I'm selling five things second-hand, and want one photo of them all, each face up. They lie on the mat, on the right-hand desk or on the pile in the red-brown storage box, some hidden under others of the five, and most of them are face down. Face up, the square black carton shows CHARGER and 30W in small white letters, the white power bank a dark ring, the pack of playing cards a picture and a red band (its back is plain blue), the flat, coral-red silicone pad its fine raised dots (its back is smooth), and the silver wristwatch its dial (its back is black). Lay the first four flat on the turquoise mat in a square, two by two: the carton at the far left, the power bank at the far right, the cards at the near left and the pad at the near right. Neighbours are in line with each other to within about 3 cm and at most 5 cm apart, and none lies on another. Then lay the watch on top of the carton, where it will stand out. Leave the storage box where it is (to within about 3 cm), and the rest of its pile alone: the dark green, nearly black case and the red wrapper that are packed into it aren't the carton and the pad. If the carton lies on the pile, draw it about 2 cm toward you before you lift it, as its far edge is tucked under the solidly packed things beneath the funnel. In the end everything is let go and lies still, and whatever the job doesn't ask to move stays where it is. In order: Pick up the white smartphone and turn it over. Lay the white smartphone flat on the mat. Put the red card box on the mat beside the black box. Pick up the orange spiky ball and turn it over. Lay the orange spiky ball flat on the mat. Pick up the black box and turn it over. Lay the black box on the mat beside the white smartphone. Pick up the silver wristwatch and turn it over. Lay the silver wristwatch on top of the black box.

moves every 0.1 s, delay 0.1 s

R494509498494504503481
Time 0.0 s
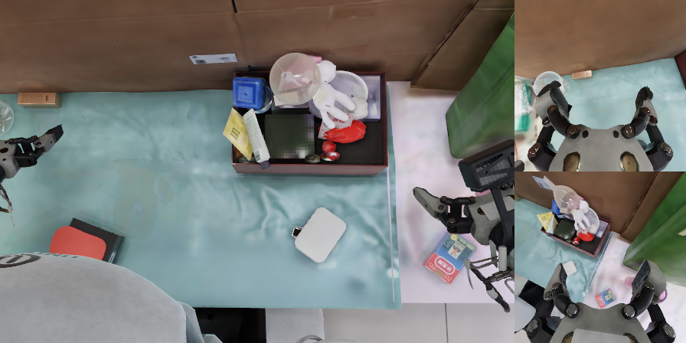C581 R558666277470559574593500538121e536632163 L391691304513559579599500484121e375642175

R487519496488509507481
R474531492483512508488
R466539488479514508500e497496495
R457543482476517507500e492500495
R454546478475518505500
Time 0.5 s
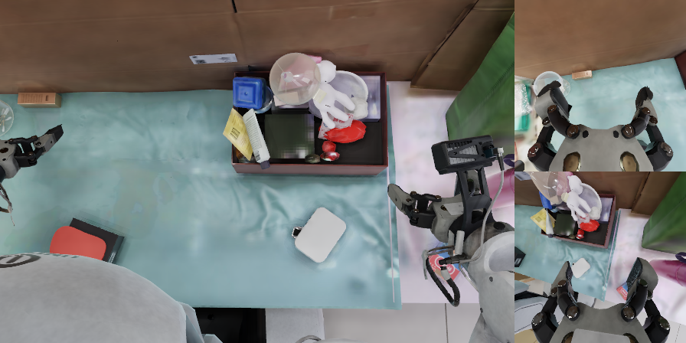C581 R547684271480579558598520506102e534631161 L391691304513559579599500484121e375642175

R450543476476519503500
R450541476477521501500
R450539476480522499500
R451538475481523497500
R458536479484521496500e489517514
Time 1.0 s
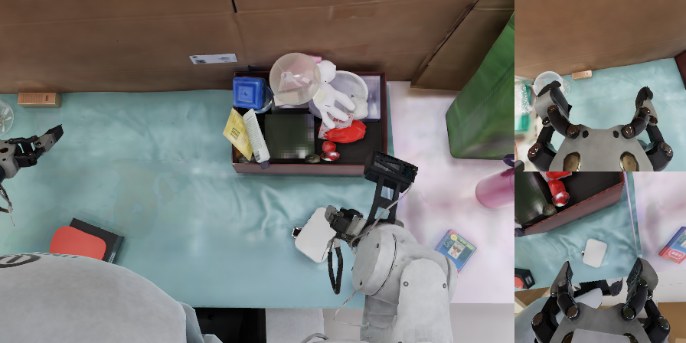C581 R526707257501597524590509456102e526637164 L391691304513559579599500484121e375642175

R465535484487518496500e486518515
R482531492492509498500
R490527501498504501500
R499515502
R497505500
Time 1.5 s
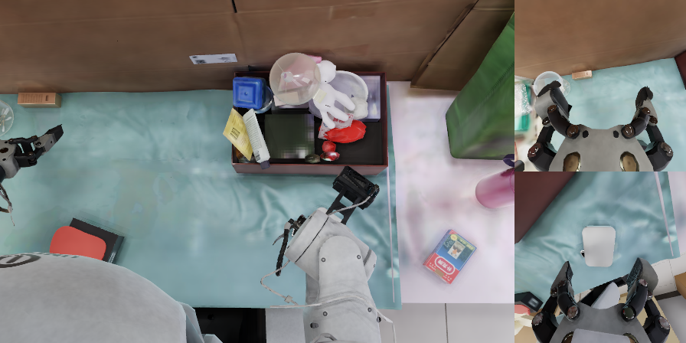C581 R517721253508599511580500441102e520644169 L391691304513559579599500484121e375642175

hold
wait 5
R499509501498500500500
R498519503
R500520503
R500517502e486506505
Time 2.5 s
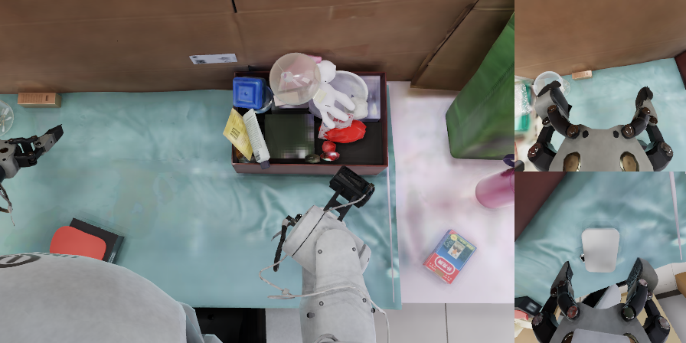C581 R517727254508599509580500441102e518646171 L391691304513559579599500484121e375642175

R501513501e486505504
R502510501
R502505500
hold
hold
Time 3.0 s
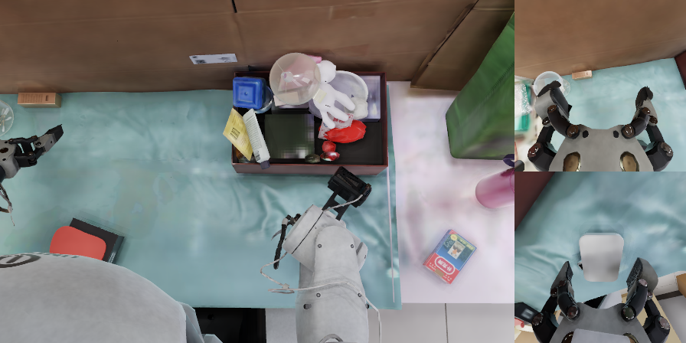C581 R517731254507599509580500441102e514647172 L391691304513559579599500484121e375642175

hold
R501500500499500499460
R501500500499500499460
R500499501500500500460
R501500500500500500460
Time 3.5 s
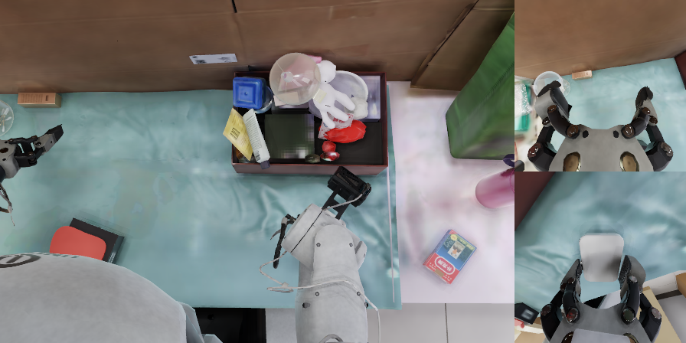C581 R517731254508599509580499440068e514647173 L391691304513559579599500484121e375642175

R501500500500500500460
R501500499500500499460
R501500499500500499460
R500491500 L505501494497503493500
R499482500 L510502488495506487500
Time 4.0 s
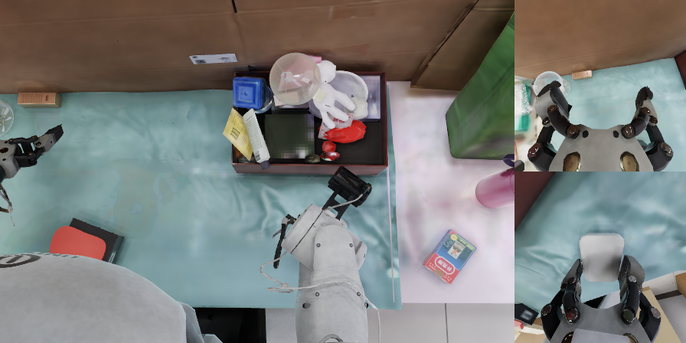C581 R517730254508599508580498440068e515646171 L393692303518560578598494482121e374642174

R494474503507494502490 L515502479492508482500
R489471503513489504490 L522503471490511477500
R482473501518486505490 L527502467488513473500
R475475502522483506490 L529504464486514471500
R467477499524480508490 L531503464485514471500
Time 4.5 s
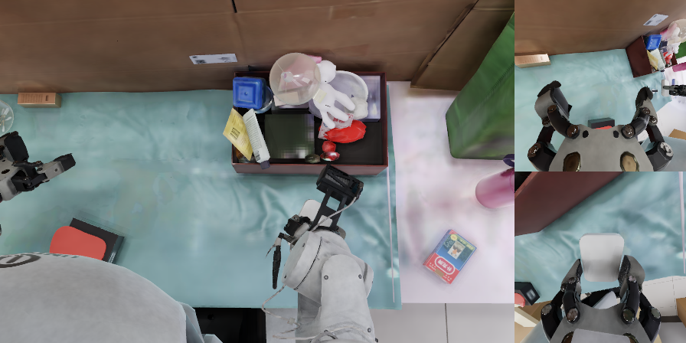C581 R509716258496593536591519462068e517636161 L407691288561555557578446468120e368640175

R463478499526478508490 L532503465485514471500
R462480499526478507490 L535502467485514471500
R460482499526477508490 L537502468484515471500
R460485499526477508490 L540500472484515471500
R461486500527477508490e520504508 L541500474484514472500
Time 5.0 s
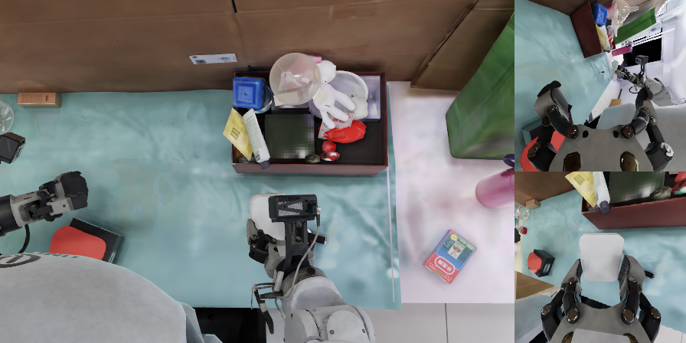C581 R488703261462561569591537518068e525624153 L427690270595521524527407477120e362642183

R460486501527476508490 L541499481486512476500
R461485504528477508490 L540499488488509480500
R460485506528477508490 L534498496494505489500
R460486506528477508490 L528500500498502496500e501504513
R462486506528477509490 L515499502e493500509
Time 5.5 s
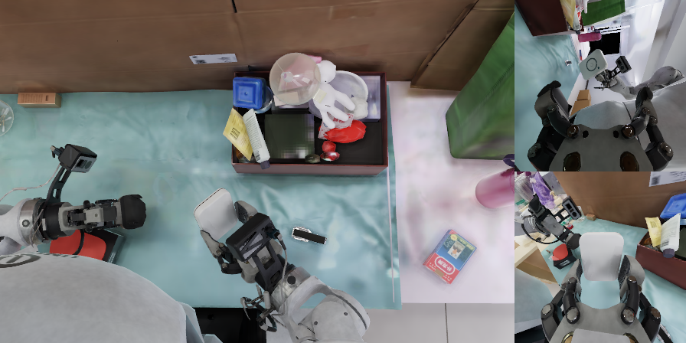C581 R467694262425515565566525571068e535634165 L445689265599496510497400492120e365648193

R463486506527477508490 L504500498
R469488507524480507490
R474490506521483507490
R482494504516487505490
R489496504513490503490
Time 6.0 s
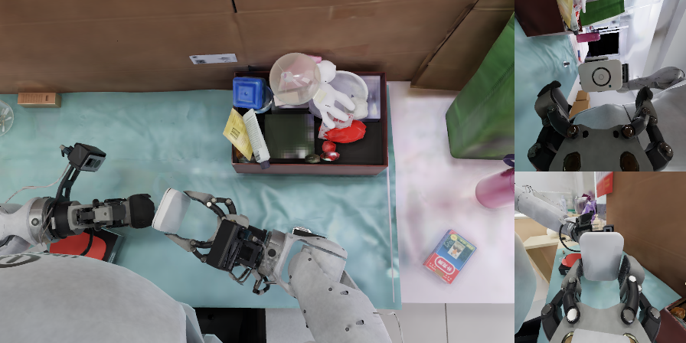C581 R452689263408484536537497593068e538647185 L446689264599496509496400492120e363648195

R495497503507495501490 Le494499504
R498499503 Le494499503
hold
hold
R499498500
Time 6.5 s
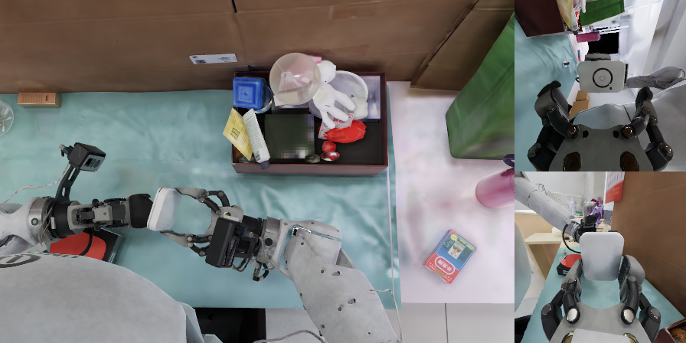C581 R451688264407482530532491594068e539650191 L446689264599496509496400492120e362648196

R499498500
hold
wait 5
L511499500500502500500
L523498500499504499500
L525497501499503498500
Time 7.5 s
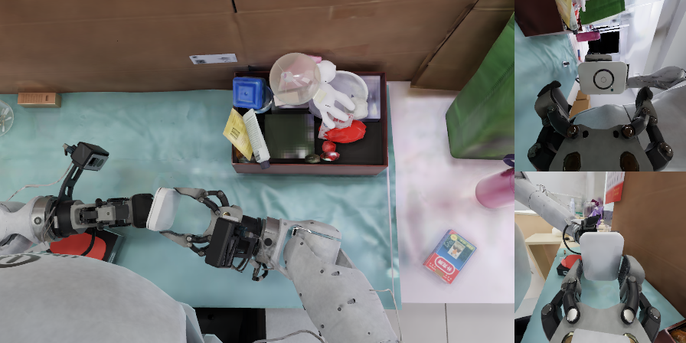C581 R451688264407481530532491594068e539650191 L450688264600495507496400492120e364649196

L521499502
L515500502
L512499501
L506500500
L503500499
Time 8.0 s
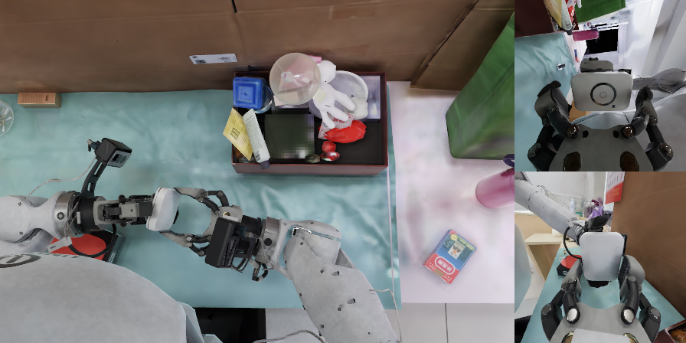C581 R451688264407481530532491594068e539650191 L457688265600494506495400493120e367650198

hold
hold
L501500500500500501460
L501500500500500501460
L500500500500500500460
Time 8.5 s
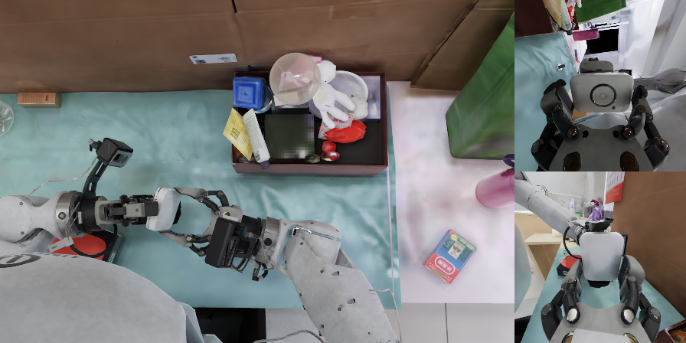C581 R451688264407481530533491594068e539650191 L457688265600495506495400492105e368650198

L500501500499500500460
L500501500500500500460
L500501499500500500460
L500500499
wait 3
R500500500500500500530
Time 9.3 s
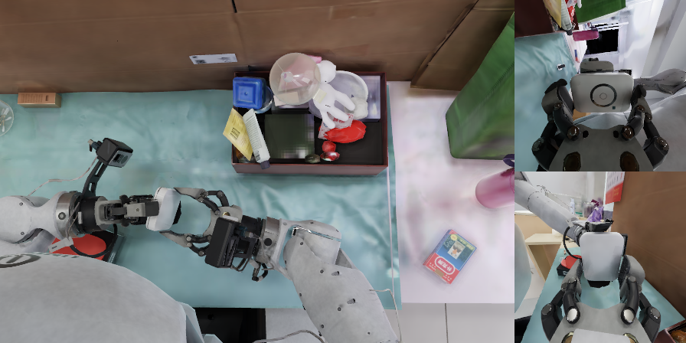C581 R451688264407481530532491594068e538650191 L457688265600495506495400493105e368650198

R500500500500500500530
R500500500500500500525
R501501500500500500507
hold
hold
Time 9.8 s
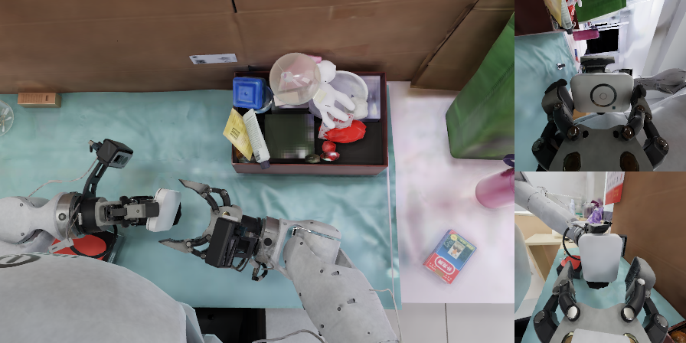C581 R451688264407480530533491594096e539649190 L457688264600495506495400493105e367650198

hold
R513503496 L488501500500500501490
R525506493 L476502500500500502490
R542511489494506498500 L474511508503498514490
R552512487489511497500 L479518516506497525490
R560513483482517495500 L488518525508495531490
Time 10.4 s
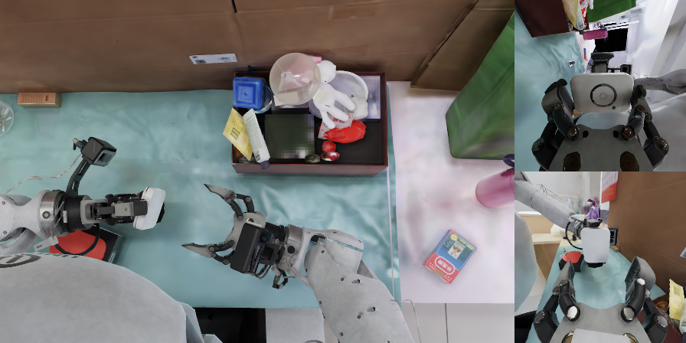C581 R466691261409484539540497592096e544642184 L449693267599515507515402489105e363648197

R564512484478523493500 L496520529509494534490
R566512481476525493500 L503518531509494533490
R566511481475525494500 L506519531508493533490
R566511482475525494500 L510518533507492532490
R566510483475525493500 L513518533507492532490
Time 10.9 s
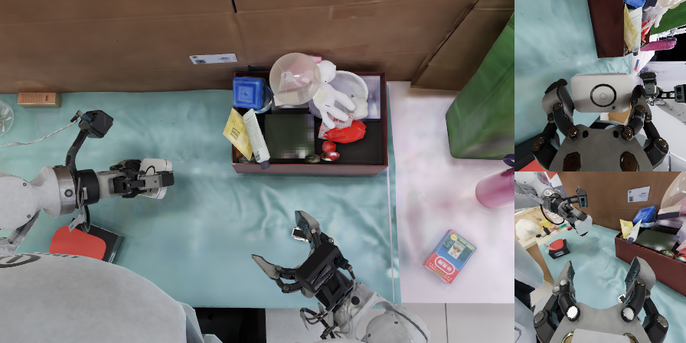C581 R500697254437519575577525559096e548621163 L447708284567570525574435484104e366650201

R566510483475526493500 L514520532506492532490
R566509483475526493500e480462472 L514523530504492532490
R565510484475526494500e476470476 L513527528503492531490
R567509486476527493500 L512529526503492529490e556503539
R566510487476526493500 L509530516501495520490e550500521
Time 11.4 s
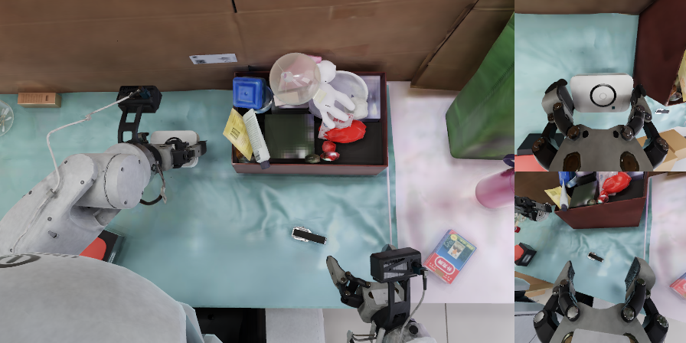C581 R536705246481562576596529500096e541606151 L450722300510591540600491496104e383654217

R564510488476526493500 L507531506499497512490
R562512491476526493500e484517497 L499528503500498506490
R560514493477526493500e490532504 L499521502
R553514501482524494500 L498515500e513499494
R543517505484519495500 L499511499e513499494
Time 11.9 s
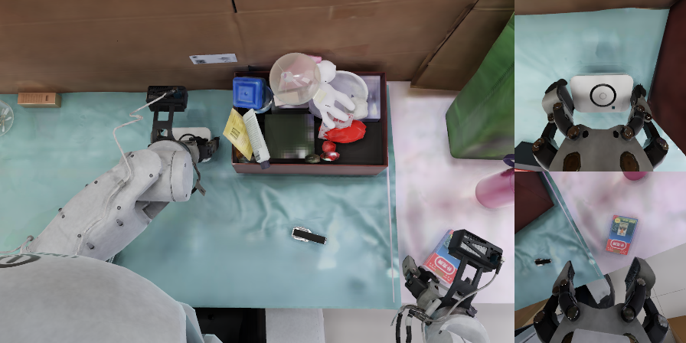C581 R568714238520590539584505446096e538610151 L452734302500592540600501498104e396654222

R527520508490511497500 L500507498
R512521512496504499500 L498503499
R504514506
R501504504
hold
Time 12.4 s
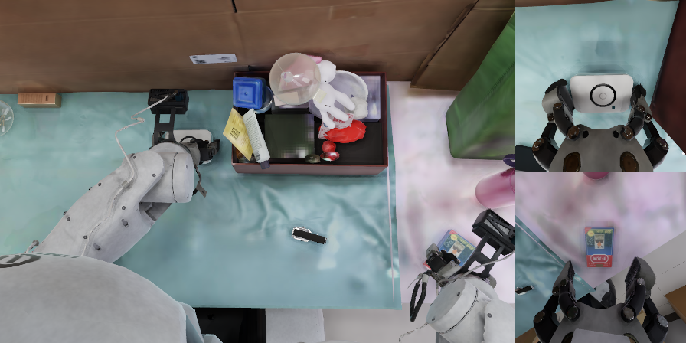C581 R576721241526593528578497437096e543620159 L452735301500592539600500499104e399654220

hold
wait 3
R501510503501500500496
R502520506501500501500
R502520507
R503516507
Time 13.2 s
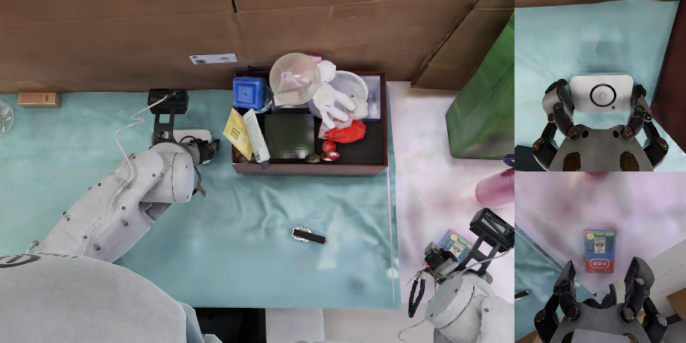C581 R577727242525593528578498437093e544623161 L452735301500592540600501499104e399654220

R502512506
R502509504
R501504503
hold
hold
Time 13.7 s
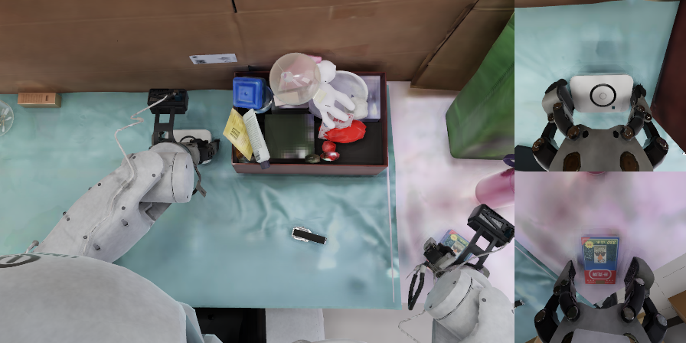C581 R577731244525593528578498437093e544626163 L452735301500592540600501499104e399654220

hold
R500500501500499500460 L500500500500499500516
R500500500500499500460 L500500500500499500516
R500500500500500500460 L501500500499500500513
R500501499500500500460
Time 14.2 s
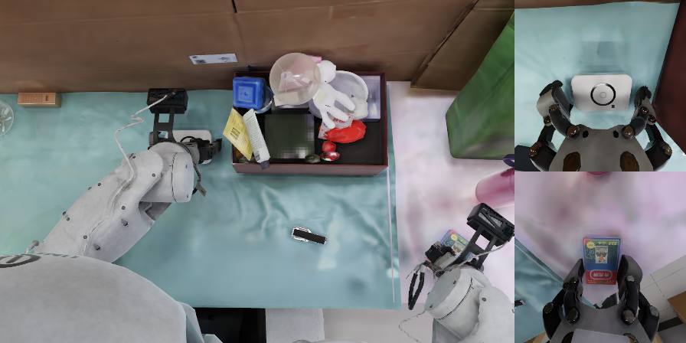C581 R577731244525593528578498438061e545626163 L452735301500592539600501499119e399654220

R500501499500500500460
R500500499500500500460
hold
R500491499 L500491498
R500482499 L500482496
R489476503500493500490 L497471494500501499500
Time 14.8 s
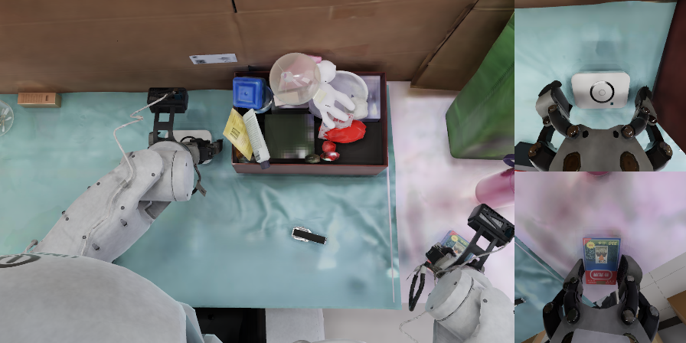C581 R577728244525593528578498438061e545624162 L452732300500592539600501499119e396654218

R477476505500486500490 L494466490500502498500
R461480508501480500490 L476467488500507495500e470503474
R450485509500477500490 L459471483498511493500e455500467
R438490509500475501490 L441477480498511493500
R434491511500474501490 L438477481500513493500
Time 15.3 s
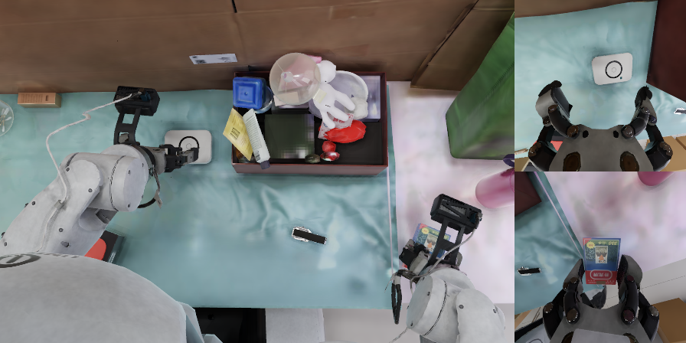C581 R557719248514592536595498468061e550617161 L439716293515593535598490483119e378652209

R431493510500475501490 L435479481502514496500
R431494511500475501490e513506516 L435479481504515497500
R431495512500475501490 L435479480505517498500
R431494515501475501490 L433479480505518501500
R431495515501475501490 L435479480506518503500
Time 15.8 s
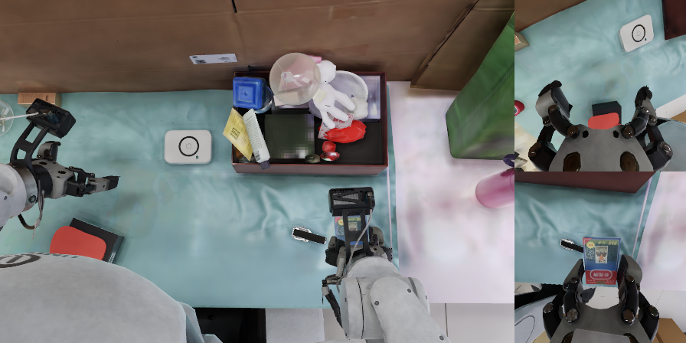C581 R522717253497593537599498514061e555620169 L407705283533589532587485453119e346637195

R431496515501475501490 L437478480507519504500
R431496515501475501490 L444481481506518505500
R431496516501475501490e483541529 L451483483506517506500e475450485
R431497516501476501490e474543528 L464487486505515505500e486464487
R431498516501477502490 L473491489504512505500
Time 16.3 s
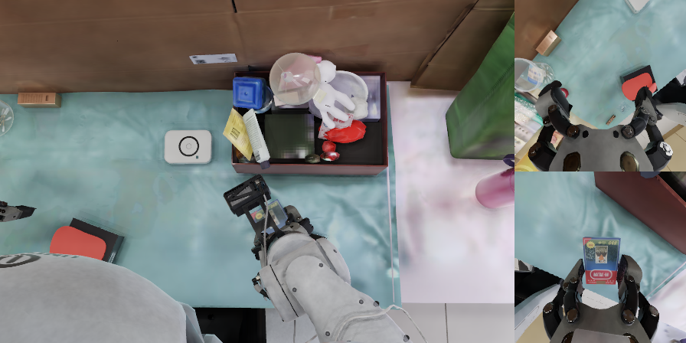C581 R488716259481593531583498556061e552637185 L382695275538587532568498427119e328613187

R431498516501476502490 L486496494502506504500
R433499516501476501490 L495499498
R432500516502476501490
R432501516502476501490
R433502515501475500490e451522540
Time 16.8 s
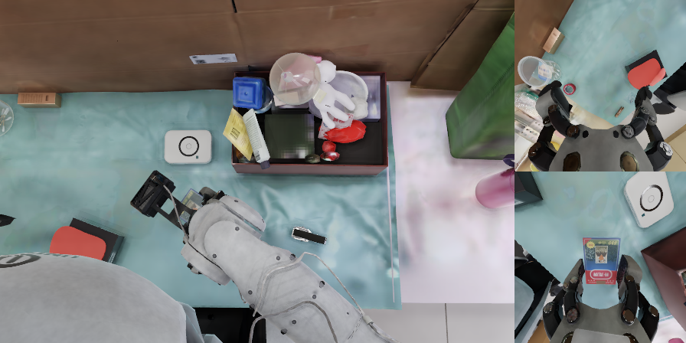C581 R453718265468593520550499587061e534653204 L379694274537587532564501423119e326608185

R434503515501475500490e449516541
R436506514500476501490
R440509513500476501490
R456516511501480500490
R470522508501484500490
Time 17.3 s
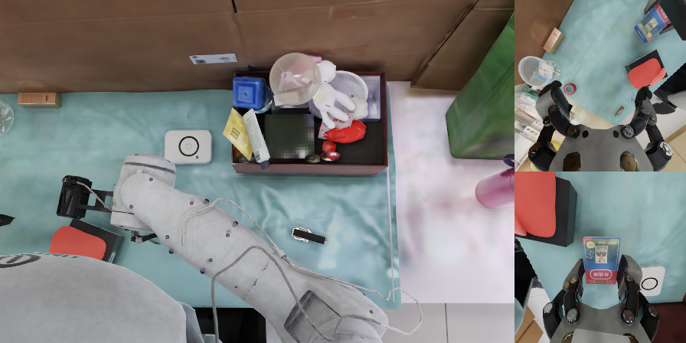C581 R423723271462592504508499600061e514659223 L378694274536588532564501423119e326608186

R488523505500492499490
R498520503
R501515501
R500511500
R498504501
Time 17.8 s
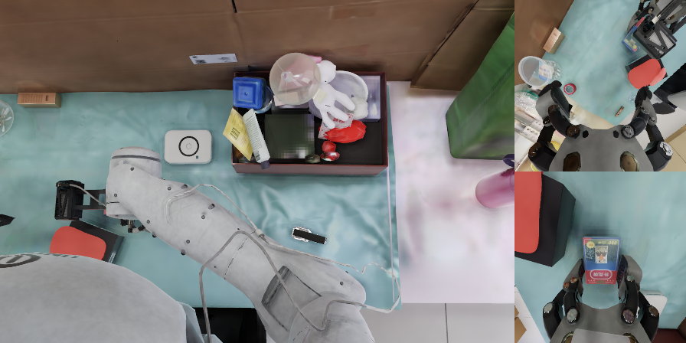C581 R420732272462593502501499600061e508658229 L378694274536588532564501423119e326608186

hold
hold
hold
R501501500500500500516 L500500500500500500482
R501501500500500500516 L500500500500500500482
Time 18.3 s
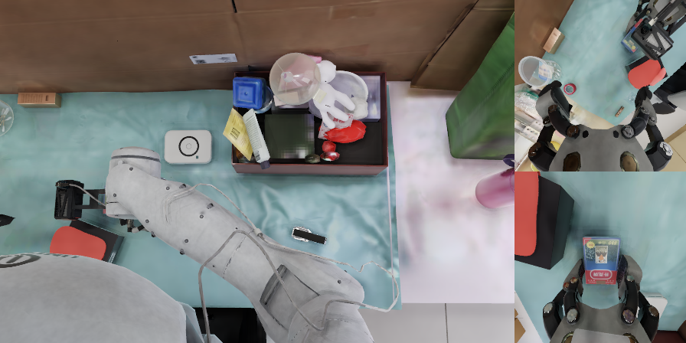C581 R420732272462592502501498600062e508658230 L378694274536588532564501423112e326608186

R501501500500500500513 L500500500500500500489
hold
hold
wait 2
R502490500
R503481500
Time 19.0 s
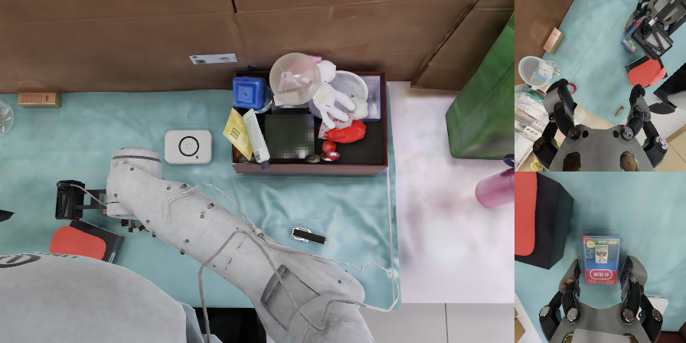C581 R421732272463593502501498600075e509658229 L378694274536588532564501423101e326608187

R505469500 L505503493498507503500
R509462500500502501500 L509506486496514506500
R520457501501507504500 L517511476495522509500
R530455501502511506500 L522516468494527511500
R536459500502512505500 L528520461492531513500
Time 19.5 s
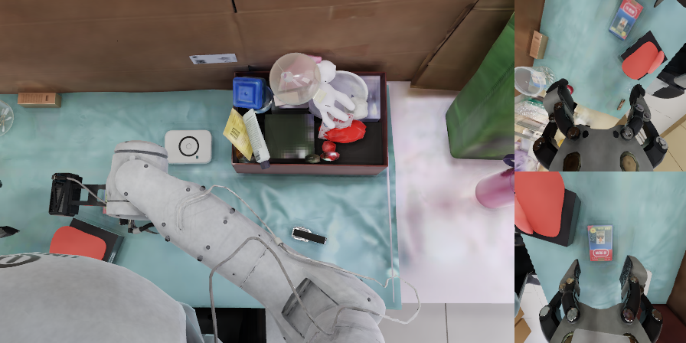C581 R429712273459591507510497599075e517658224 L384699264531594515539502408101e324609193

R534462499501512506500 L529523460492533514500
R527472499501511505500 L528525468494529511500
R522480500501509504500 L527527476495523508500
R511490499500504502500e516496497 L518527486497513504500
R504497500e510497506 L512525495499505501500e508515511
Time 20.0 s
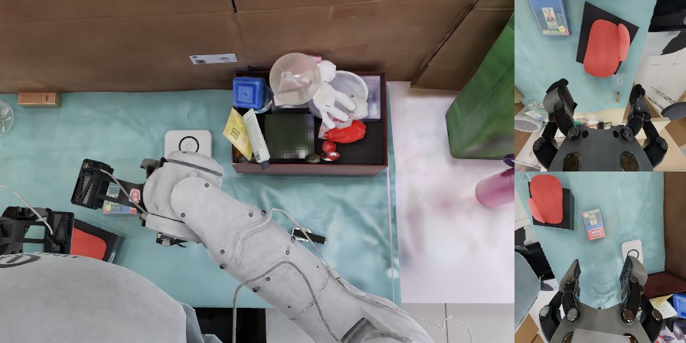C581 R442699272455588515527497596075e529657215 L394713248513599495495496400101e328622202

L504514498e501505510
L501504500
hold
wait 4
L501507499498502500500
L501513498497503501500
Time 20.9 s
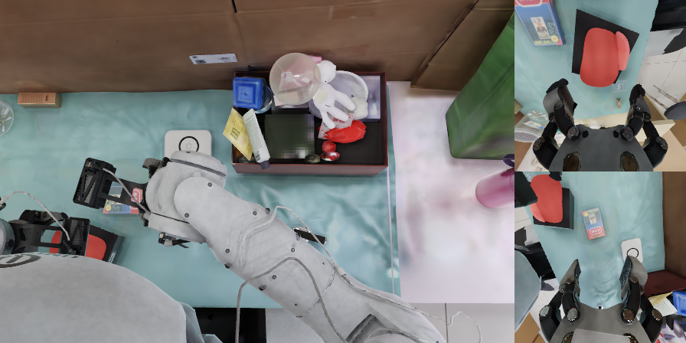C581 R442699272455588515526497596075e531656216 L395717247512599493493494400101e330625205

L503513498
L503512499e499501511
L503509498e497498513
L500507500
L501504500
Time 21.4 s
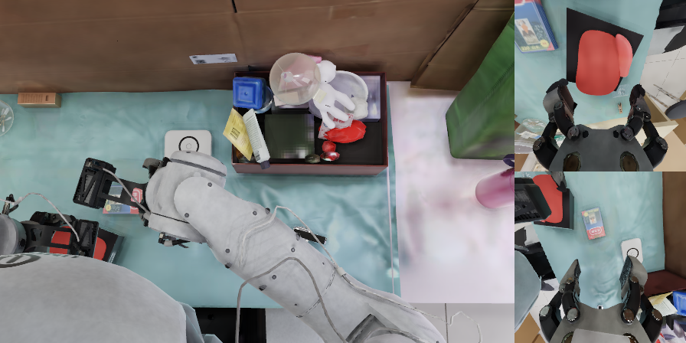C581 R442699272455588515526497596075e531656216 L395723246511599491491492401101e331627208

hold
hold
hold
hold
hold
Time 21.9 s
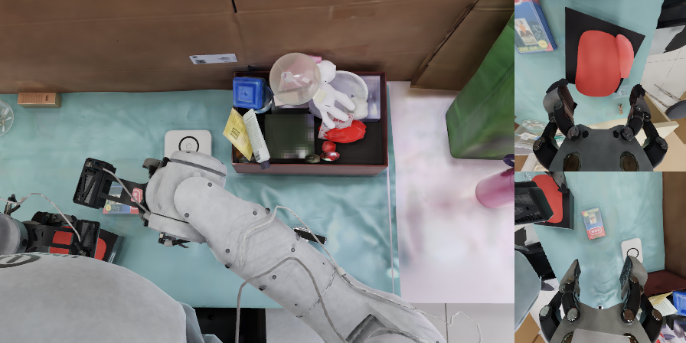C581 R442699272455588515526497596075e531656216 L396723246511599491491492401101e331627208

hold
L500500500500500500460
L500501500500500500460
L500501500500500500460
L500501499499500500460e498498504
L500500499499500500460e498497504
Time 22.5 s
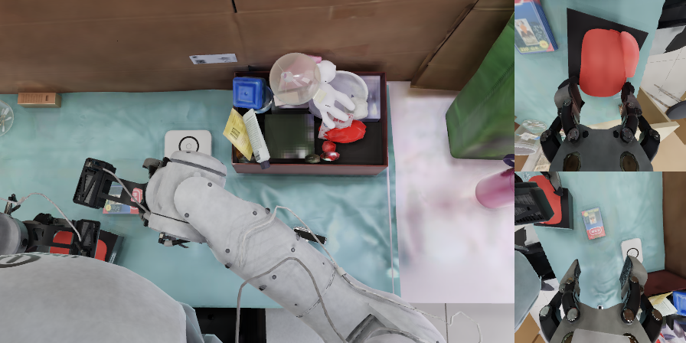C581 R442699272455588515526497596075e531656216 L396723246511599491492492401072e331627208

L498500499500501500460
hold
hold
hold
hold
L500497500
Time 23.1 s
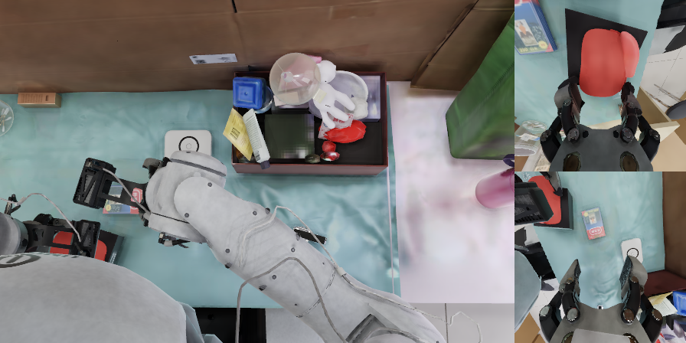C581 R442699272455588515526497596075e531656216 L396723246511599491491492401072e331627209

L500494501
L501489502
L501486504
L502491504e495494506
L501497503e497496506
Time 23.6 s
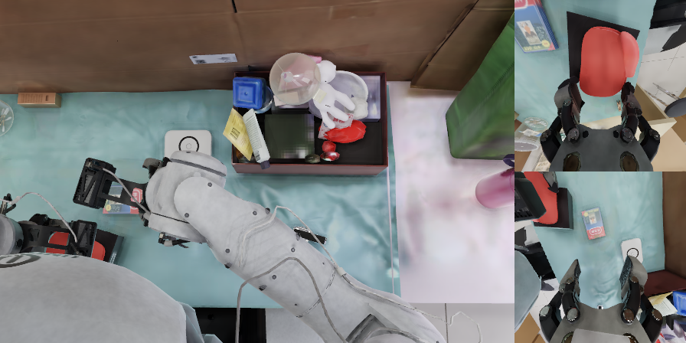C581 R442699272455588515526497596075e531656216 L396719246511599491491492401072e329625210

hold
L501499501
L502499501
L502499501
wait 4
R499497498502500508540 L500491501
R498494497503499515540 L500482501
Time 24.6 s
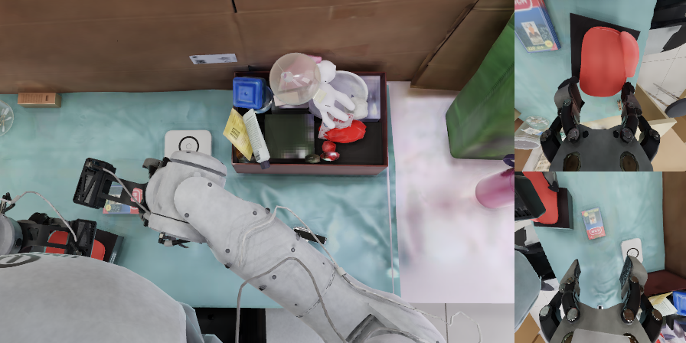C581 R440698273449585517526497596088e534655214 L396718246512599491491492401072e328623211

R503493493503499520532 L501476503496495497490
R502489492504498525514 L504474503491491493490
R503490489504498527505 L507474508488487489490
R503490489504498528500 L511474510484483486490
R504491488503498527500 L512476513481480485490
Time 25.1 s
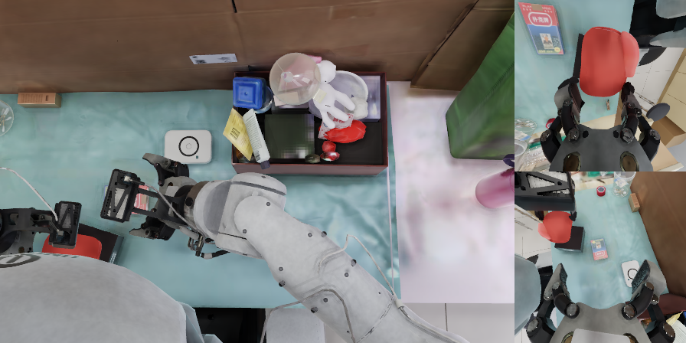C581 R438689269415548521523499597120e547648204 L402704246532591474507471405072e326619214

R503491489503498527500 L514478514479479484490
R500491489504498528500e496501490 L515480514478478483490
R499492490504498528500e488507495 L517481514478478482490e501501508
R495492493503498525500 L518482513478478482490e502503505
R492493494503498522500 L517483511477478482490
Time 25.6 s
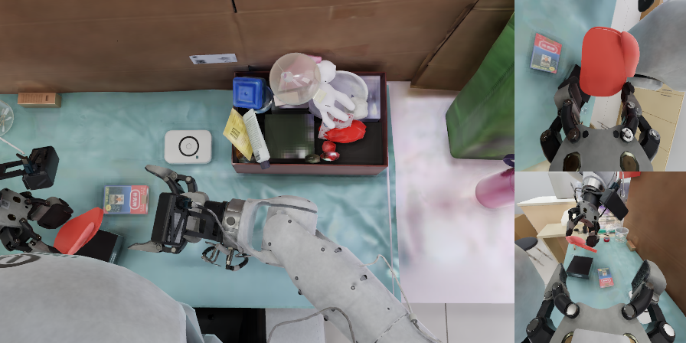C581 R438681264402496519519501598120e547647200 L413691252572559463524429434072e326620217

R484494499502499514500 L518484510477478482490
R478498502500500506500 L518485509477478482490
R486497502500500503500 L518486508477478482490
R495500500 L517487507477479482490
L515490505479482485490
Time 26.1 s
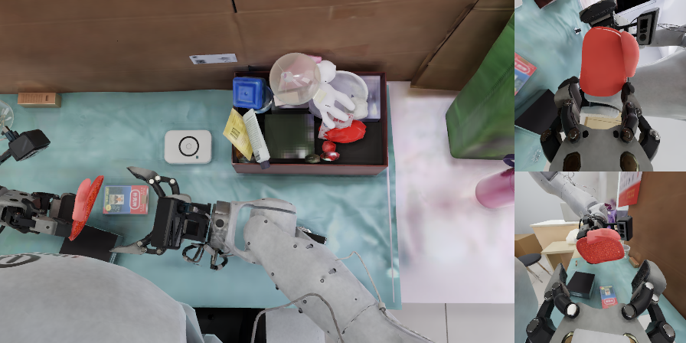C581 R432679264403482518518502598120e541652203 L423680259597516482512403479071e329624214

L512493504482484487490e510513482
L508495502487488490490e509511482
L505497501490491492490
L502499501495495496490
hold
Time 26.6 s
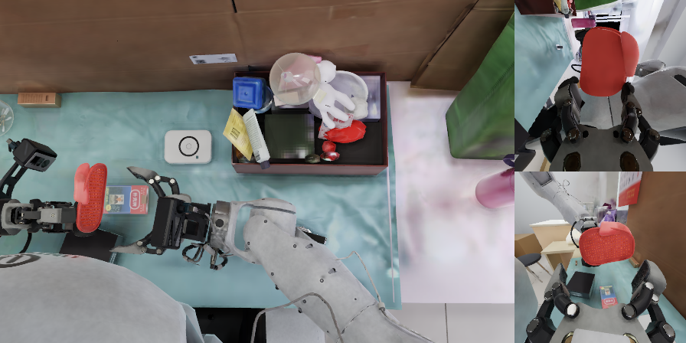C581 R431679264403482518518501598120e540652203 L427677261600498500498400502071e332628208

hold
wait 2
R489497504498500499500
R478495508495501498500
R476490508497501500500
R479492506
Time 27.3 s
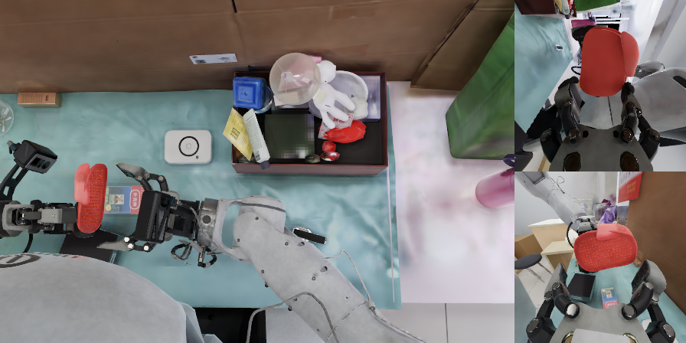C581 R424678266403486519518505598120e537654203 L427677261600498500498400502071e332628208

R484495504
R488497503
R494499502
R498499500
hold
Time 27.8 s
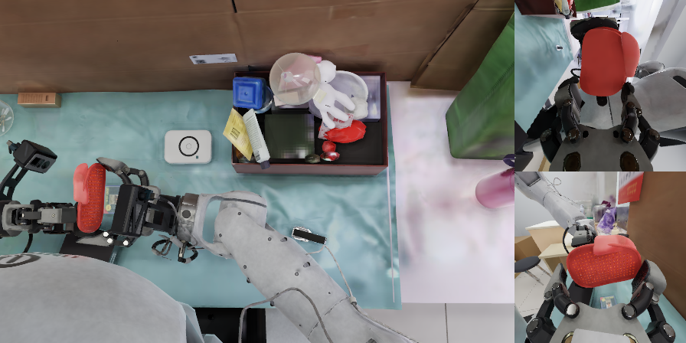C581 R419677268403485519518505598121e533655204 L427677261600498500498400502071e332628208

hold
R500499500500500500460
R500499500500500500460
R500499498500500500460
R500499498500500500460
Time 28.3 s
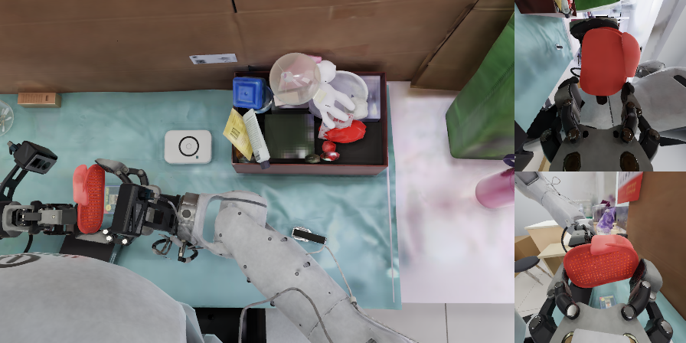C581 R420677268403485520519505598112e533655204 L427677260600498500498400502071e332628208

R499499499500500501460
R499499499
hold
hold
hold
L500500501499500500530
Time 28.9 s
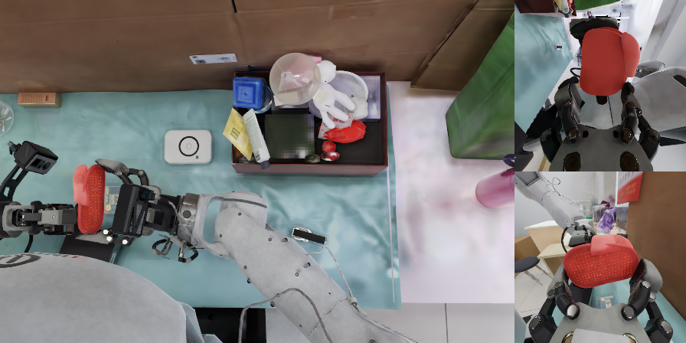C581 R420677268403485520519505598112e533655204 L427677260600498500498400502071e332628208

L500500501499500500530
L500500500500500500524
R502502503 L500500499500500500507
R502502503
R502502502
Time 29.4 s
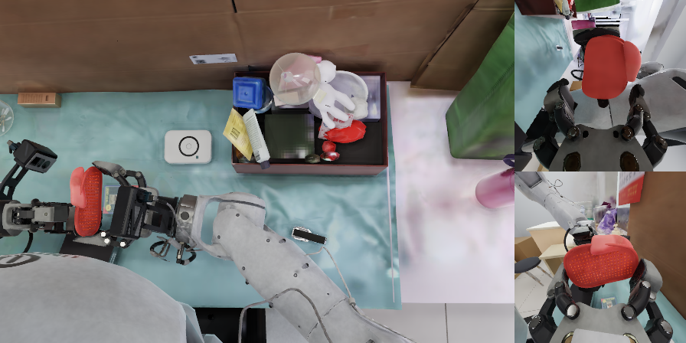C581 R419676267403484519518505598112e533655204 L427677261600498501498400502100e332628208

R501501502
R514503499500500498490 L488500498
R527506496500500496490 L475501498
R534518496499498483490 L459501500502500503500
R535527497498496471490 L451499500505501505500
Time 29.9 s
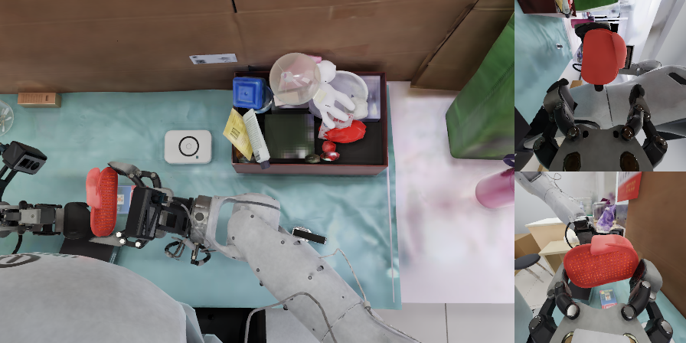C581 R428681266402497518518505598112e539653203 L418677260600498500498400501100e329624208

R531529500499496466490 L452495500508502508500e485475495
R525531501500495464490 L456492500510503511500e485472494
R520531501500495465490 L466491501509502510500
R517530505500495466490 L474493500507502508500
R513532504499495465490e485511526 L487496499504502504500
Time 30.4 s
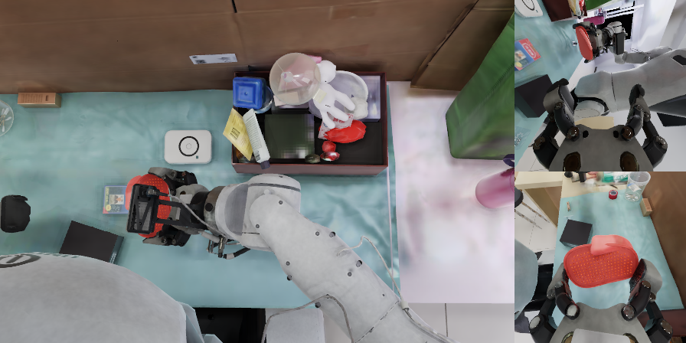C581 R442702266421561509511499599112e544650206 L398673260599513496513402485100e322612207

R511533505499495464490e474515531 L496499500
R509537505500495465490 Le503506493
R507541505499495466490 Le504507492
R503541503499496474490
R499538503500497483490
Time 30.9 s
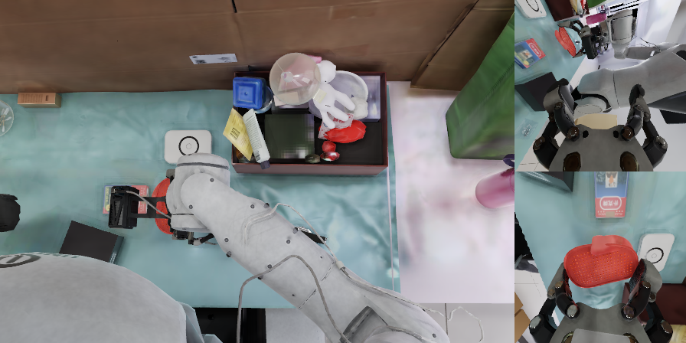C581 R449723268472596503502498600112e531656218 L397673260599514496514402484100e322611206

R501531500499498491490
R499523500
R500516501
R500511500 Le504506493
R499505500 Le504506493
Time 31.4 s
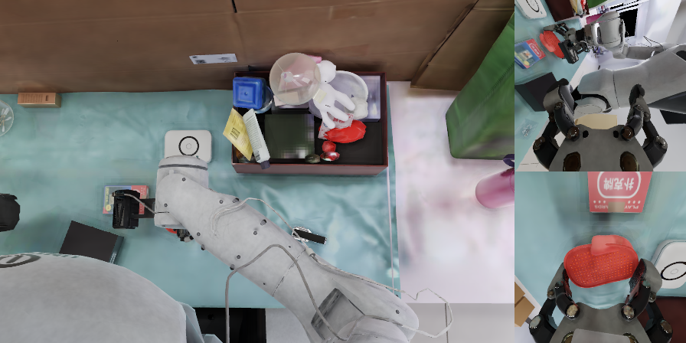C581 R449735268479598501500499600112e524658222 L397673260599515495514402484100e322611205

hold
hold
hold
hold
hold
hold
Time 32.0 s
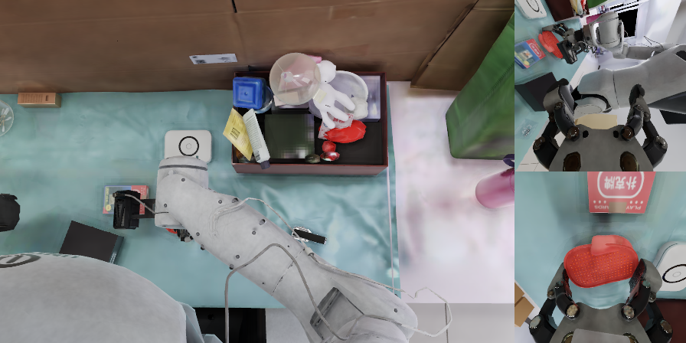C581 R449735268479598501500499600112e524658222 L397673260599515496514402484100e323613204

hold
hold
R500500500500500500514 L500500500500500500520
R500500500500500500510 L500500500500500500520
R500500500500500500508 L500500500500500500512
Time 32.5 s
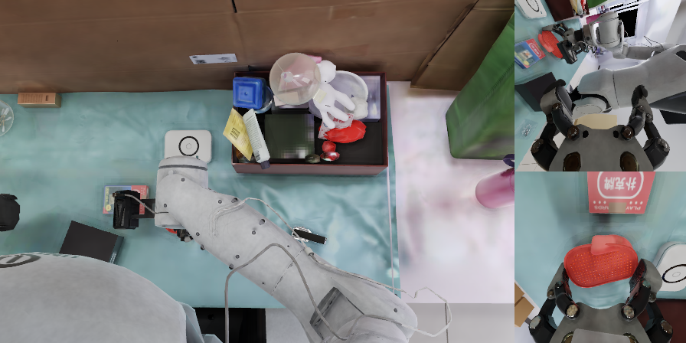C581 R449735268479598501500499600119e524658222 L397673260599514496514402484118e323613204

hold
hold
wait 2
R501492500 L501508498501501507500
R501484500 L503516495501502514500
R503476499500501503500 L506524492503503520500
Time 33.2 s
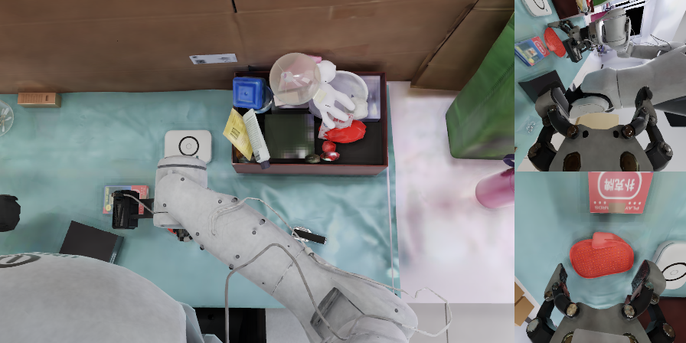C581 R449732268479598502500498600120e526657221 L397677259597525495524404483120e322611203

R506471498500502504500 L508531489504503525500e497488491
R515466496500505507500 L510532485505503530500
R519462493500508512500 L511533483506503533500
R528460494500510512500 L513528482507503532500
R532459495501511510500 L514524482507502531500
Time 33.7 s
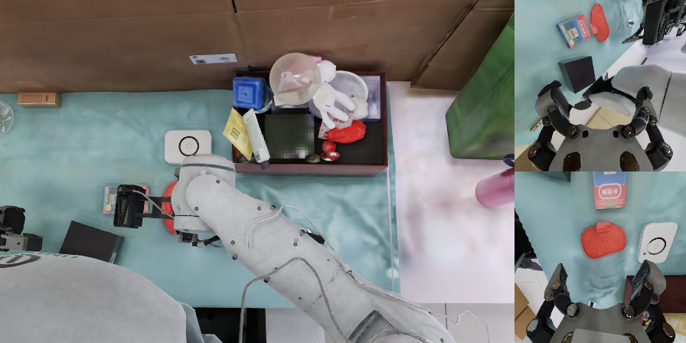C581 R456714266464593504511499599120e537653215 L400697253565576497572437471120e321607200

R531464501502510506500e540478486 L515519482506501530500
R528470503502509503500e533479493 L517515483506500528500
R523478507503507499500 L517512487505499524500
R518485506502506497500 L517511489504499521500
R509492503501503498500 L513511493504499517500
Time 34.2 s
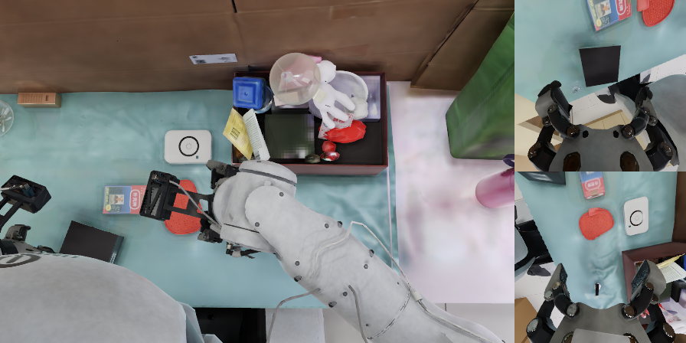C581 R469700268462591514526496596120e552646209 L402708246515599508594489468120e328619199

R503497500 L512512494502500513500
Re508494507 L506517497501500508500
Re510493509 L506520500501500503500e517517493
L501513500e512510492
L500505497
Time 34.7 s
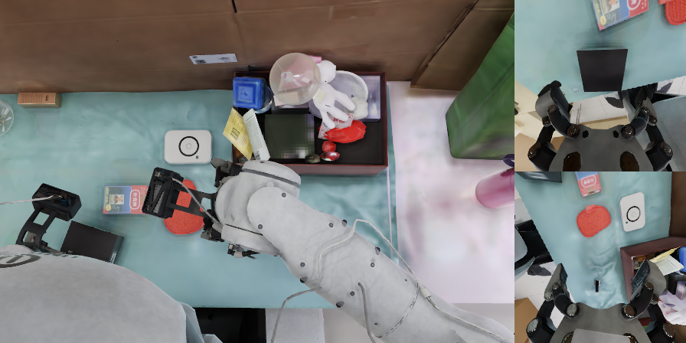C581 R469699268463592515526495596120e554644211 L405715245502599512595502469120e336631200

hold
hold
hold
hold
hold
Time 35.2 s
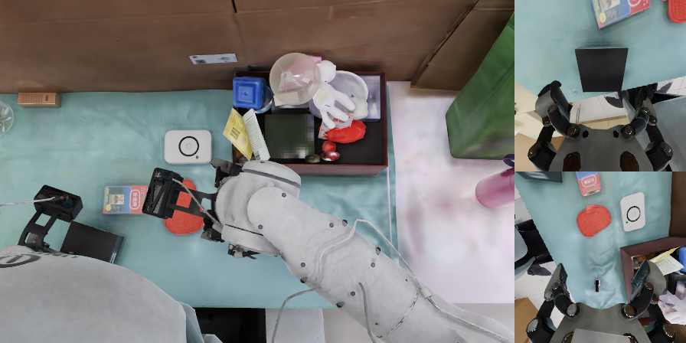C581 R469699268463592515526495596120e554644211 L405715245501599511595502469120e337632199

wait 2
L501511501
L502521501
L502526501500500501500
L502526501
L502521502e513510493
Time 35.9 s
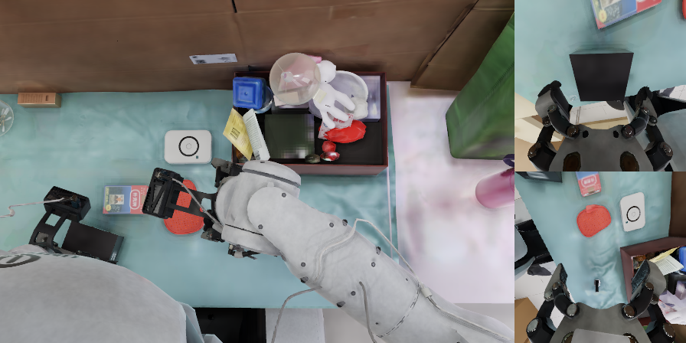C581 R469699268463592515527495596120e554644211 L405725246501599512595503469120e340635198

L501516502e512508493
L501511501
L501508501
L501504501
hold
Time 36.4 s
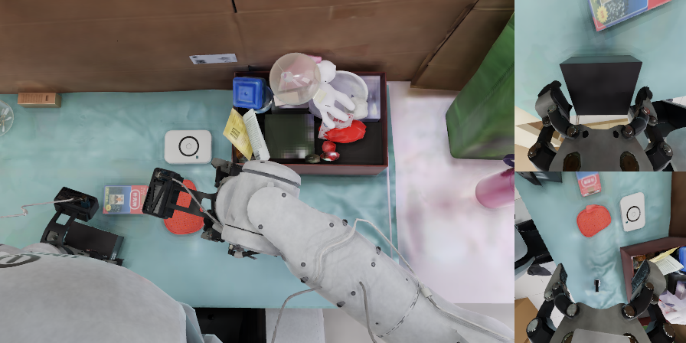C581 R469699268463592515527495596120e554644211 L405731246500599511595503469120e344637196

hold
hold
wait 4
L500500500500500500460
L500500500500500500460
L501500500500500500460
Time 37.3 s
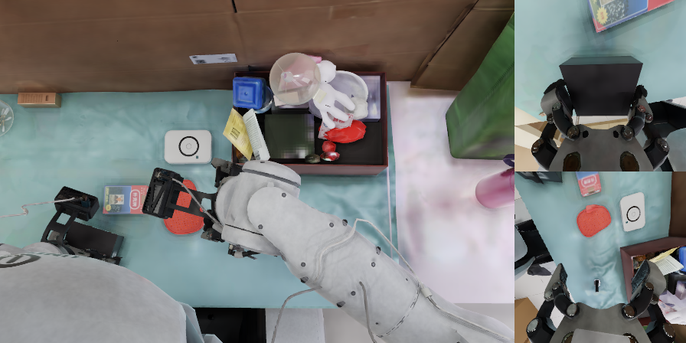C581 R469699268463592515527495596120e554644211 L406731246500599512595503469107e344637196

L501500500500500500460
L500500500500500500460
R498499499495503506500 L500491499
R495497498490505511500 L500482499
R496496498485508514500 L503472502507504495490
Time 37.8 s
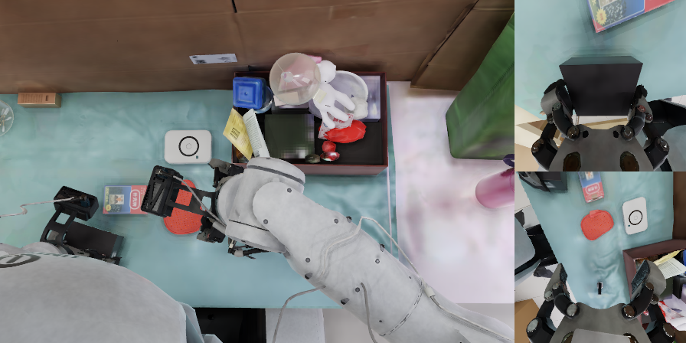C581 R467698267455589509530505595120e555643211 L406727246501599511595503469107e341634196

R492494495481510518500 L506466504513507490490
R490493495478512521500 L510466503517511486490
R488492494475513523500 L514468505521513483490
R486491494474514523500 L515469504524514481490
R485491494475514524500 L516470504526516480490
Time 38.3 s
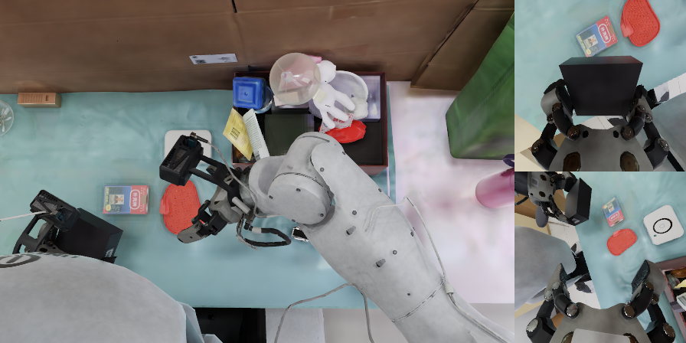C581 R460691264422562490535556575120e554643207 L414709252534583543585491449107e331621192

R484491493475513524500 L516473503526516480490
R483492492474513524500 L515475505526516480490
R481492492475513524500 L515476506527516480490
R480493492475513523500 L515477508528516480490e510517497
R479494492478511520500 L516479509527516480490e517529499
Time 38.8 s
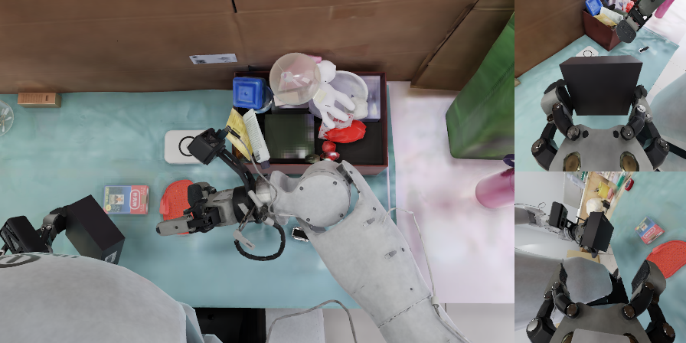C581 R450684261401515494512593534120e548647202 L426692254577532556560494421107e328616193

R478496493481509518500 L515480512527514480490
R477498496489505511500 L513483512524513483490
R476500497495502504500 L513487510520511485490
R485499499 L509491508516508488490
R495500499 L506495505512507491490
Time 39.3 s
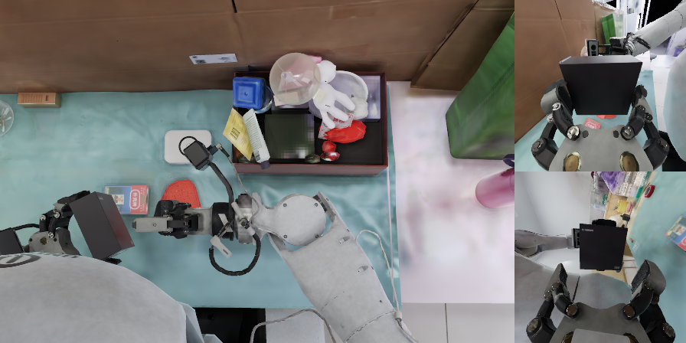C581 R439683259400497502497599516120e540651198 L432682258590484540542513410107e337631196

L502498503506504496490
L501500503
hold
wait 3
R488498501502501496500
R477496502503502492500
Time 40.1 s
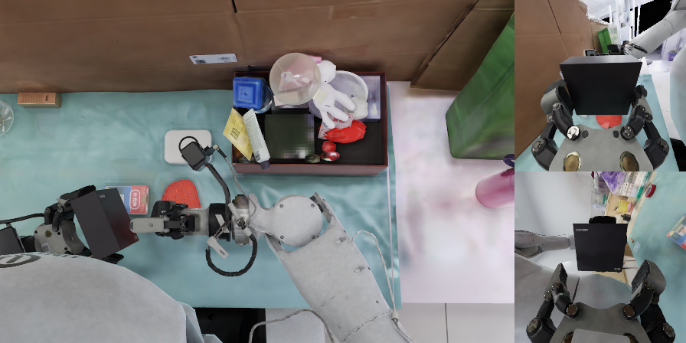C581 R438684260400501503502599517120e538652198 L433681258591479536539516409107e340635200

R474492500502501496500
R478495498
R483499499
R488500500
R494500500
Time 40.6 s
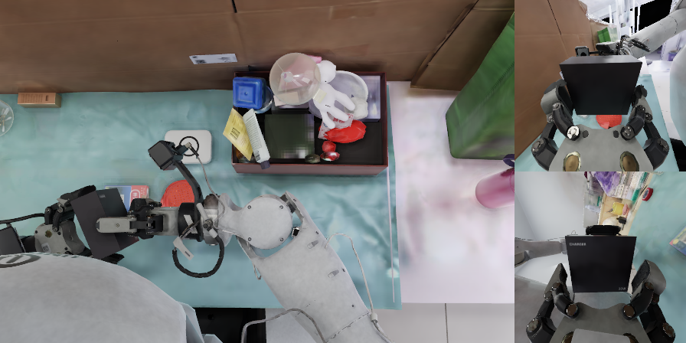C581 R428682260400504504505598519120e534654197 L433681258591479536539516409107e340635200

R498500500
hold
hold
R499500500500499500460
R499500500500499500460
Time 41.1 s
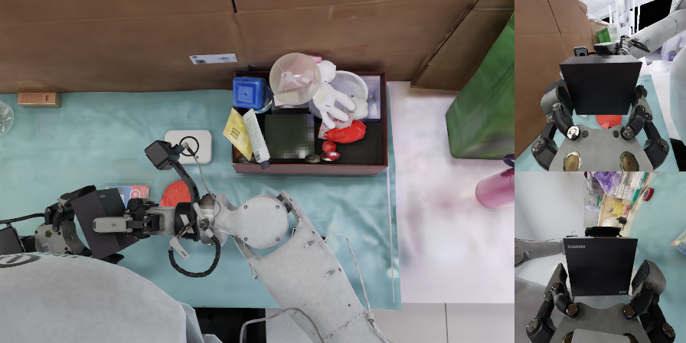C581 R428683260400505503505598519115e533654198 L433681258591479536539516409107e340635200

R499498500500500501460
R499498499500500501460
R499498499500500501460
hold
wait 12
L500501499500500500514
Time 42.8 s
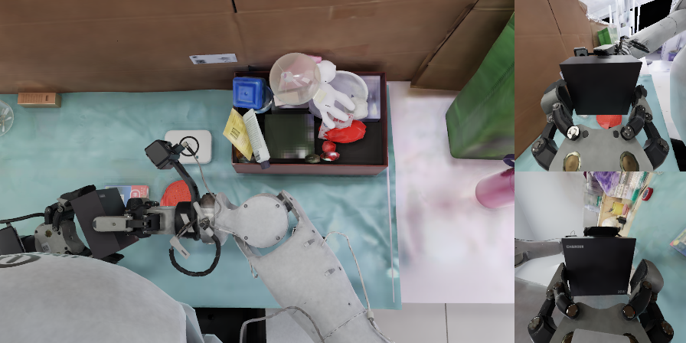C581 R428683260400505503505598519115e533654198 L433681259591479536539516409106e340635200

L500501499500500500514
L500501499500500500512
hold
hold
hold
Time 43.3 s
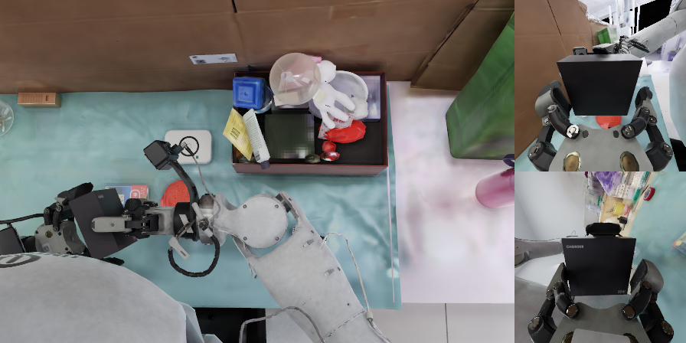C581 R427682260400504503504598519115e534654199 L433681258591479536539516409119e339634199

hold
R513501501501499499490 L487503496
R526501501502498498490 L475506491
R524509511511493490490 L460509488499499503500
R514514519519488485490 L451508487497499504500
R502515532525485482490 L449500492495499507500
R493521535527483480490 L452492499493498510500
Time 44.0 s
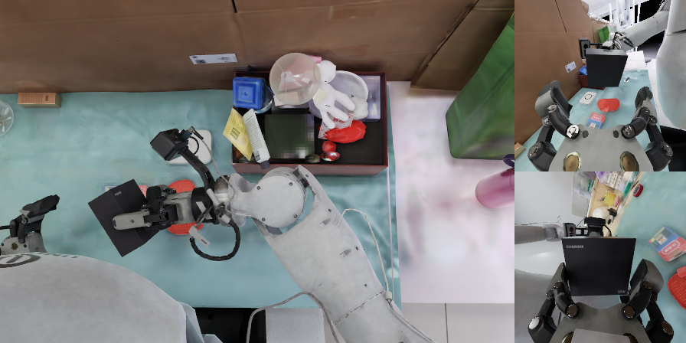C581 R435688265404525490518588543115e536653209 L413683253591484537540515409120e332626199

R486520538527482481490 L463488501494499509500
R483521538527482481490 L474490500495499507500
R480522539527482480490 L487495500498500503500
R479523538527482480490 L496498499
R478525537527482481490
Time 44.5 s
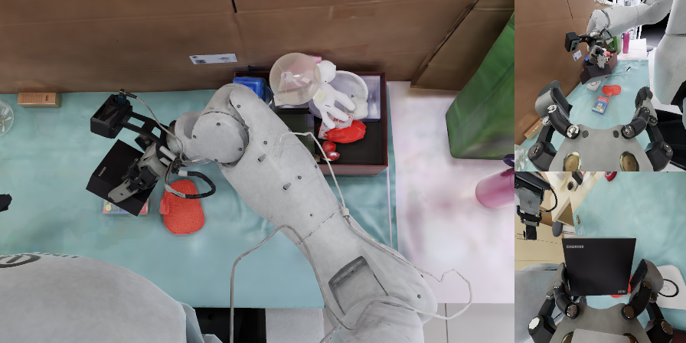C581 R428702283427566483523547585114e525654235 L402680254592495539540513409120e324613200

R478527536526482480490
R479530533525483481490
R480531531524484483490
R488534519516489487490
R493532511510492491490
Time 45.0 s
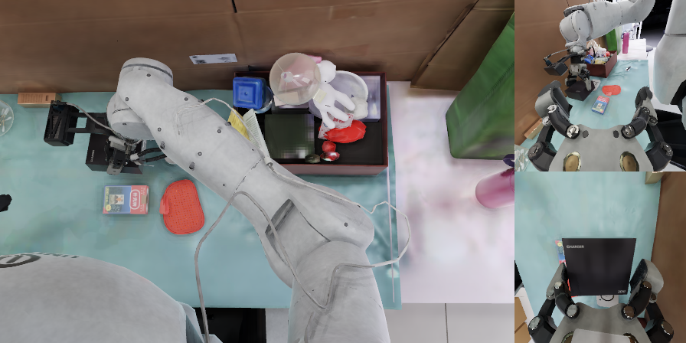C581 R418718298454589499504503600114e509649251 L402680254592495539540513409120e324613200

R500528505505496494490
R501521502
R501515502
R501511502
R500505503
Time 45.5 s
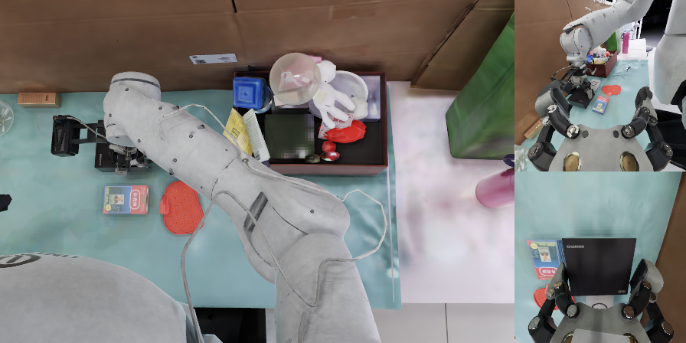C581 R418729299459591501501499600114e503647253 L402679254592495539540513409120e324613200

R501501502
R500499502
R500499502
R501500502
R501500502
R501500502
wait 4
R500500501500500500514
R500500500500500500507
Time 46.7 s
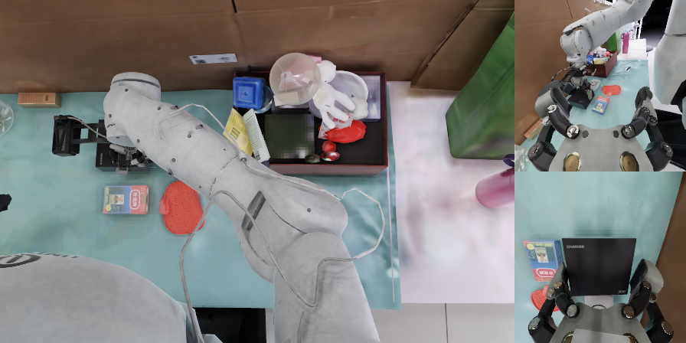C581 R418729300459591502501499600114e502647253 L402679254592495539540513409120e324613200

R500500500500500500506
hold
hold
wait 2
R502491500
R503482500
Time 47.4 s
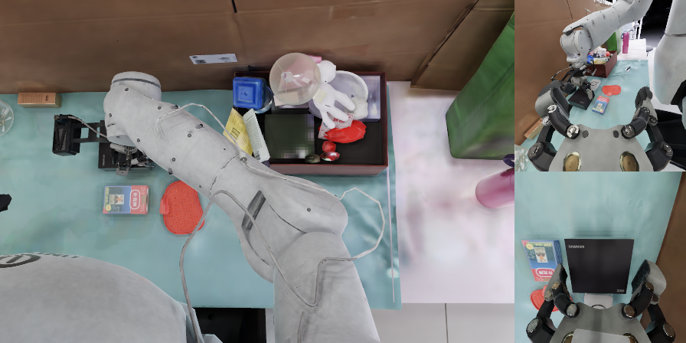C581 R419728300460592502500499600120e504648253 L402679254592495539540513409120e324613200

R505471500
R507465499
R518467488505501500500
R529472475509501498500
R541485460509501496500
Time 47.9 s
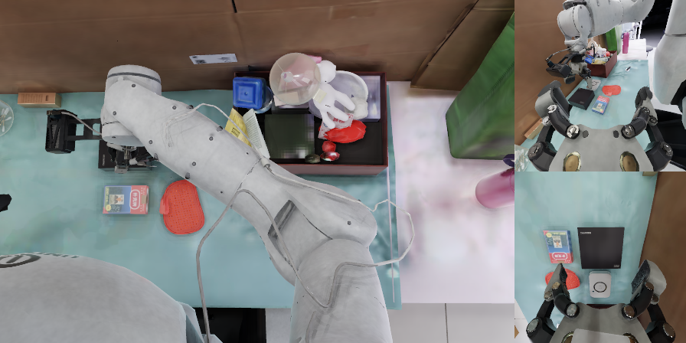C581 R427712296462592508502492600120e516649247 L402679254592495539540513409120e324613200

R546491455509502495500
R552498453506503494500
R552500455504503495500
R556502460502504495500
R558503461501505494500
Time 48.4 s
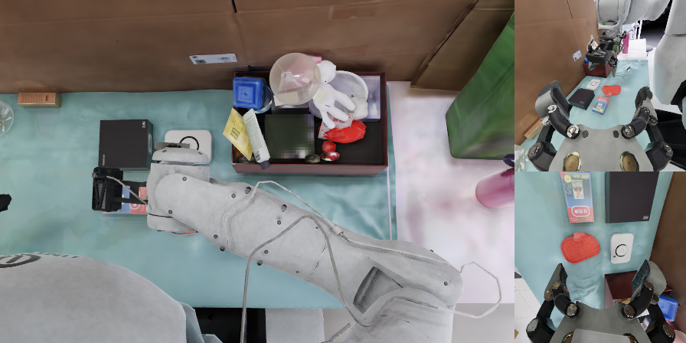C581 R453710275472594522507480598120e541649230 L402679254592495539540513409120e324613200

R560505466499507494500
R560506467497507494500
R563508473495507493500
R563509475493508493500
R564511481492509492500e528470482
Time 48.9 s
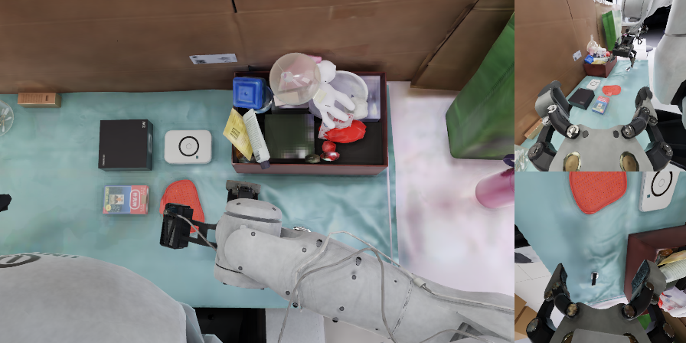C581 R484713260486597519518484597120e561637217 L402679254592495539540513409120e324613200

R563514483490508491500e523472486
R554518488489508492500
R546521494490507493500
R527523499494505495500
R512524501497503497500
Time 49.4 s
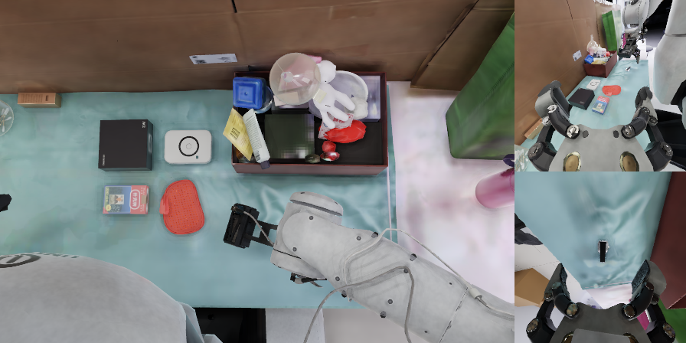C581 R509723254500600503529497596120e569628213 L402679254592495539540513409120e324613200

R501514500
R500505500
hold
hold
hold
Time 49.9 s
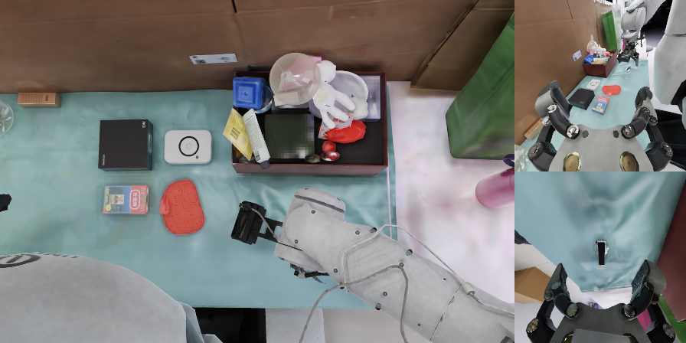C581 R509727254500600502530498595120e567630213 L402679254592495539540513409120e324613200

hold
R500508500500498500460
R501515500500497500460
R501515499500499500460
R500513499500500500465
R500510499500500500477
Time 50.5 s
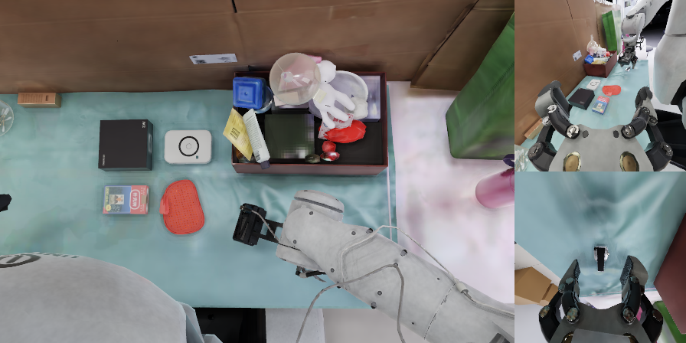C581 R509732254500600502528498596064e566632213 L402679254592495539540513409120e324613200

R500508499499500500490
R500504499
hold
hold
hold
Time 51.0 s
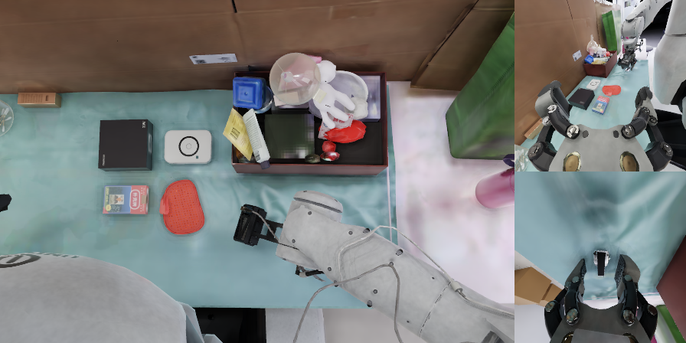C581 R509734254500600502528498596054e565633214 L402679254592495539540513409120e324613200

R500500500500500500460
R500500500500500500460
R500499499500500500460
R501500500500500500478
R501500500500500500479
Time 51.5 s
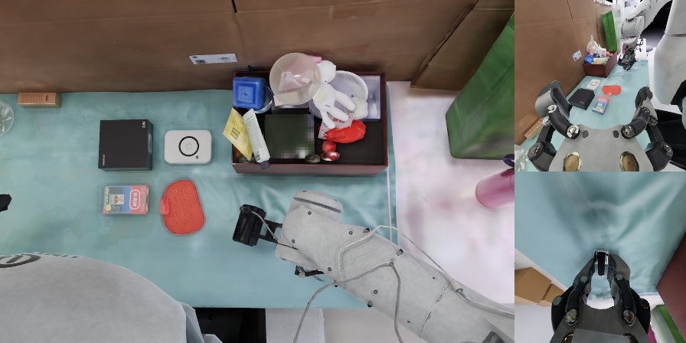C581 R509734254500600502528499596023e565633214 L402679254592495539540513409120e323612200

R501500500500500500479
R501500500
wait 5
R500491500 L503500501492500500478
R500483500 L506500502485501499478
R494474502503500506490 L512499502479502497487
R488470502506499512490 L516499504474502496500
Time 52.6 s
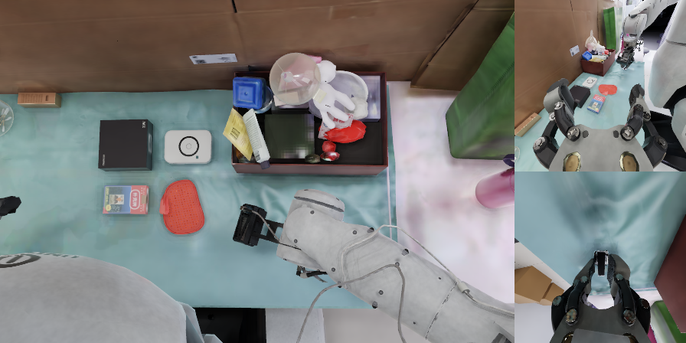C581 R508727254496600503528498596023e568628213 L404680256592502539539494408098e322610202

R478467502509497519490 L521497505469503496500
R468467502511496524490 L524497506466503496500
R461466503512495528490 L526495506467504495500
R456467503513495531490 L526496506467504495500
R455469503514495531490 L525496507470503495500
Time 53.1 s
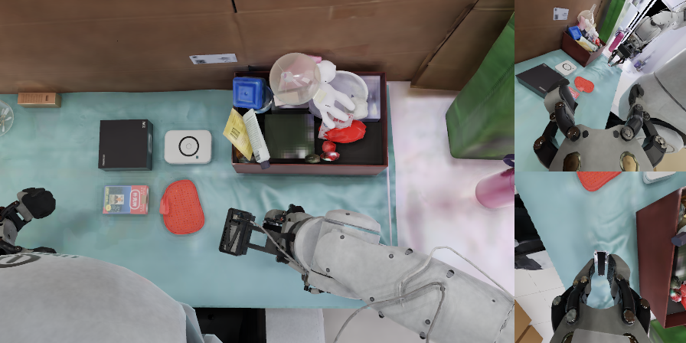C581 R489709258450583523524489596023e576615211 L416679260594518529533437430098e321608206

R454471502513495531490 L525496506473503496500
R454473502513495532490 L525498506476503496500
R452474503513496533490e485534483 L525500506480502497500
R452475503513496532490e477545481 L524502506489501498500
R452475505513496532490 L524503505496501499500
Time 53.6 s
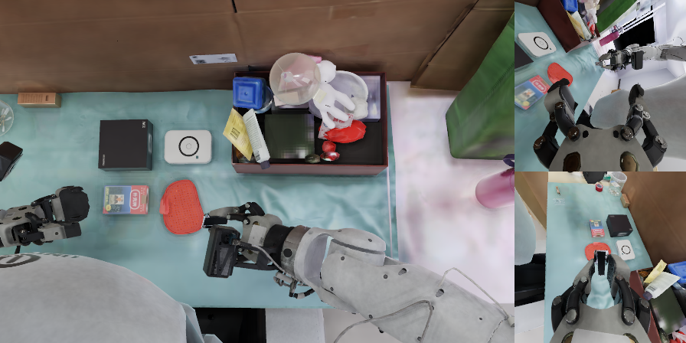C581 R463693260411532532525477594023e570623207 L428679263596522517527413459098e322613210

R454476506513496532490 L514503502
R455477507513496532490 L505501501
R462481507511497527490 L501501500
R468485507510498523490
R477489505508498518490
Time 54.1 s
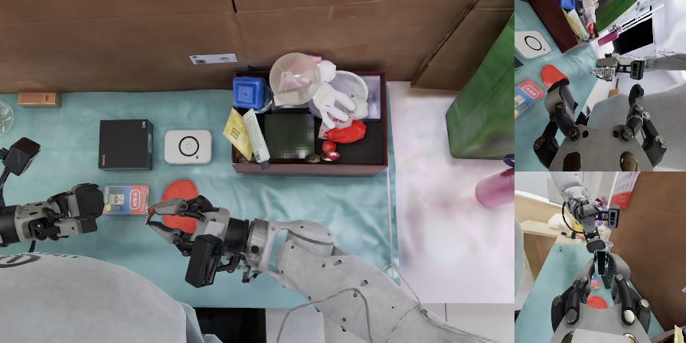C581 R443681262407475525533471590023e553644207 L431680263596522517527412461098e324617211

R484494504506498513490
R492497503503499506490
R496499501
hold
hold
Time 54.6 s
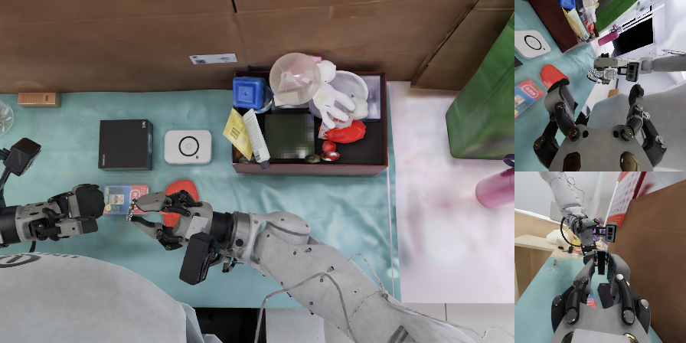C581 R440679263410463522534470589023e544651210 L431680263596522517527412461098e325618210

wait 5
L509500499502498503500
L519501498505496507500
L523499499503498503500
L521500502
L515502504
L511502503
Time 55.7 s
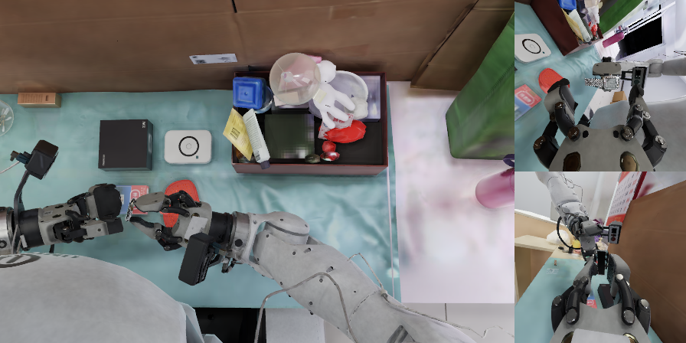C581 R439679263410463522534470589023e544651210 L440682264594527521533415459098e327621209

L505501501
hold
hold
hold
L500500500501500500460
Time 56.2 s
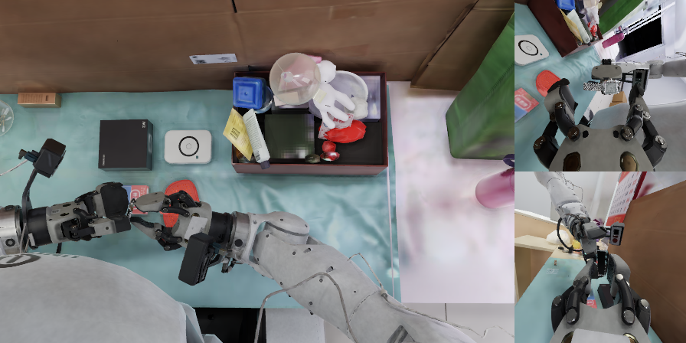C581 R439679263410463522534470589023e544651210 L442682264594527521533415459098e328623210

L500500500501500500460
L500500500500500500460
L500500500500500500460
L500500500500500500460
L500500500500500500460
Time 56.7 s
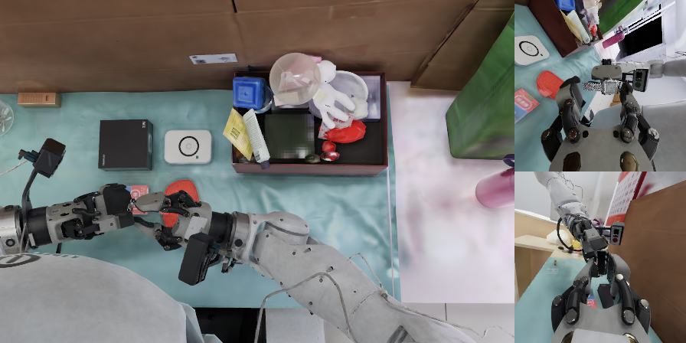C581 R439679263410463522534470589023e544651210 L442682264594527521533416458067e328623210

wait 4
R500500500500500500530
R500500500500500500530
R500501501500500500524
R500501501500500500507
hold
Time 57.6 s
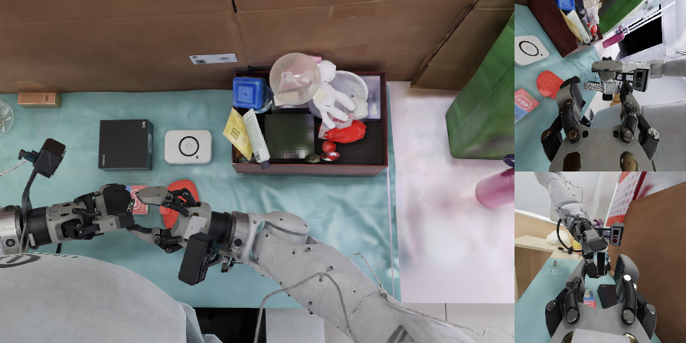C581 R439679263410463522534470589051e544651210 L442682264594527521533416458067e327622210

hold
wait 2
R512505497 L487497498500500501490
R523509495 L474494495501501503490
R538512495498502497500 L469503509507507514490
R547509495497503495500 L470511524512512524490
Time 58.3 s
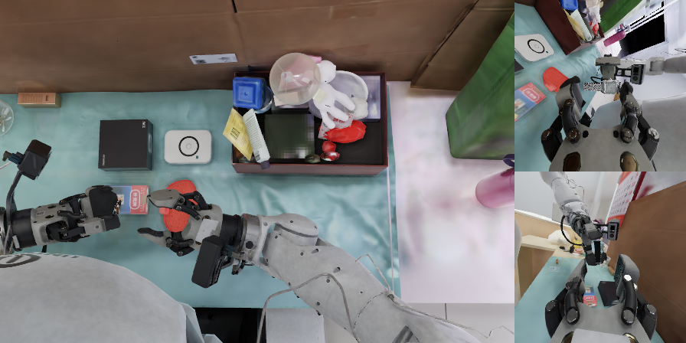C581 R448682261410464523535471589052e549647209 L434683263592535517539420454067e325619212

R548499497495503492500 L476517543516514530490
R544490500493503490500 L484522550517515532490
R534487500494502491500 L491524556517515531490
R525490499495502493500 L494528556517515531490
R513494499497501496500e512485494 L497533552516515530490
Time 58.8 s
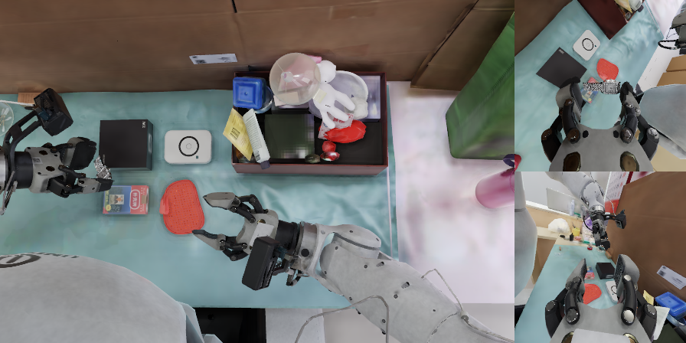C581 R467679261407480531535475590052e563634205 L424698287561579512555469423067e330624225

R504498498 L499537548514514528490
L501537533510510520490e532524526
L502536518507507513490e526519514
L501531505502503506490
L502524500
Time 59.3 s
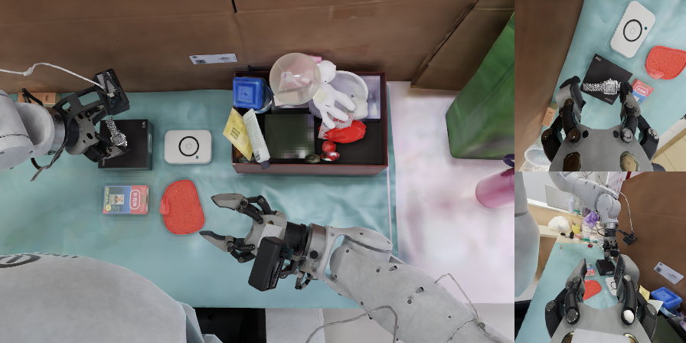C581 R468678261407482531535475590052e566631203 L423717301535592519547500411067e344635238

L500516501
L500512499
L500506499
L500502499
hold
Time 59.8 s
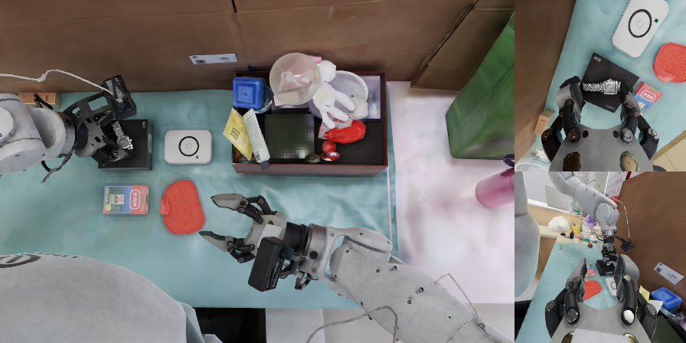C581 R468678261407482531535475590052e566631203 L423722301535592519547500412067e346636238

hold
L501500500500501500516
L501501500500501500516
L501500501501500500513
hold
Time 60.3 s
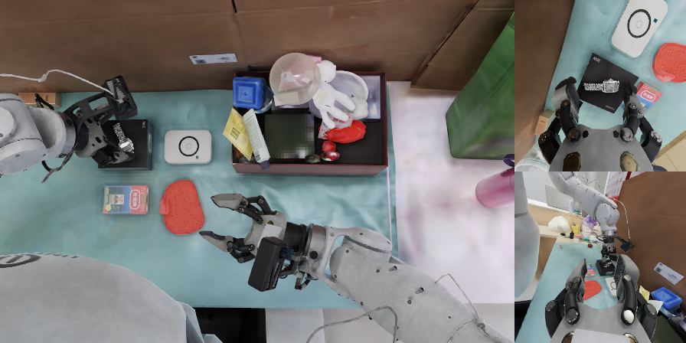C581 R468678261407482531535475590052e566631203 L423722301535592519546501411081e346636238

hold
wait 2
L498492499
L496483498
L490472499
L486467498
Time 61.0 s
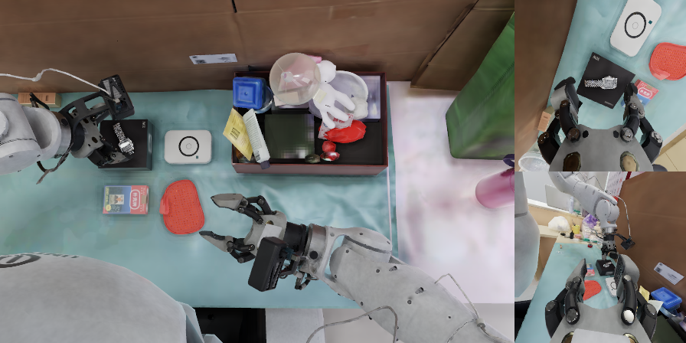C581 R468678261407482531535475590052e566631203 L422716300535592518546500411081e342633237

L470469500
L456472500
L443478502501499500500
L439482502
L442487501501499500500
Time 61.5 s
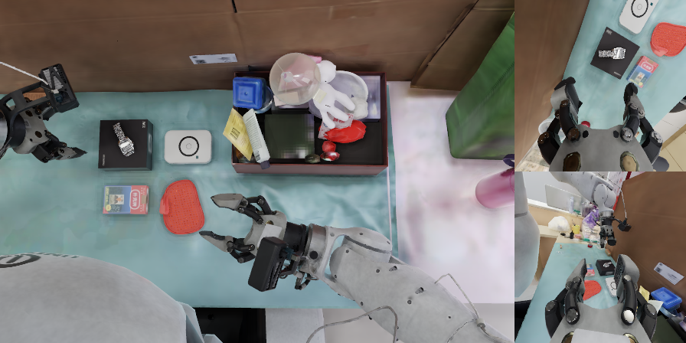C581 R468678261407482531535475590052e566631203 L400703300536591519546500411081e329620231

L450490501e483475483
L461494501e490483487
L470496501
L484497501
L494499500
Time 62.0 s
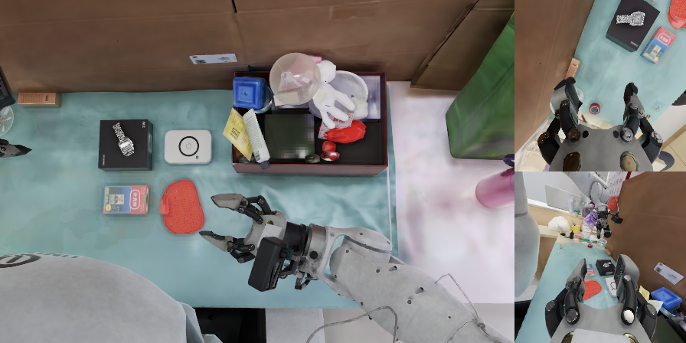C581 R468678261407482531535475590052e566631203 L382700301536591520547501412081e322610225

hold
hold
hold
hold
hold
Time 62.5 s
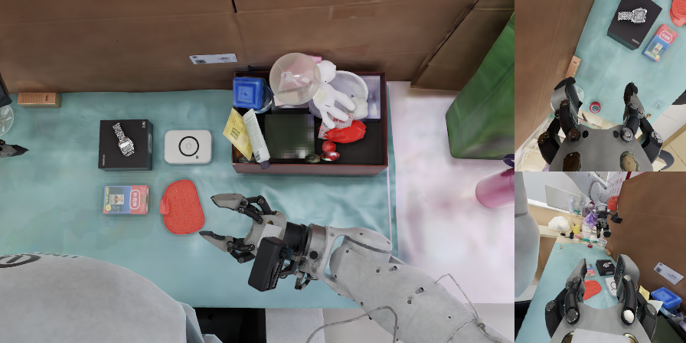C581 R468678261407482531535475590052e566631203 L382700301536591520547501412081e322610225

hold
hold
hold
hold
hold
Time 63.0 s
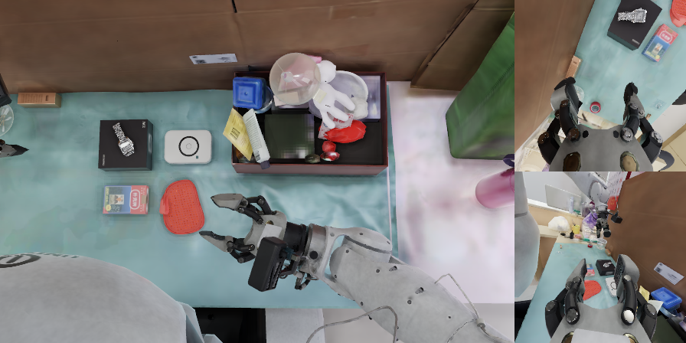C581 R468678261407482531535475590052e566631203 L382700301536591520547501412081e322610225

hold
hold
hold
hold
hold
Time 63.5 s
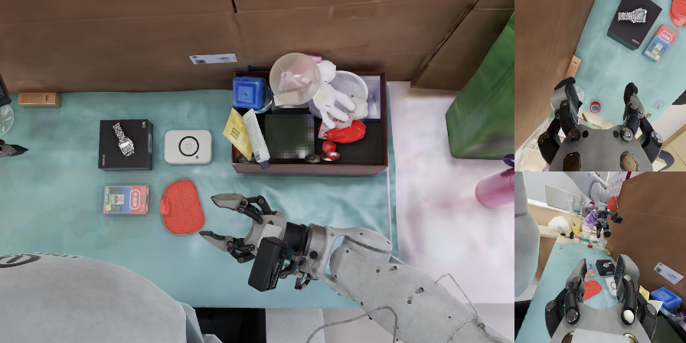C581 R468678261407482531535475590052e566631203 L382700301536591520547501412081e322610225

done
